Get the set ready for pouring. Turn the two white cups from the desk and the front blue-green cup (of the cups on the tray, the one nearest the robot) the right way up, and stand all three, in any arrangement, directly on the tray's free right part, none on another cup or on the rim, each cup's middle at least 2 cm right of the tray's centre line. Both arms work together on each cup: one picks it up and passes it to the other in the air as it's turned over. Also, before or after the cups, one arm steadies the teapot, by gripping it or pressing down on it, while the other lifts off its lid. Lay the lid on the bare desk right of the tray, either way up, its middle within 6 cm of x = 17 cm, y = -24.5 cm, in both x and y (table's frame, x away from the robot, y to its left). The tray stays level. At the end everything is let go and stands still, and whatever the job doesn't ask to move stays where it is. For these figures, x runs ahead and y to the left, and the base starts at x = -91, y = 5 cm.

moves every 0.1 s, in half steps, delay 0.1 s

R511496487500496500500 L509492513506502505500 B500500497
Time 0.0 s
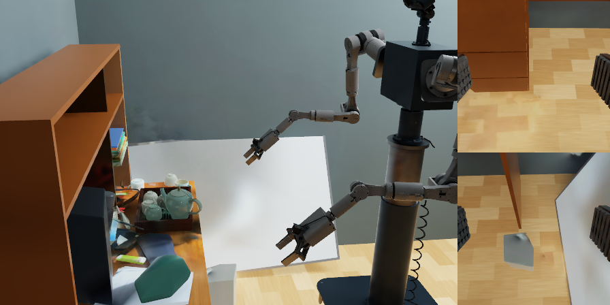C521 R518715789428569493491500600082e652659805 L540713572426567494490497599082e678658581 E500537

R523488476500490500500 L519486532513506507500
R548480451500480500500 L540474557527508515500
R566474431502472500500 L554460578536512522500e591480455
R577474420502468500500e543488549 L569458586540514522500e601470442
R579470418502466500500e537486550 L573458588540514524500
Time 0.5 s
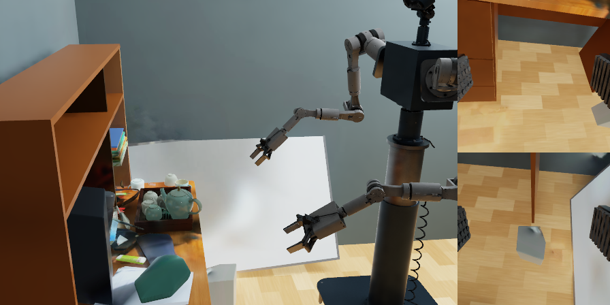C521 R531711774431570480471499596082e658658810 L549703588416552517501471596082e691655574 E500537

R581470416502464498500 L573456590542514525500
R581470414500466498500 L573458590542514525500
R581470414500466500500 L573456588540514524500
R582470414502464500500 L575456592540516522500
R580468414502464498500 L573458592540516524500
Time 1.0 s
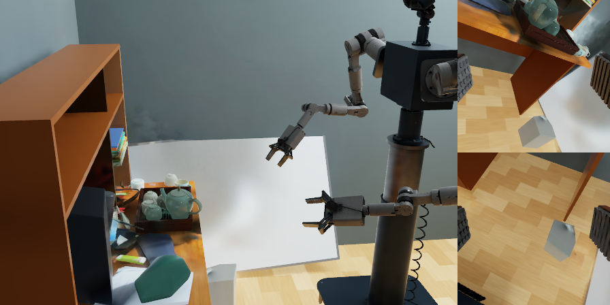C521 R553704752443572460442499581082e664653819 L567688612411518542524439576082e703645560 E500537

R578466412500466498500 L571456592542516525500
R580466412500466500500 L572456596542516525500
R580464410500466500500 L568448596541516527500e462498556
R580466412500466498500 L566452596540516524500
R578464412500466498500 L563448591540512524500
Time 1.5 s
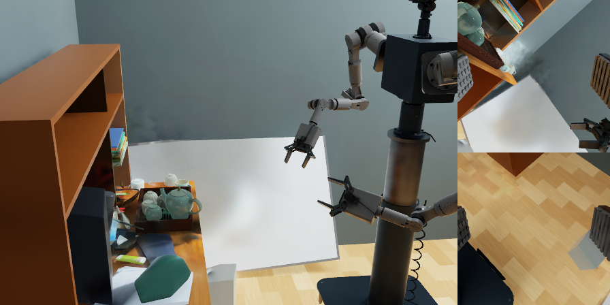C521 R576698728461574446419500558082e662647821 L585676634418478552548424543082e696642563 E500537

R565472416498470500500 L558454583536512522500
R553478421498474500500 L550458576532512519500
R531492433500482500500 L538468558525508515500
R512500439498490500500 L529476547521506512500
R500502460 L521482532513504509500
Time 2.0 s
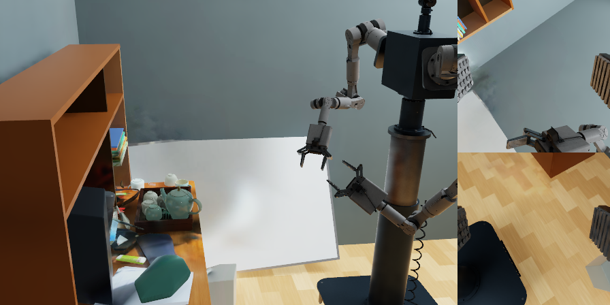C521 R588696710474575440408500540082e657645817 L597666651429450550564425517082e688646581 E500537

R497502476e487502491 L512488523508502505500
R495500489e492500501 L505494509
R499494494 L502498502e488500497
R498494498 Le491500493
R498494498 L502498504
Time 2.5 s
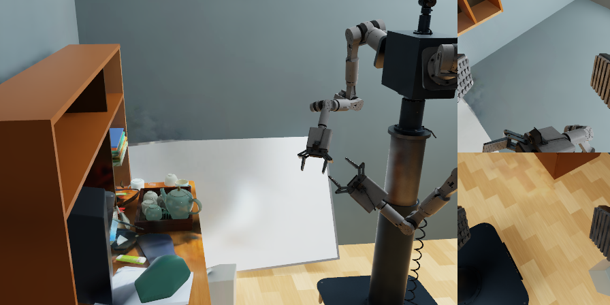C521 R588697707475575439408501539082e655646814 L598665653430448548565425514082e685647586 E500537

R498494498
R498494498
R498494498
R498492498
R498494498
R498496498
R498496498
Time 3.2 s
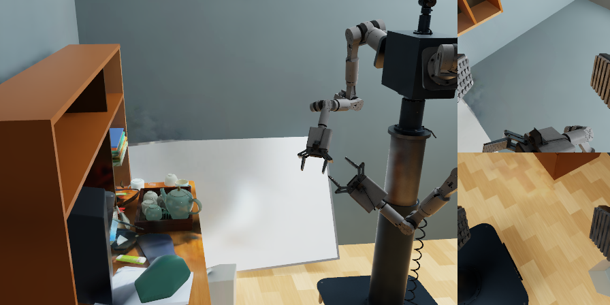C521 R587697707474575439408500540082e654646814 L598665654430447548565426514082e684647585 E500537

R498496498
R498496498
R498496498
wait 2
B505501499
B510501499
B515502499
B518502499
B519502498
B518502498
B518503498
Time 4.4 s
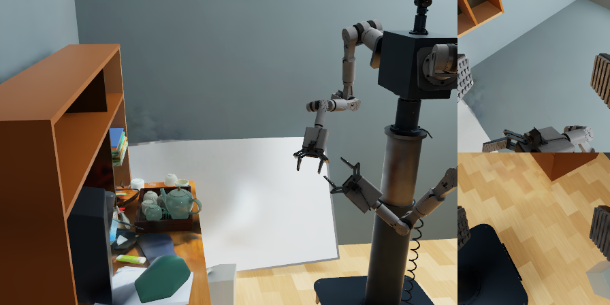C521 R582697707474575439408500540082e650646813 L593665653430447548565426514082e679647584 E500537

B518503498
B518503499
B518503499
B518502499
B518502498
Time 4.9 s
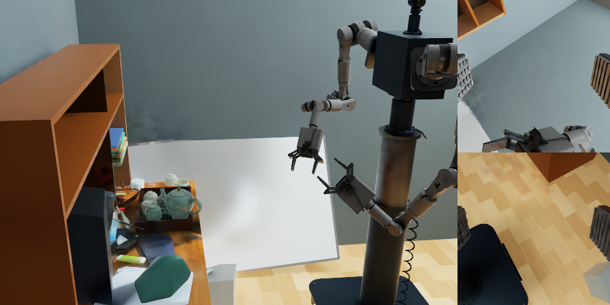C521 R576697706474575439408500540082e644646811 L587665652430447549565426513082e672647583 E500537

B519502498
B519503498
B519503498
B518503498
B518503499
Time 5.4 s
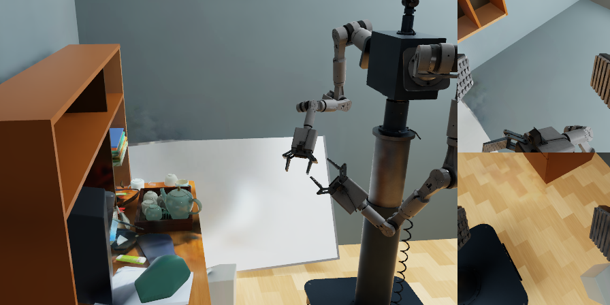C521 R570697705473575440409500541082e638646810 L580665651431447549566426513082e665647582 E500537

B518503499
B518502499
B518502498
B518502498
B518503498
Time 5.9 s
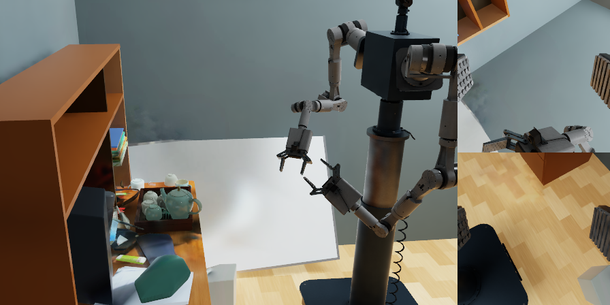C521 R564697704473575440409500541082e633646809 L574665650431447549566426513082e659647580 E500537

B519503498
B519503499
B519503499
B518502499
B518502498
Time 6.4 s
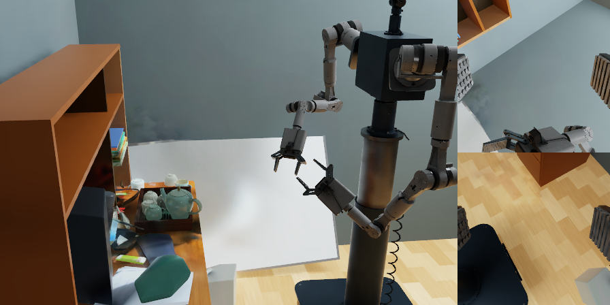C521 R557697703473575440409500541082e627646808 L567665649431447549566426513082e652647579 E500537

B518502498
B518503498
B518503498
B518503498
B518503498
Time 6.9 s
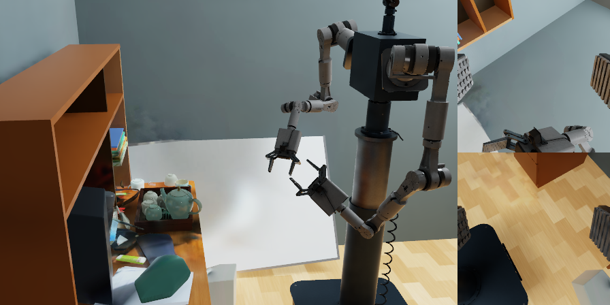C521 R551697702473575440409500542082e621646807 L561665648431447550566426512082e646647578 E500537

B519503499
B519503499
B519502498
B518502498
B518502498
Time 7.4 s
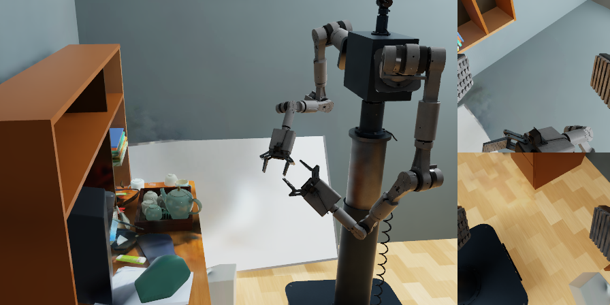C521 R545697701472575440409500542082e615646805 L555665647431447550566426512082e639647576 E500537

B518503499
B518503499
B518503499
B518503498
B518502498
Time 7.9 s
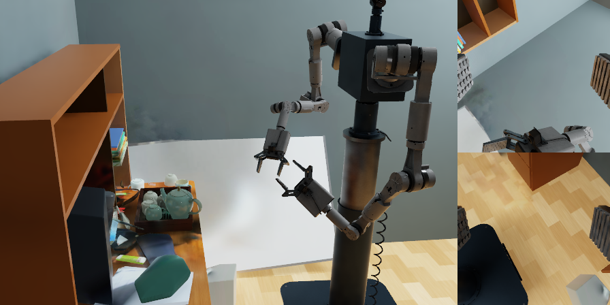C521 R539697700472575440409500542082e610646804 L548665646431447550566426512082e632647575 E500537

B519502498
B519502498
B519503498
B518503499
B518503499
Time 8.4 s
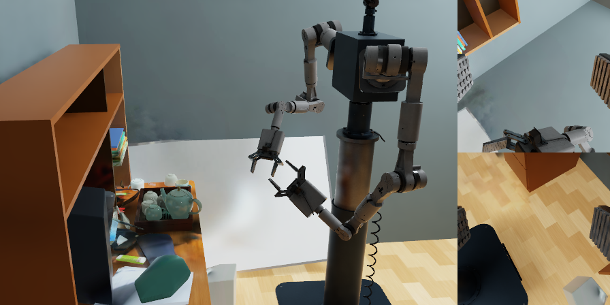C521 R532697699472575440410500543082e604646803 L542665645432447551566426511082e625647574 E500537

B518503499
B518503498
B518503498
B518502498
B518502498
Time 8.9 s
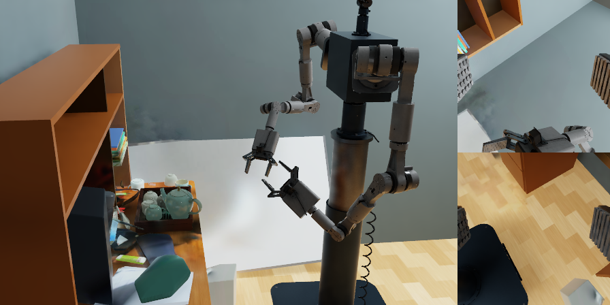C521 R526697698472575440410500543082e598646802 L536665644432447551566426511082e619647573 E500537

B518502498
B519503499
B519503499
B519503498
B518503498
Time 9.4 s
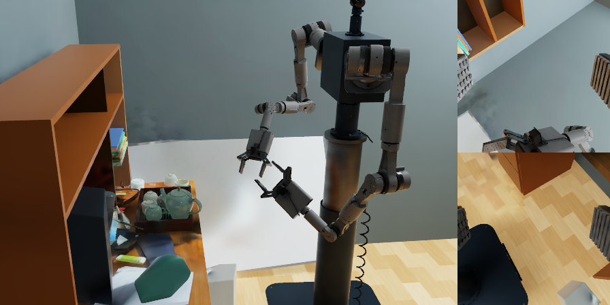C521 R520697698471575440410500543082e592646801 L529665643432447551566426511082e612647572 E500537

B518502498
B518502498
B518502499
B518503499
B518503499
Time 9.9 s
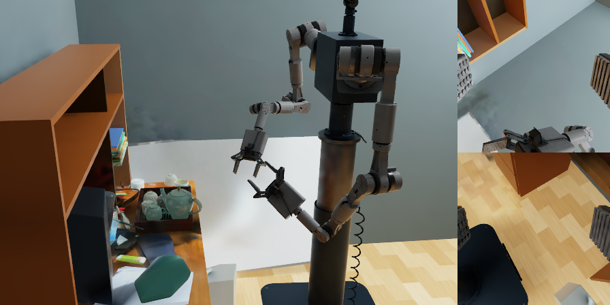C521 R514697697471575441410500544082e586646800 L523665643432447551566426511082e605647571 E500537

B518503498
B518503498
B519503498
B519502498
B519502498
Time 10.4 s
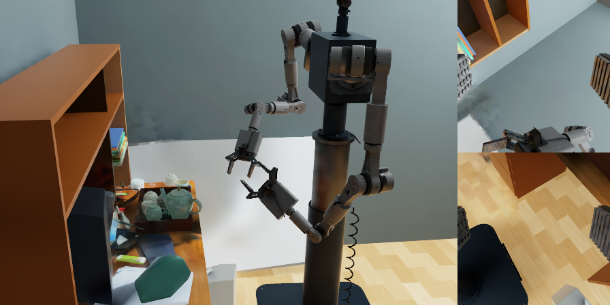C521 R508697696471575441410500544082e581646799 L516665642433447552566426510082e599647569 E500537

B518502498
B518503499
B518503499
B518503498
B518503498
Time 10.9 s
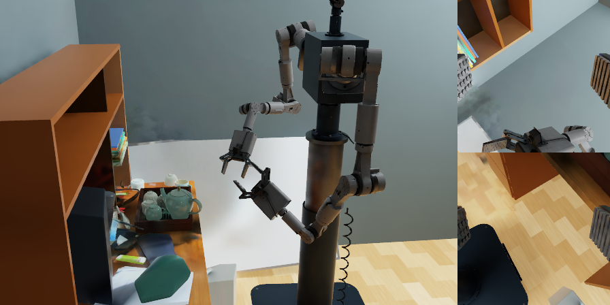C521 R502697695471575441410500544082e575646798 L510665641433447552566426510082e592647568 E500537

B518502499
B518502498
B518502498
B519503498
B519503499
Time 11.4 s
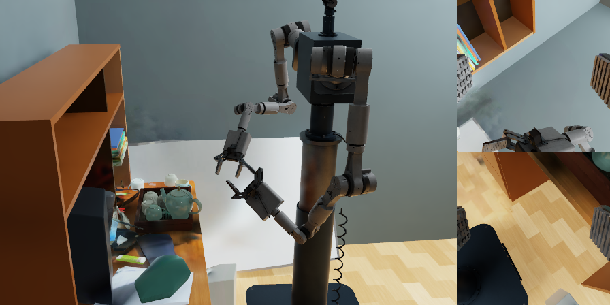C521 R495697695470575441411500545082e569646797 L503665641433447552566426510082e585647567 E500537

B519503499
B518503498
B518503498
B518503498
B518502498
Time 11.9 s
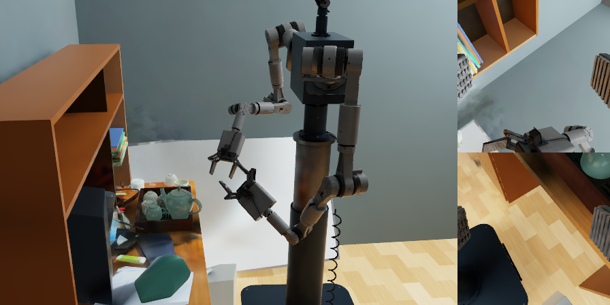C521 R489697694470575441411500545082e563646796 L497665640433447552566426510082e579647566 E500537

B518502499
B518502499
B518503498
B518503498
B519503498
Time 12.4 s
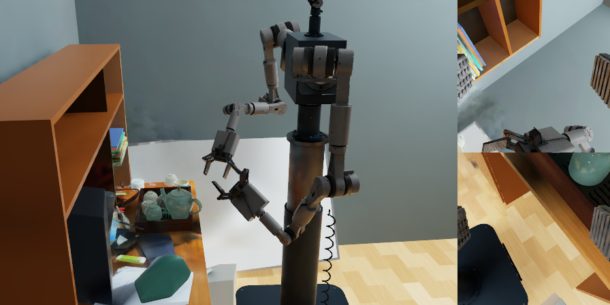C521 R483697693470575441411500546082e557646795 L491665639433447553566426509082e572647565 E500537

B519503499
B519502499
B518502498
B518502498
B518503498
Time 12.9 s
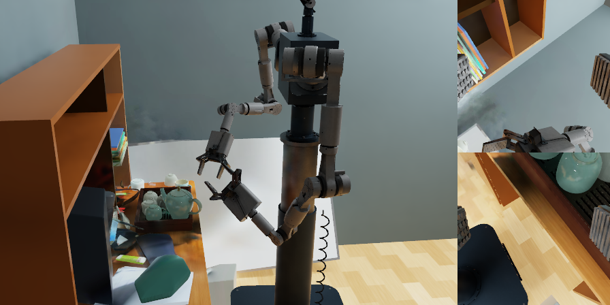C521 R477697693470575441411500546082e552646794 L484665638434447553566426509082e565647564 E500537

B518503498
B518503499
B518503499
B518503498
B518503498
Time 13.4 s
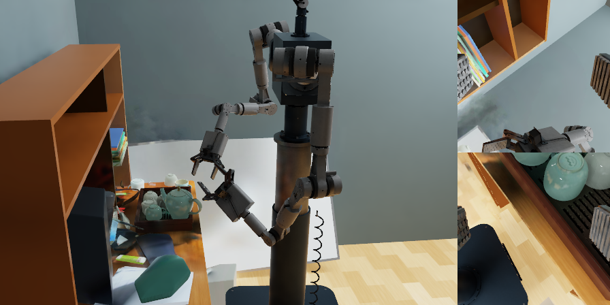C521 R471697692470575441411500546082e546646793 L478665638434447553566426509082e559647563 E500537

B519502498
B519502499
B519502499
B518502498
B518503498
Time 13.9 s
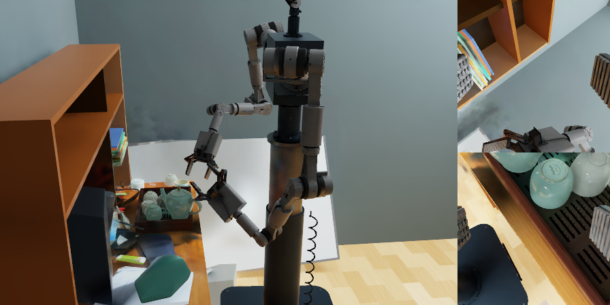C521 R464697692469575441411500547082e540646792 L471665637434447553566426509082e552647562 E500537

B518503498
B518503498
B518503499
B513502499
B508501499
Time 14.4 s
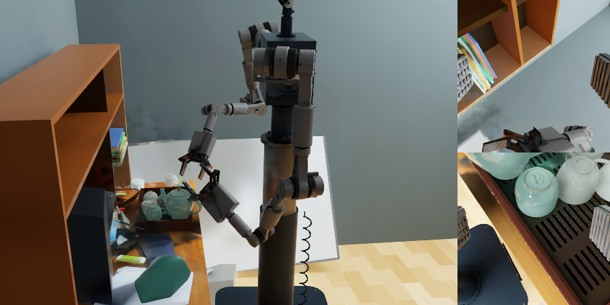C521 R458697691469575442412500547082e535646792 L465665637434447554566426508082e546647562 E500537

hold
hold
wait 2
R492514488
R483530476
R479536468498500502500
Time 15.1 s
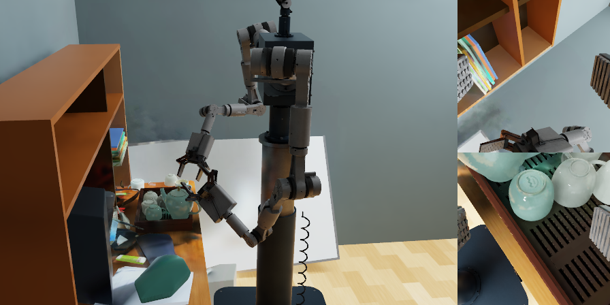C521 R456700689469575441412501547082e533647789 L464665637434447554566426508082e544647561 E500537

R477536465
R483530472
R487520476
R492512482e480498498
R496508488e480498504
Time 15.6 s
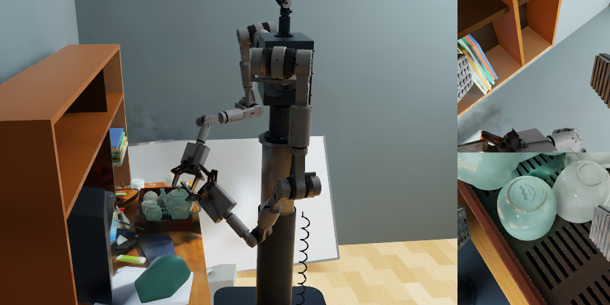C521 R452707682468574441412500547082e529648784 L464665637434447554566426508082e544647561 E500537

R496502496
hold
hold
hold
R494508492
R488518482
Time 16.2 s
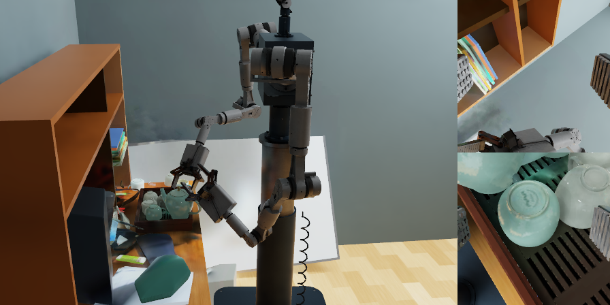C521 R451708681468574441412500547082e527648783 L464665637434447554566426508082e544647561 E500537

R486522478
R489518474
R492512480
R494506488e478496502
R496502496e482496510
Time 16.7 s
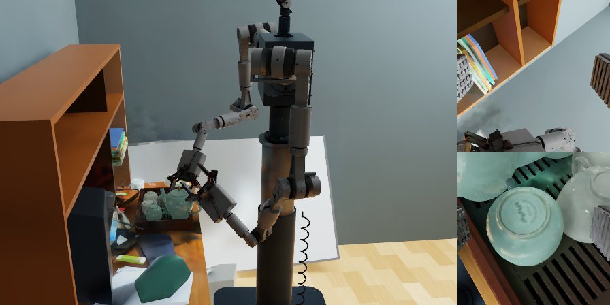C521 R448712675468574441412500547082e524648780 L464665637434447554566426508082e544647561 E500537

hold
hold
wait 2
R500500500500500500460
R500500500500500500460
R500500500500500500460
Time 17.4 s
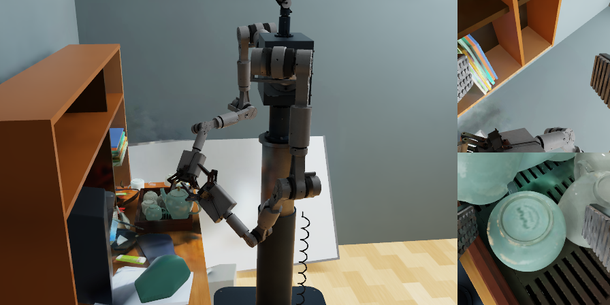C521 R448712675468574440412500547056e522648780 L464665637434447554566426508082e544647561 E500537

R500498500500500500460
R500498500500500500460
R500500500500500500460
R502498502 L498498502
R502496504 L496498504
R504490510 L492496508500502498500
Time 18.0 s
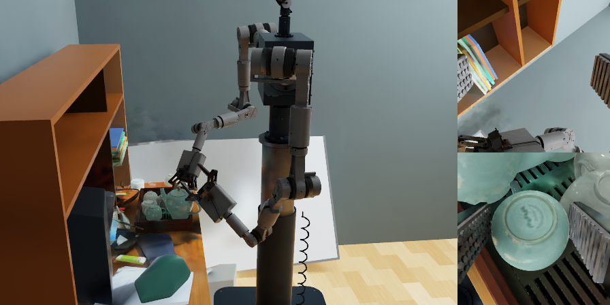C521 R448712676468574441412500547056e522648781 L464664637434447554566426508082e544647561 E500537

R506486514 L488496512502504496500
R506486518 L486494514
R506486518e497494526 L484494516500504498500e476500491
R501480526e493492532 L484494516500506496500e474498487
R497476532 L486494516502506496500
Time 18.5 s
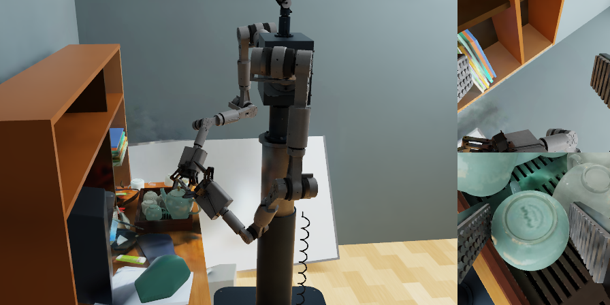C521 R450708681469574441412500547056e523647786 L460663641435449556564424505082e541647561 E500537

R491470538 L486494514
R487466542498502498490 L486494516502504498500
R485458526486508492490 L484494516
R486450506476512485490 L484494514500504496500
R488442484467516477490 L484496514500504496500e476498489
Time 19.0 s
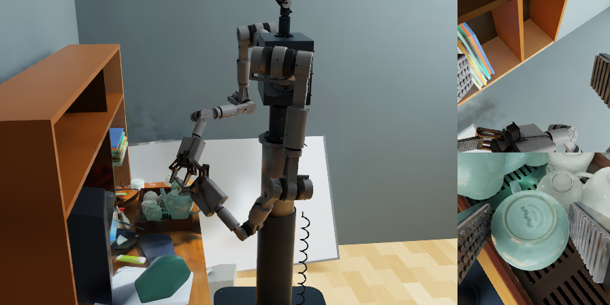C521 R447698687470570435414510551056e522645794 L456662645435450558562422502082e537647560 E500537

R489436468457520473490 L486494514502504498500e472498495
R489434462453522471490 L486494518502506498500
R489436462453524469490 L484494516502504496500
R489436460453524467490 L484494516500504496500
R491434460453522467490 L486494516500504498500
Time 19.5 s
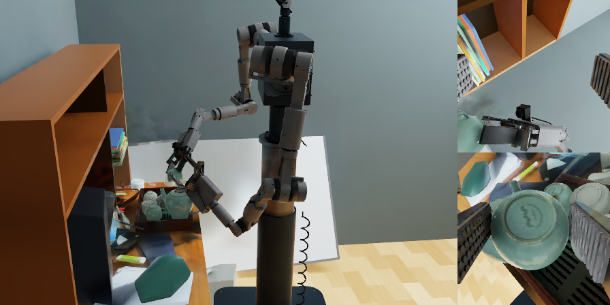C521 R444680677471546416435555552056e526646792 L452661649436451560560420499082e533647560 E500537

R491434460453522469490 L486494514502504498500
R489434458453524469490 L484494516502504496500
R491434458453524469490 L484496514e476496497
R491434460453522471490e539504449 L486494512502502498500e474496497
R493446468463518475490e527502463 L494496512
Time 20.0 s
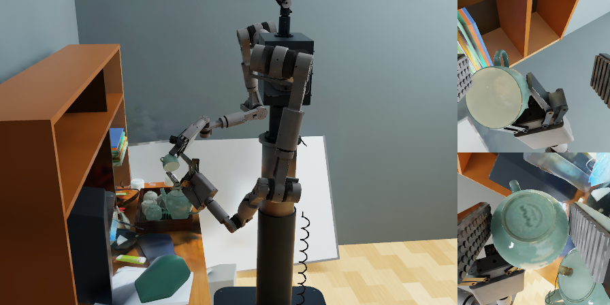C521 R441662666460516410465588531056e536648780 L448661652436453560557418497082e529647560 E500537

R497458472470514479490 L496496508500502498500
R496470480478510486490 L498498504
R496480488486506492490e500498500
R500490494494502496490e490498516
R504498498
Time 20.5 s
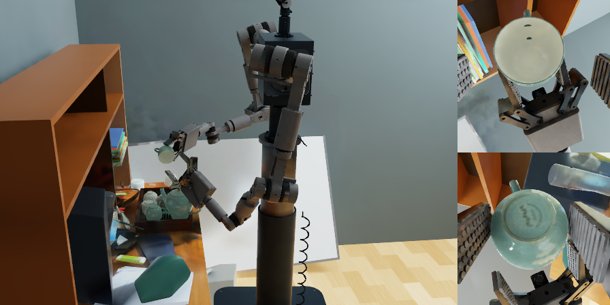C521 R440656662454505411478596517056e540648774 L447660653436453561557418496082e527647560 E500537

hold
hold
hold
L488494508
L476488515
L474484519
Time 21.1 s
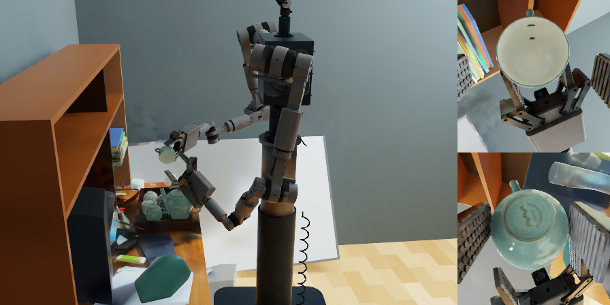C521 R440656662454506411478596518056e539648775 L445659655436453561557418496082e526647560 E500537

L476482521502502500500
L484486516
L490490510
L496494504
Le490496494
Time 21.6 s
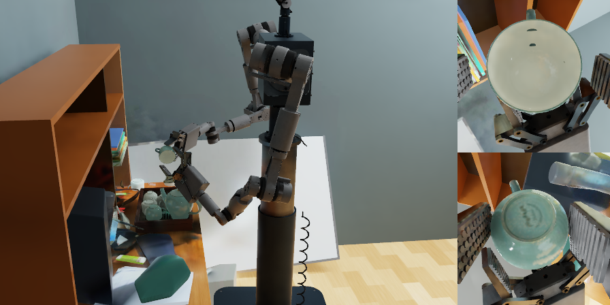C521 R440656662454506411478596518056e539648775 L442656658437452561557418494082e523646562 E500537

Le492498494
hold
hold
hold
L500500500500500500460
L500500500500500500460
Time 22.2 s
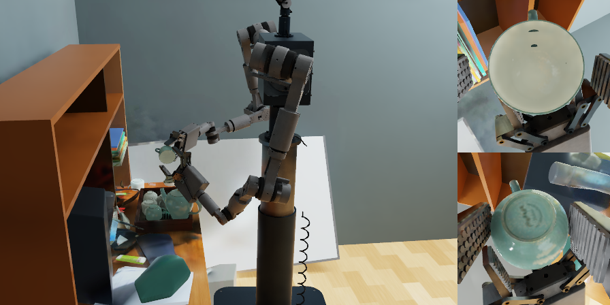C521 R440656662454506411478596518056e539648775 L441657658437453561556418495073e522646562 E500537

L500500500500500500460
L500498500500500500460
L500498500500500500460
L500500500500500500460
hold
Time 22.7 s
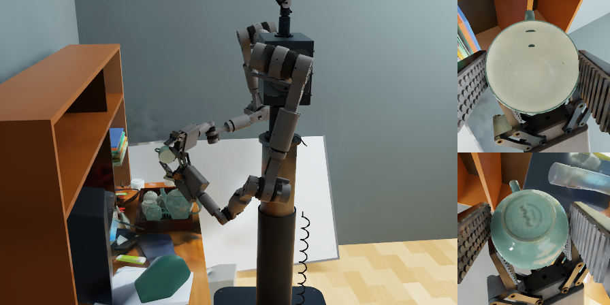C521 R440656662454506411478596518056e539648775 L441656658437452561557418495060e522646561 E500537

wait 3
R500500500500500500526
R500500502500500500526
R508498514500500500524 L502500494
R513498524500500500511e503494542 L502502488
R523504553504498502500e506490574 L500514492488502502490
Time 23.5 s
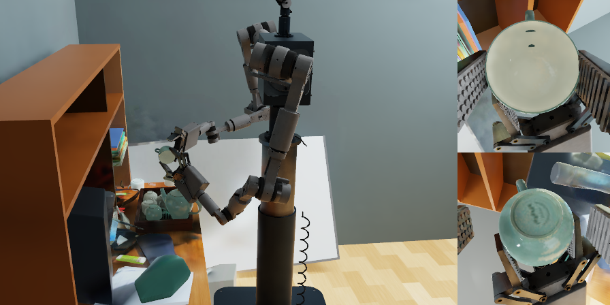C521 R441655664454505411478596517079e539647781 L441657657437453561557418495060e521646559 E500537

R532510577510496504500 L498524498476506503490
R518528596524492507500 L488536520462512505490e463480441
R506542604536486509500 L479544542450516507490
R493552612544482511500 L477544553444520509490
R487556612548480513500 L473544553442518509490
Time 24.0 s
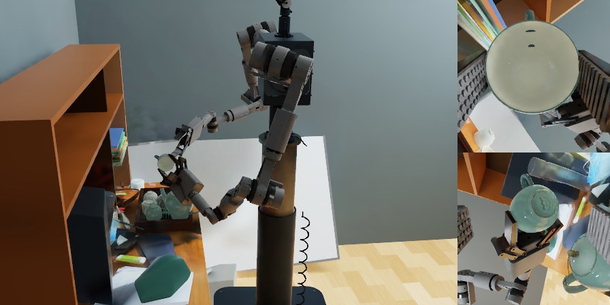C521 R445663688463524410471589536079e533639807 L439669665447479582561423520060e513642549 E500537

R483556612552480515500 L471542553444518511490
R485556612552480515500 L473540555444518511490
R485556614550480513500e446434573 L473542555444518509490
R483556614550480513500e453438559 L471540555446518509490
R483554612550480513500 L469538557444518511490
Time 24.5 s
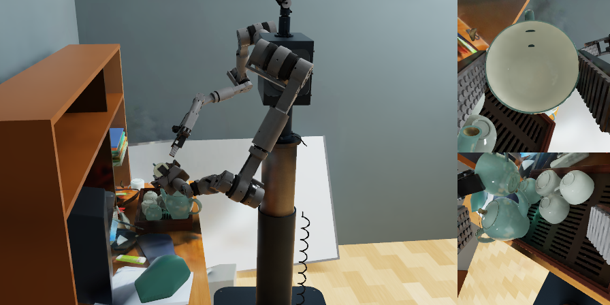C521 R441678718473559424452560563079e516623831 L432684679462525589572447545060e499636549 E500537

R483552612550480513500 L471538561444518511490
R481552612548480513500 L471534563446518509490
R483554612548480513500 L471536563444520509490e400452598
R483552610548480513500 L471536561444520511490e391432612
R485550608548480513500 L471536561446520513490
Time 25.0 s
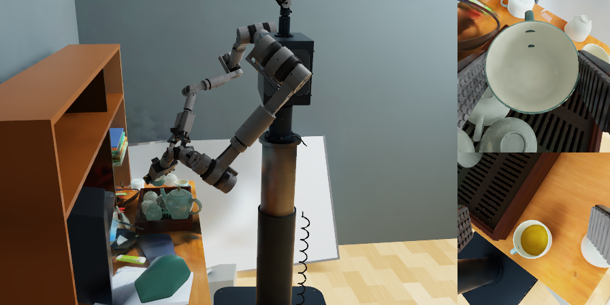C521 R438693747477585452434522572079e506610839 L425697693473567570584480551060e482629570 E500537

R484552586540484511500 L477530553454516509490
R484556566530488507500 L481520546464514507490
R487556536518492504500 L487512532476510505490
R488552510510496502500 L492506522486504504490
R494536498 L498502510494502502490e485472526
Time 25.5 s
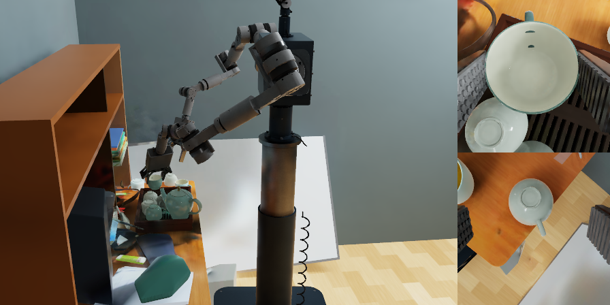C521 R434708764475593473426500568079e503609839 L421703703476583550589499545060e469616595 E500537

R494522494 Le484476506
R498510496 L496498498
hold
hold
hold
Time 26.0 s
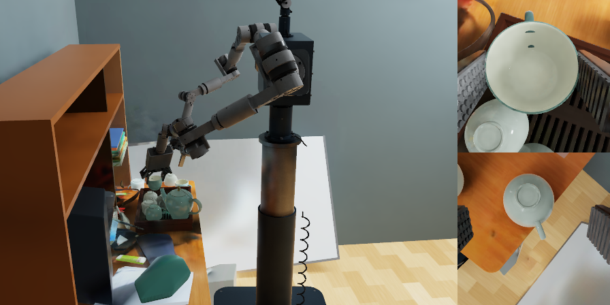C521 R434711763475593473426500568079e503614835 L421704703476584549589499545060e468613598 E500537

R494522490 L500508502
R490544480 L498516504
R490554476 L500526504
R488554476 L502532506
R488546482 L500530506e509494528
R490536486 L502528506e507492528
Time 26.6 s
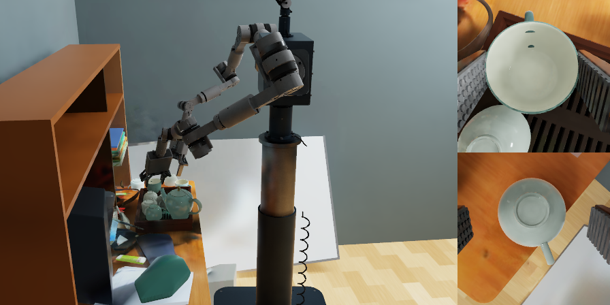C521 R431723758475593473426500568079e502620829 L421710704476584549589499545060e470614602 E500537

R494524492 L498520502
R498514494 L500512502
R498506496 L500506500
hold
hold
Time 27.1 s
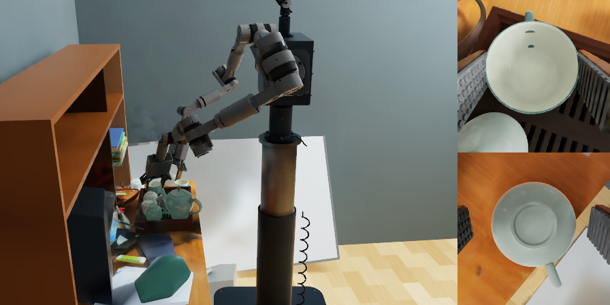C521 R430727757475593473426500568079e502623825 L420712706475583550590500544060e471613605 E500537

hold
hold
R500498500500498500460 L500500498498500498522
R500498500500498500460 L500500500498500498523
R500500500500500500460 L500500500500500500522
R500500500500500500460 L500500500500500500510
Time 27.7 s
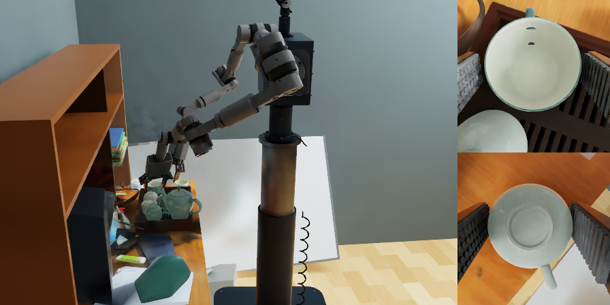C521 R430727757475593472426500567058e501623825 L420712706476584549589499545080e472613606 E500537

R500500502500500500460
R500500502500500500460
hold
hold
R500492500 L504490494
R500486500 L506480490
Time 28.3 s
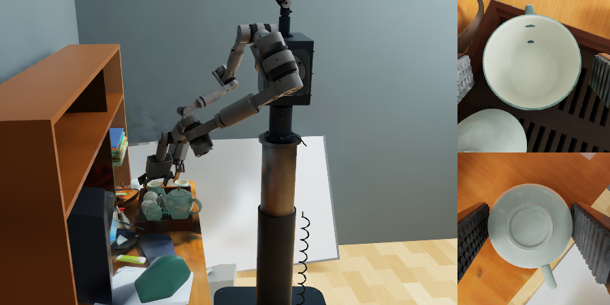C521 R430727757475593472425500567058e502622826 L421712705477584549589499545081e470613603 E500537

R498466494496502502490 L508464478502498498500
R498450490490502502490 L513450472504496494500
R500438474476502508490 L512450478508486482500
R503432460462506513490 L512456490513478472500
R511434452454508515490 L512462500517470464500e481484476
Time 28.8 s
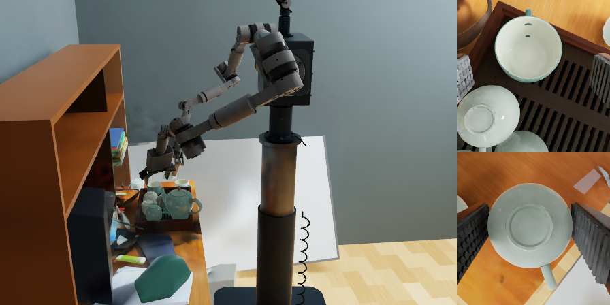C521 R429713749469585456427508567058e508621830 L424701700482584551584486553081e465611592 E500537

R515438448450508515490 L512464504519466460500e486486480
R517438446448508515490 L510466504517468460500
R515438446446510515490 L510466506519466458500
R515436442444512513490 L510466506519466456500
R511434440444512513490 L512468504519466456500
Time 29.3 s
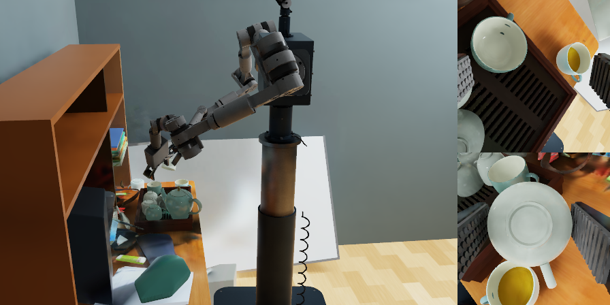C521 R432695733455548425427529562058e529629824 L428692702496578562551448569081e463610586 E500537

R509432440444510515490 L512468506519464458500
R509432440444510515490 L512470504519466458500
R507436444448510515490 L512468504519466458500
R505440450454510513490e522538388 L510468504519464456500
R505454460462508509490 L512468504519466456500
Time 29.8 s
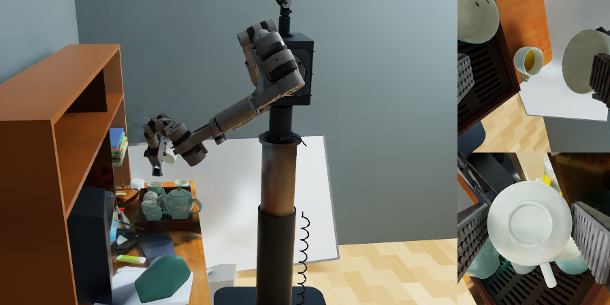C521 R436678718446502416426546549058e544643798 L431684703503566575501425566081e466615579 E500537

R503462468470506507490 L512468504519466458500
R500474478480502506490 L512468504519466458500
R500484486488502504490 L514470504519466458500
R500492494 L512468504519466458500
L514468504519468458500
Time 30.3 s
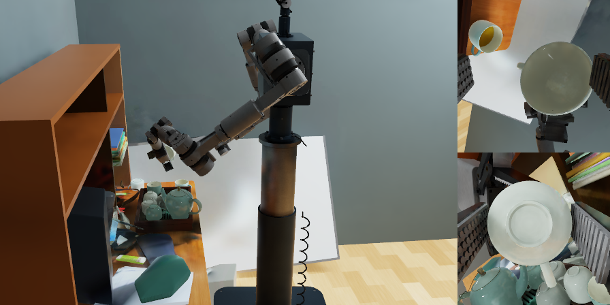C521 R436672713444486419425550543058e545647786 L435675705500551586451425544081e471621572 E500537

L512472502519470460500
Re496498514 L512476502517472464500
Re496496514 L508484500510480476500
L506490500506488486500
L502496500502494492500
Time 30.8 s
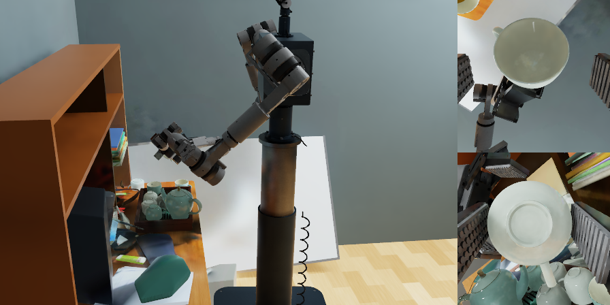C521 R436672713443485419425551543058e545646787 L437670706493541591425438522081e477627567 E500537

hold
hold
hold
L500508514
L499518526500500504500
L499518532
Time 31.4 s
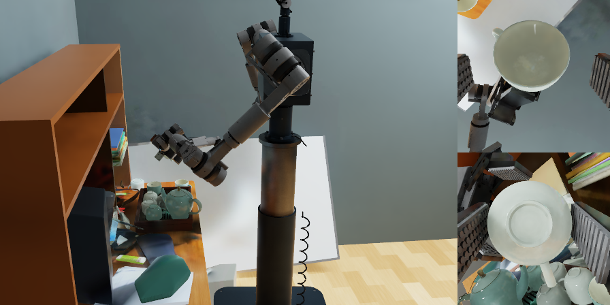C521 R436672713443485419425551543058e545646787 L437672708492541591425438521081e478628569 E500537

L499514534
L497508526
L500504516
L500502508
Le490492500
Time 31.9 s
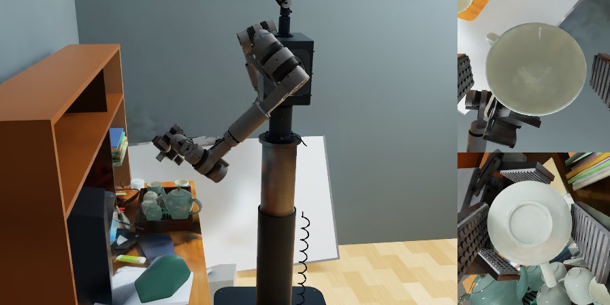C521 R436672713443485419425551543058e545646787 L436674714492541591425437522081e478628575 E500537

Le490492498
hold
hold
hold
L500500498500500500460
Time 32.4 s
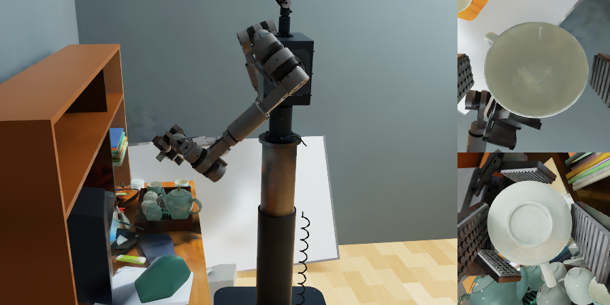C521 R436672713443485419425551543058e545646787 L436674714492541591425437522081e477627575 E500537

L502500500500500500460
L500500500500500500460
L500500500500500498460
L500498500500500500460
L500498500500500500460
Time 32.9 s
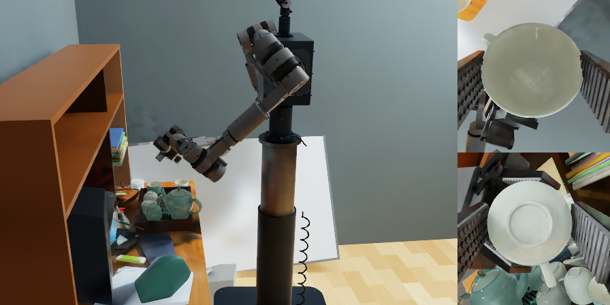C521 R436672713443486419425551543058e545646787 L436674714492541591425437521062e477627575 E500537

hold
hold
hold
hold
R500500500500500500524
R500500502500500500524
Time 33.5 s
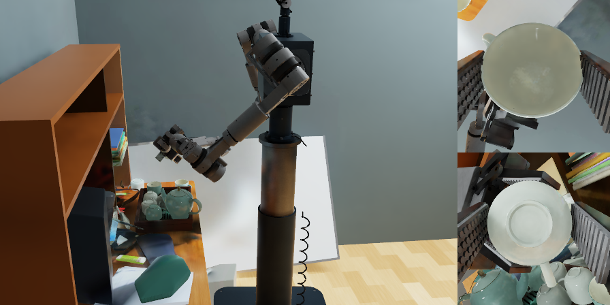C521 R436672713443485419425551543058e545646788 L436674714492541591425437521062e477627575 E500537

R508502510500500500523 L498500496
R514504518500500500511 L496502490
R523512538502502498500 L494508482496506508490
R531518557506504496500 L490512478494510516490e484484486
R511534556516512490500 L494520484487516530490
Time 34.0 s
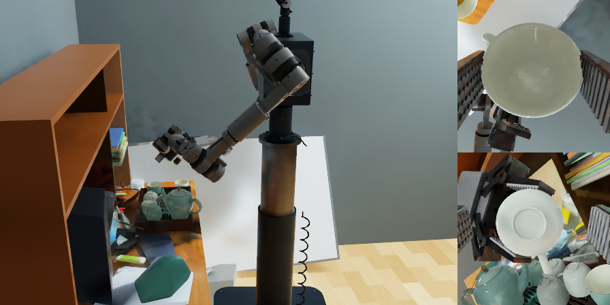C521 R440673720442487419426550545079e549645790 L436676710493543590429434526062e476626574 E500537

R489546550526520487500 L502526492481524542490
R471552541534528483500 L508526500479528546490
R457558537538532479500 L506526504479530548490
R453556533540534479500 L508526502479530548490
R453556533540534479500 L508526502479530548490
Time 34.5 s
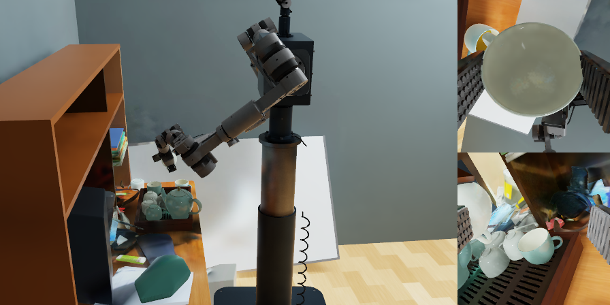C521 R431689732424523439451540577079e556641796 L436683709494556582471420552062e470620576 E500537

R453554531538532481500 L508526504479530548490
R458548515534524483500 L508526504479530548490
R474526511524514488500e381474626 L508514504489518528490
R470532521530516489500 L506514502490516528490
R457554529538528481500 L506524500481524542490
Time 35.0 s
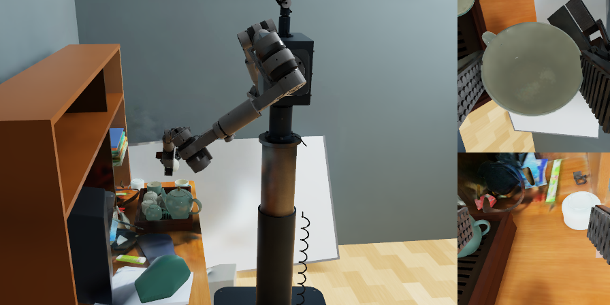C521 R421702741418550472480519596079e541639808 L437689710489566575513427567062e468618581 E500537

R446550515532522483500e379514466 L510528504479530548490
R442546505522518488500 L510528504479530548490
R450540503514512494500 L510528502479530548490
R458532495506506496500 L510528504479530548490
R472522497 L510528504479528546490
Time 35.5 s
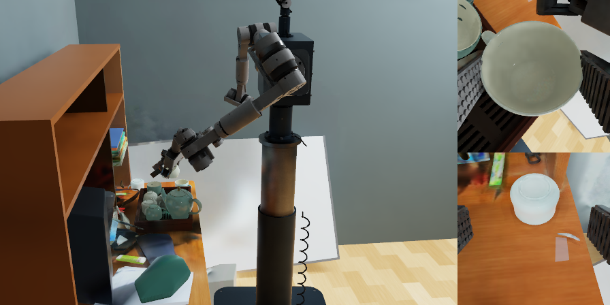C521 R408715745421561496495500600079e519641803 L439696711477572565560458568062e471620586 E500537

R482512498 L512526504479530546490
R492504498 L510526502481528546490
L510524504481526544490
L510520502485518528490e508500518
L506510502492512516490
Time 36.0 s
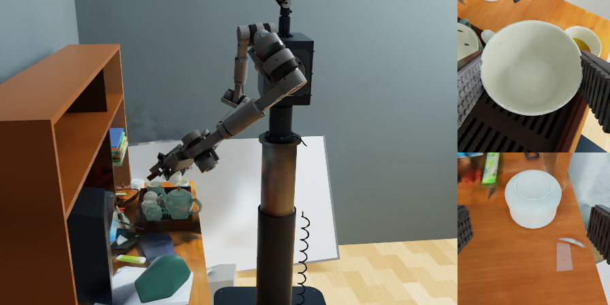C521 R406716745421562497495500600079e516642800 L442703711464572559583495555062e474622591 E500537

L502504500496506510490
hold
hold
hold
hold
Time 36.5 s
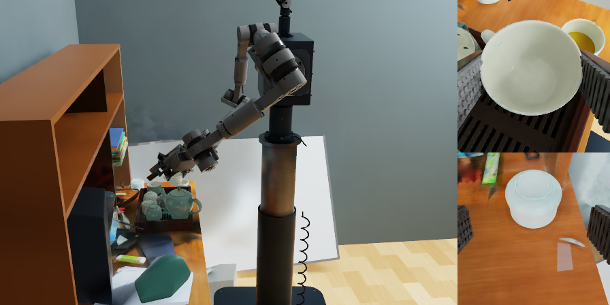C521 R406716745421562496495500600079e515641800 L441703712462571559585500553062e475622592 E500537

R478510502500494500500 L500508500
R456520503502486500500 L500518498
R448526505502490500500 L502528496
R448528503 L504534496
R456524501 L502534496502500498490
R466518495 L502530496
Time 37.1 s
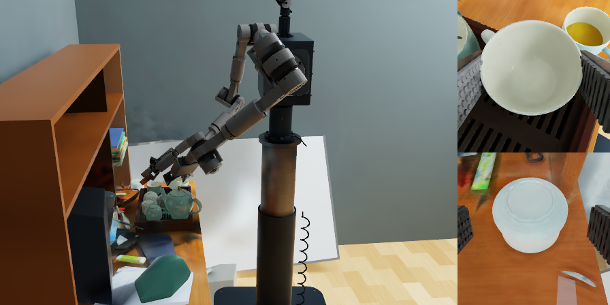C521 R395723745422562492489500599079e508641798 L441710711463571560585500553062e478625593 E500537

R478512498 L502522496e504500504
R486508498 L502512498e498496506
R494504498 L500506498
hold
hold
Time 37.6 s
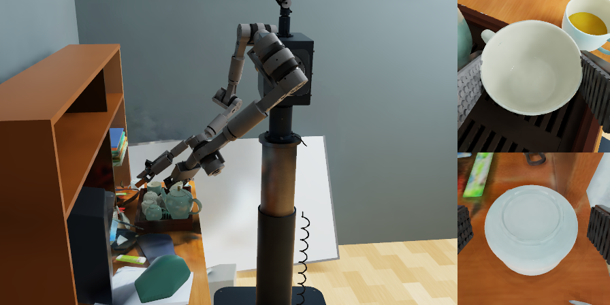C521 R391725745422562492489500599079e505641794 L441713711463571560585499553062e479626593 E500537

hold
R500498500500498500460 L500500500500500500521
R500498500500498500460 L500500500500500500521
R500500500500500500460 L500500500500500500520
R500500502500500500460 L500500500500500500509
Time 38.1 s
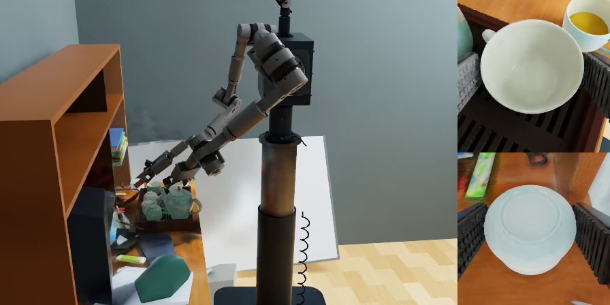C521 R391725744422562491488500599059e505641794 L441713711463571560585500553080e479626593 E500537

R500500500500500500460
R500500500502500500460
hold
hold
R500494500 L504490492
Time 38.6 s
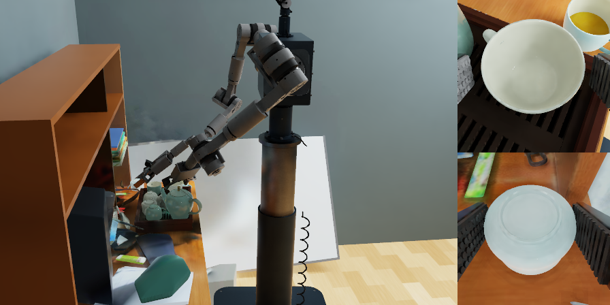C521 R391725744422562491488500599059e505641795 L441713711462571560585500553081e479625592 E500537

R500492500 L508482486
R504480498 L515468474
R510470500 L519456464504502500500
R524458487488500500490 L517450466514506500500
R537450475478502498490 L511452466522506500500
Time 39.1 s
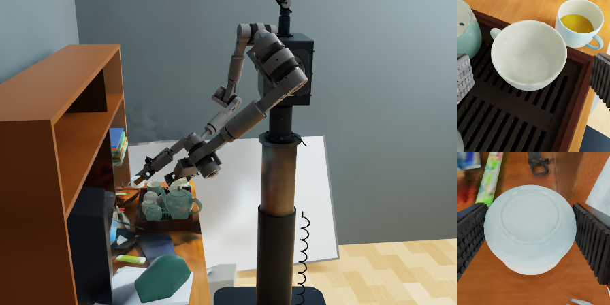C521 R393719743422562489489503599059e507640799 L445704705464568564586498551081e478626581 E500537

R549442463464506495490 L505456466528508499500
R559438449450506495490 L503458470532510499500
R565438445444506493490 L497458468532508499500
R565438445442508491490e557494535 L499458468532508499500
R565436443442508493490e562496523 L499458470532508499500
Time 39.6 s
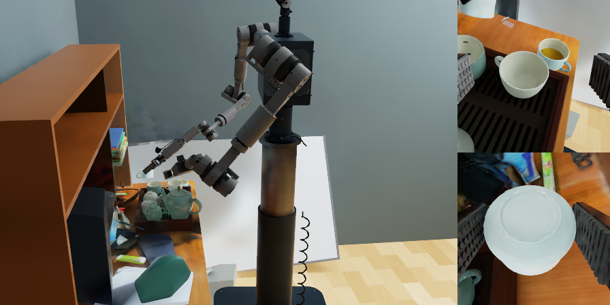C521 R409703728424556466496547588059e520639807 L447691699472545585591484539081e489634561 E500537

R567438443444508493490 L499460470532508499500
R567440445444508491490 L499458470532508499500
R565438443442508491490 L499458470532508499500
R565438445442508491490 L499456472534508499500
R565438445440510491490 L499454474534508499500
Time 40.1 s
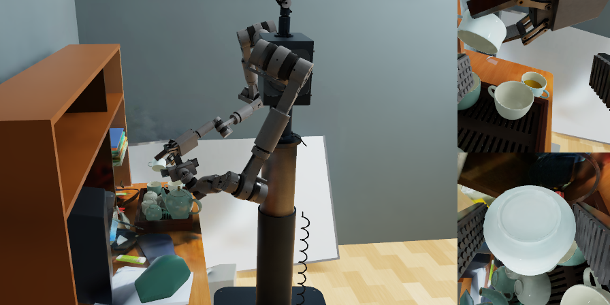C521 R426685712425538445505586552059e542640803 L448679691481517597594475523081e506642557 E500537

R565438445442510491490 L499456474532508499500
R563440445442510491490 L499456474532510499500
R557446451448508493490 L499458476530510501500
R551452457454508493490 L498462480528508501500
R539462465462506493490e564486425 L498472488520506500500
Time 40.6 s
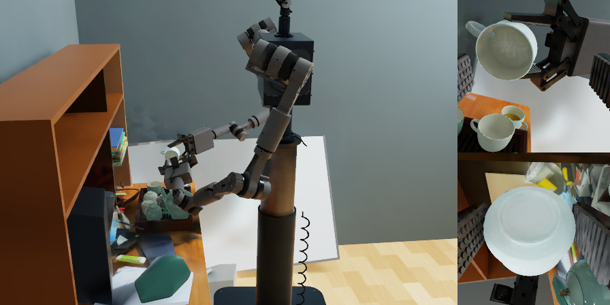C521 R441669698423513438513599504059e564640787 L449668685490489599595470506081e508643561 E500537

R531470471470504493490e550486433 L498484494510504500500
R518484484482504496490 L500492498
R512488490488502498490
R506494496
Le494496492
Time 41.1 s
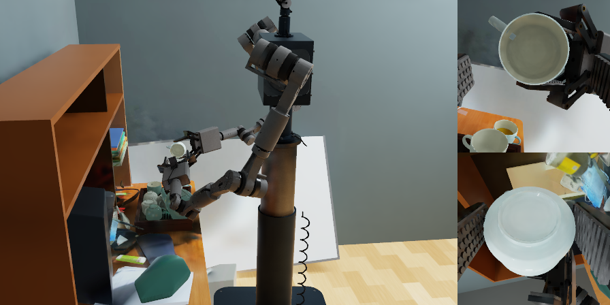C521 R447665693422505438517598487059e573638776 L449666684492484598595470503081e506643563 E500537

Le494496494
hold
hold
hold
L500494516
L499490534
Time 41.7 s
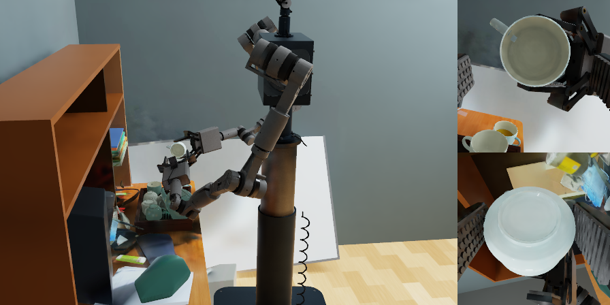C521 R447665693422505438517598487059e573638776 L448666685491484598595470503081e505643564 E500537

L499488542
L499490542
L497492530
L500494518
L500498508
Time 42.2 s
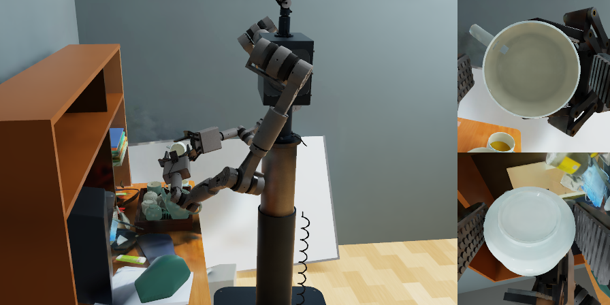C521 R447665693422505438517598487059e573638776 L449663693492484598595470503081e504643569 E500537

hold
hold
hold
L500498500502500500460
L500498500502500500460
L500500500500500500460
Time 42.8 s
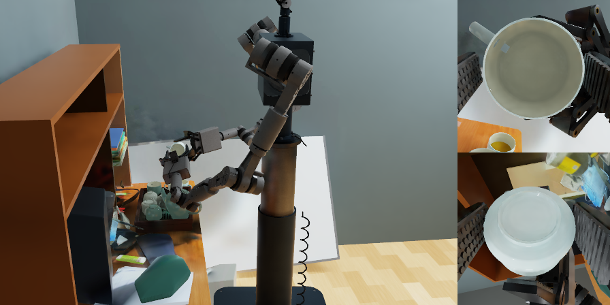C521 R447665693422505438517598487059e573638776 L449664694492483598595470503059e504643570 E500537

L500500500500500500460
L500500500500500500460
L500500500500500500460
hold
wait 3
R500498500500500500523
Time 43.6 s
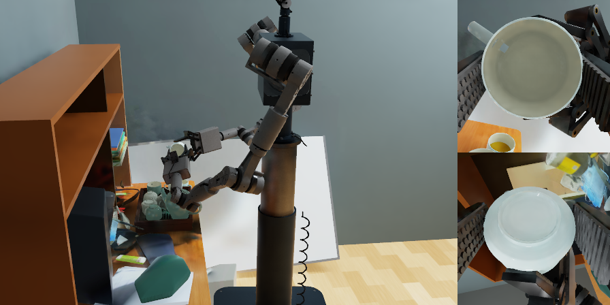C521 R447665693422505438517598487059e573638776 L449664694492483598595470503059e504643570 E500537

R502500500500500500523
R512498508500500500521
R520498516500500500510
R543498535
R563498549
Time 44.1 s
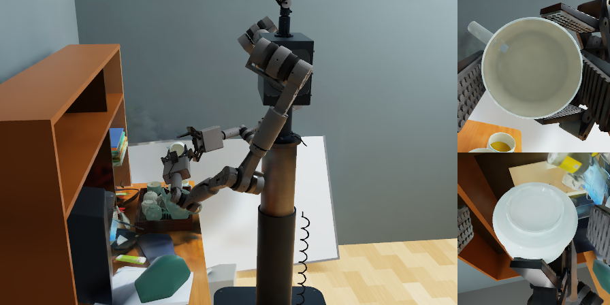C521 R451663696422504437516598485079e577635779 L449664694492483598595470503059e504642569 E500537

R567504556506498502500 L500498496e490494488
R565504554508496504500 L498498492e488494482
R541510537518484512500 L500506484492502502490
R515512522526476519500 L501510476486502504490
R496514512531468527500e438516581 L498526480470506507490
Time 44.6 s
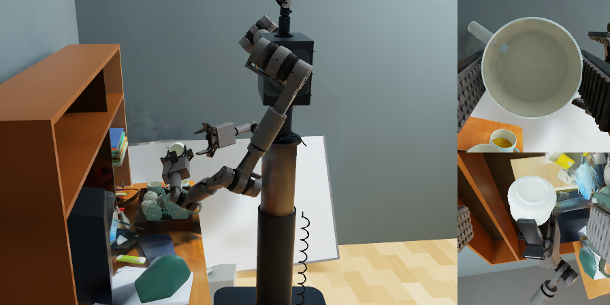C521 R463665708428505431509600498079e581629793 L448664692494488599596472503059e499640564 E500537

R486516504537464531500e418518585 L498540490456510509490
R480518504537464531500 L500546498450512511490
R482516502537464531500 L500550502446512513490
R482518504537464531500 L500550504444512513490
R482516504537464531500 L498550504444514513490
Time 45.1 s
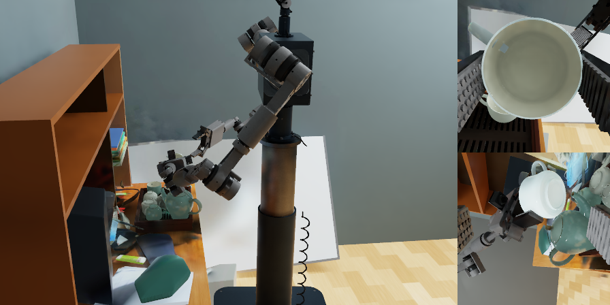C521 R460669708452514414476593529079e558631814 L448678691501535594598480506059e480624556 E500537

R482518504537464531500 L498550504444514515490
R482516504537464531500 L496552504444514515490
R480516504537464531500 L496552502444516515490
R480516504537462531500 L492550502444516517490
R480514504537462531500e385462534 L492550504444516517490
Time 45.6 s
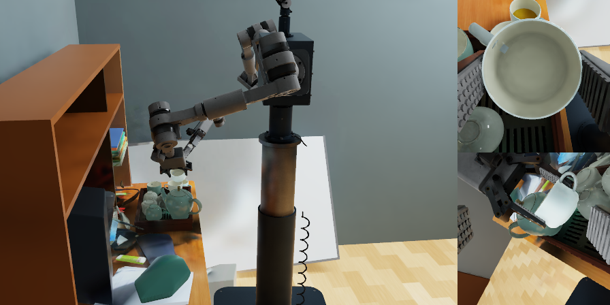C521 R456674709475535410441568543079e529624830 L448693691505577564600492502059e453590578 E500537

R478514506537464531500e392458524 L492550504444516515490
R478514506535464531500 L492550506456512511490
R478514504535464531500 L492550506468508509490
R478514504537464531500 L498552502484504506490
R478512504537464533500 L502550502494504502490
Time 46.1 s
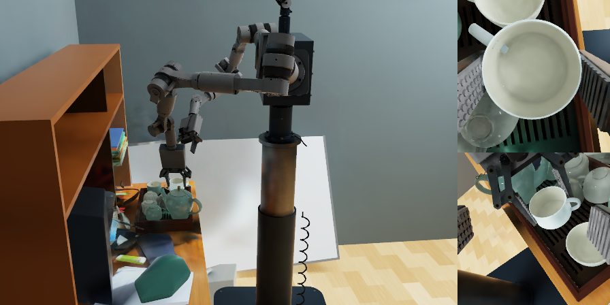C521 R451680711491561421413534536079e501613834 L447707693502594533600500494059e456575614 E500537

R476512504533464531500 L504544498
R478510502533466529500 L500538498
R480508502528474525500 L502526498
R484504500522478520500 L502514500
R490504500514484512500 L502506500
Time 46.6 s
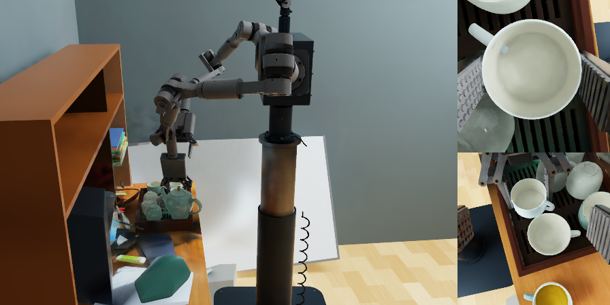C521 R447684713494579439401504515079e483606829 L447715692502595532600500494059e459583616 E500537

R492498496508490508500
R496500498504496504500
hold
hold
hold
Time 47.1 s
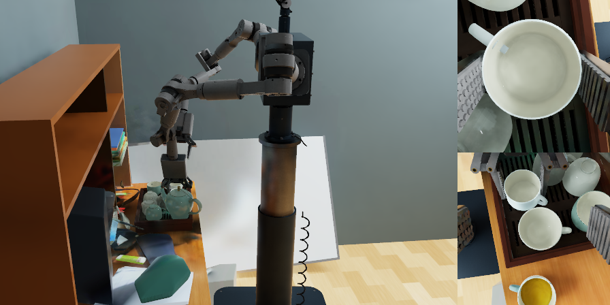C521 R446684712493581442401499511079e480605827 L447716692502595532600500494059e460584616 E500537

R498498500500500500466 L500498500500498500519
R500498500500500500466 L498498500500498500519
R500498500500500500473 L500490496500500500518
R500500500500500500493 L500480494500500500509
R500500498500500500508 L498452484504496502500
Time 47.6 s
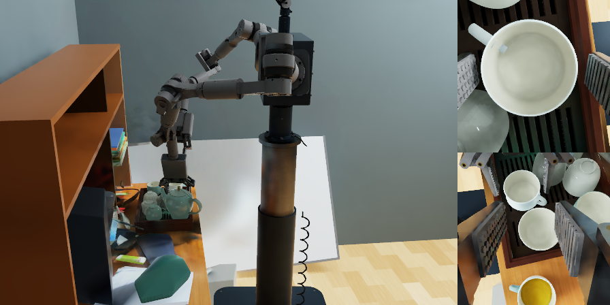C521 R446684712493581442401500510040e479605827 L448714691502595532600499495076e458579615 E500537

R500500498500500500505 L494426478508490504500
R502498482 L495404470514480508500
R505496468e482504478 L497392466520472510500
R507492446e475512462 L517410444524468512500
R509492432 L531434429526466514500
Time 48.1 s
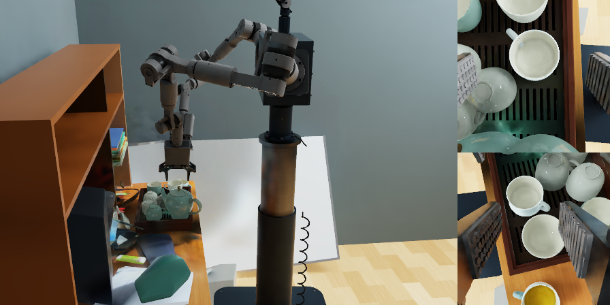C521 R447684707494581442401500511043e477607822 L447690685485587547598508516076e451561608 E500537

R511488422 L558464405526464512500
R511488422 L568480397526460510500
R511488422 L578492389526460508500
R511488420 L578494393528460510500
R511490420 L564512375532446511500e663874117
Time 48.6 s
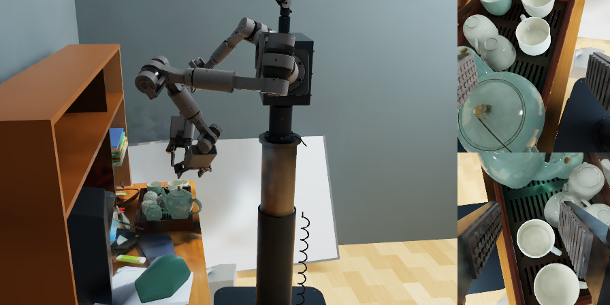C521 R449681687493581442401500511043e471614806 L464683667463571560590510543076e455578585 E500537

R511490422 L551534343532434513500e727802214
R513488422 L551562347526436510500e727710314
R513488422 L560578385522452506500e688630403
R511490432 L549560439518472504500
R509492444 L531542459512480506500
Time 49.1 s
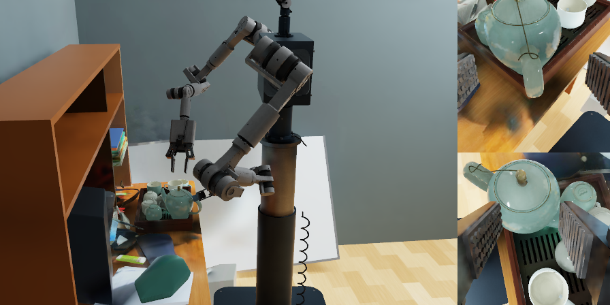C521 R452679667494581442401500510043e467619790 L476694639432552552562502578076e490628540 E500537

R507494462 L521526475508486504500
R505496476 L516518486506492502500
R500498490 L506508494
L502504498
hold
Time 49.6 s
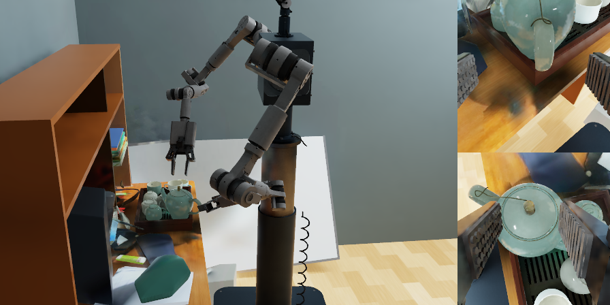C521 R453679662494581442401500510043e466620782 L478698636427547550556500583076e499633540 E500537

hold
hold
R500514490500502500491 L488506512500500498474
R500530480500502500491 L477514521498500498474
R503534474500500498492 L473518525498500500481
R503536474 L471518527
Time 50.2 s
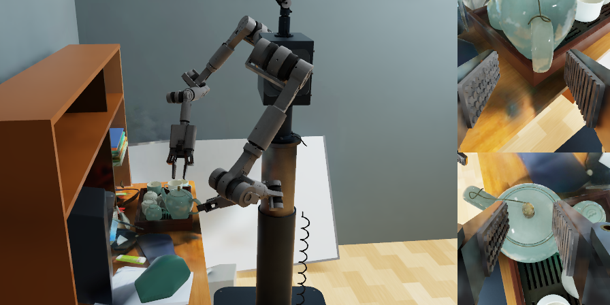C521 R452684659494581442401500511031e468622780 L475701639428548549556500583043e497633542 E500537

R503530476 L477514523500500500507
R502524482 L482510520
R502514488 L488506514
R500510494 L492504508
R500504498 L496502502
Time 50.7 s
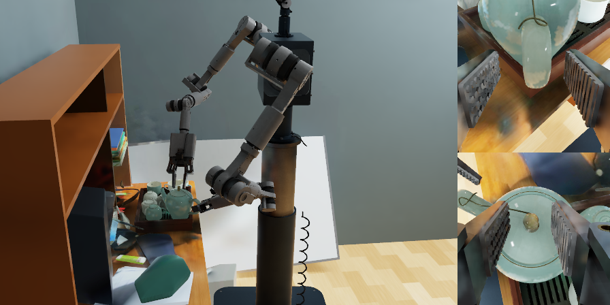C521 R453689655494581442401500511031e470624775 L471704643428548549556500583049e495634546 E500537

hold
hold
hold
R500500500500502500468 L500500502500500500460
R500500500500502500468 L500500502500500500460
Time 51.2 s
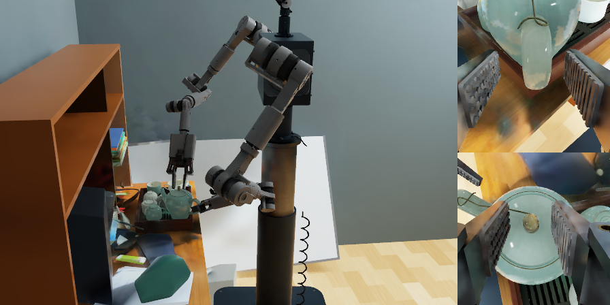C521 R452690655494581442401500511022e470624775 L471704644428548549556500583039e495634546 E500537

R500500500500500500479 L500500500500500500468
R500500500500500500488 L500498500500500500489
R500498500500500500488
R500500500500500500488
hold
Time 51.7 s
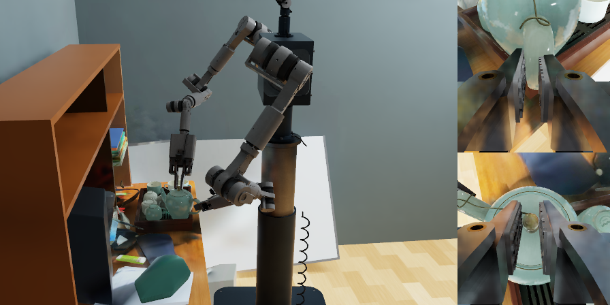C521 R453689655494581442401500511013e470624775 L471704644427548549556500583009e495634546 E500537

R500492500
R500484500
R496472508
R490464516
R471474545
R456484573500502502490
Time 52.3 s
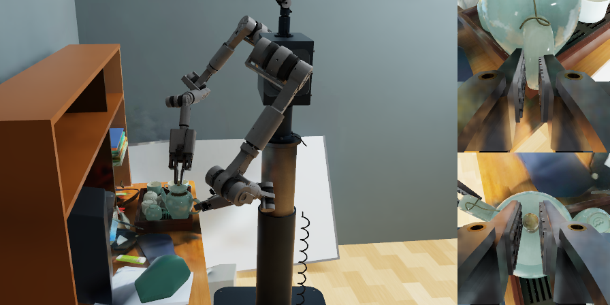C521 R452683658495581441401501511013e468621780 L471704644427548549556500583009e495634546 E500537

R442498597502504502490
R439508607502504500490
R437518611502506500490e518484586
R439524611e524488581
R441528609
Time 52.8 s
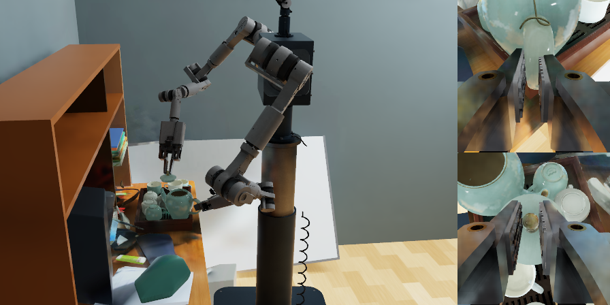C521 R437685684492581442401500513012e469616800 L471704644427548549556500583009e495634546 E500537

R439528609500506500490
R439530609500506500490
R443532611
R446538605502504500490
R448546597502506500490
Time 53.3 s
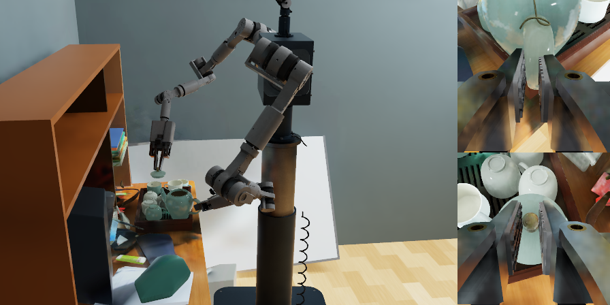C521 R422693711491581442401500515012e474613813 L471704644427548549556500583009e495634546 E500537

R454554585
R458558577
R466558565500504498490e518528488
R471554553e516528482
R481556536
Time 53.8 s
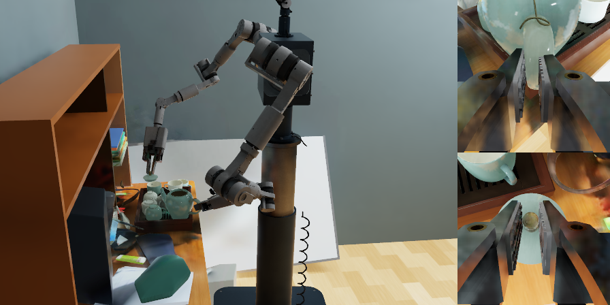C521 R411707730490581443402500517012e478617814 L471704644427548549556500583009e495634546 E500537

R485556524
R494550510
R498544502
R502536498
R500528498
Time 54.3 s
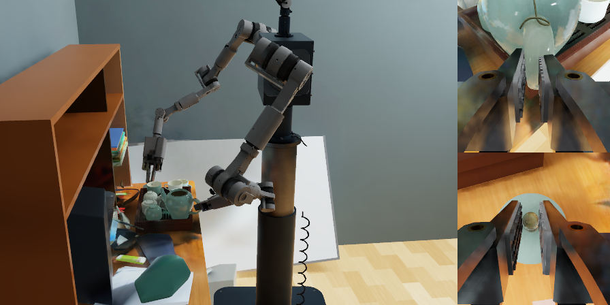C521 R410720734490582443402501518012e479622808 L471704644427548549556500583009e495634546 E500537

R500518498
R500510498
hold
hold
hold
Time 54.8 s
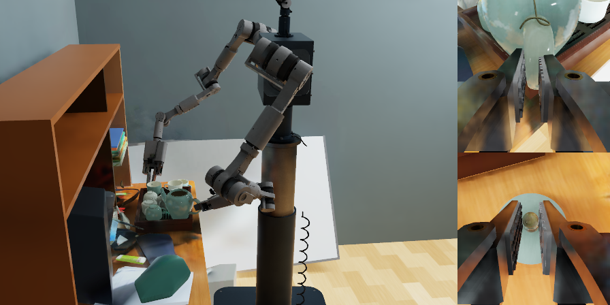C521 R410723734490581443402501518012e479623805 L471704644427548549556500583009e495634546 E500537

hold
R500498500500502502529 L500500500500500500537
R500498500500502502529 L500500500500500500537
R504486512500500500526 L506496496500500500530
R503474522500500498508 L514490490500502500510
R505450534 L531472479
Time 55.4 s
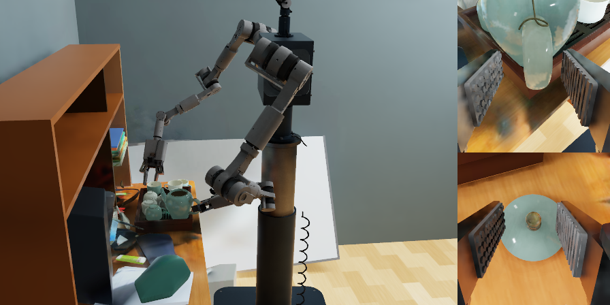C521 R410720735489581442402500519039e480622809 L471703643428548550557500582045e496634545 E500537

R507430542 L545456469
R505434542 L543452473
R505444534 L533454477
R503462522 L520466484e525498473
R502478514 L512480490e525500477
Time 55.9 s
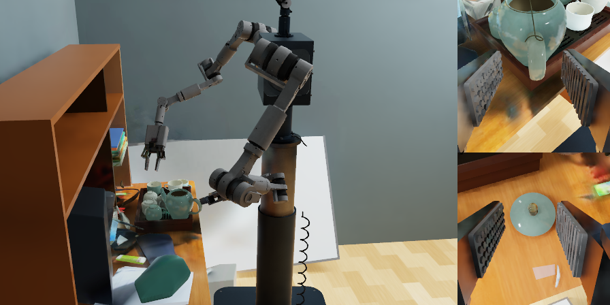C521 R411705742489581442402500519039e482615820 L480691637428548550557500582045e499633539 E500537

R500492506 L504492494
R500498504
hold
hold
hold
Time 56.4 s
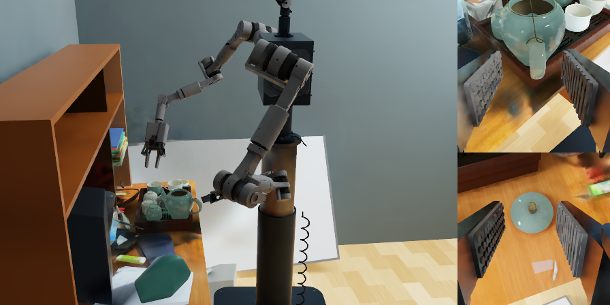C521 R411704743489581442402500519039e482614822 L481690636428548550557500582045e501633536 E500537

hold
hold
hold
hold
hold
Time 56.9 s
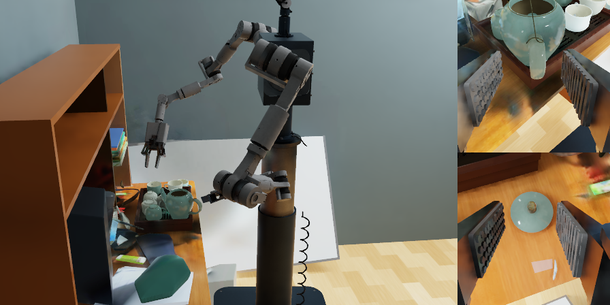C521 R411704743489581443402500519039e482613822 L481690636428548550557500582045e501633536 E500537

hold
hold
hold
hold
hold
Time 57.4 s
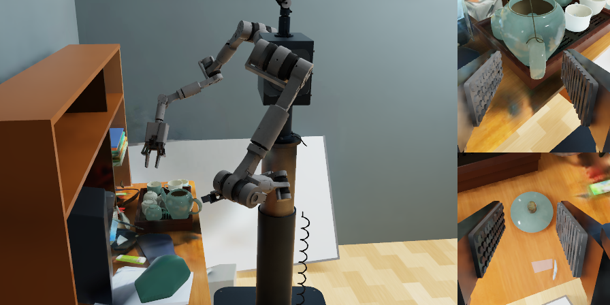C521 R411704743489581443402500519039e482613822 L481690636428548550557500582045e501633536 E500537

done
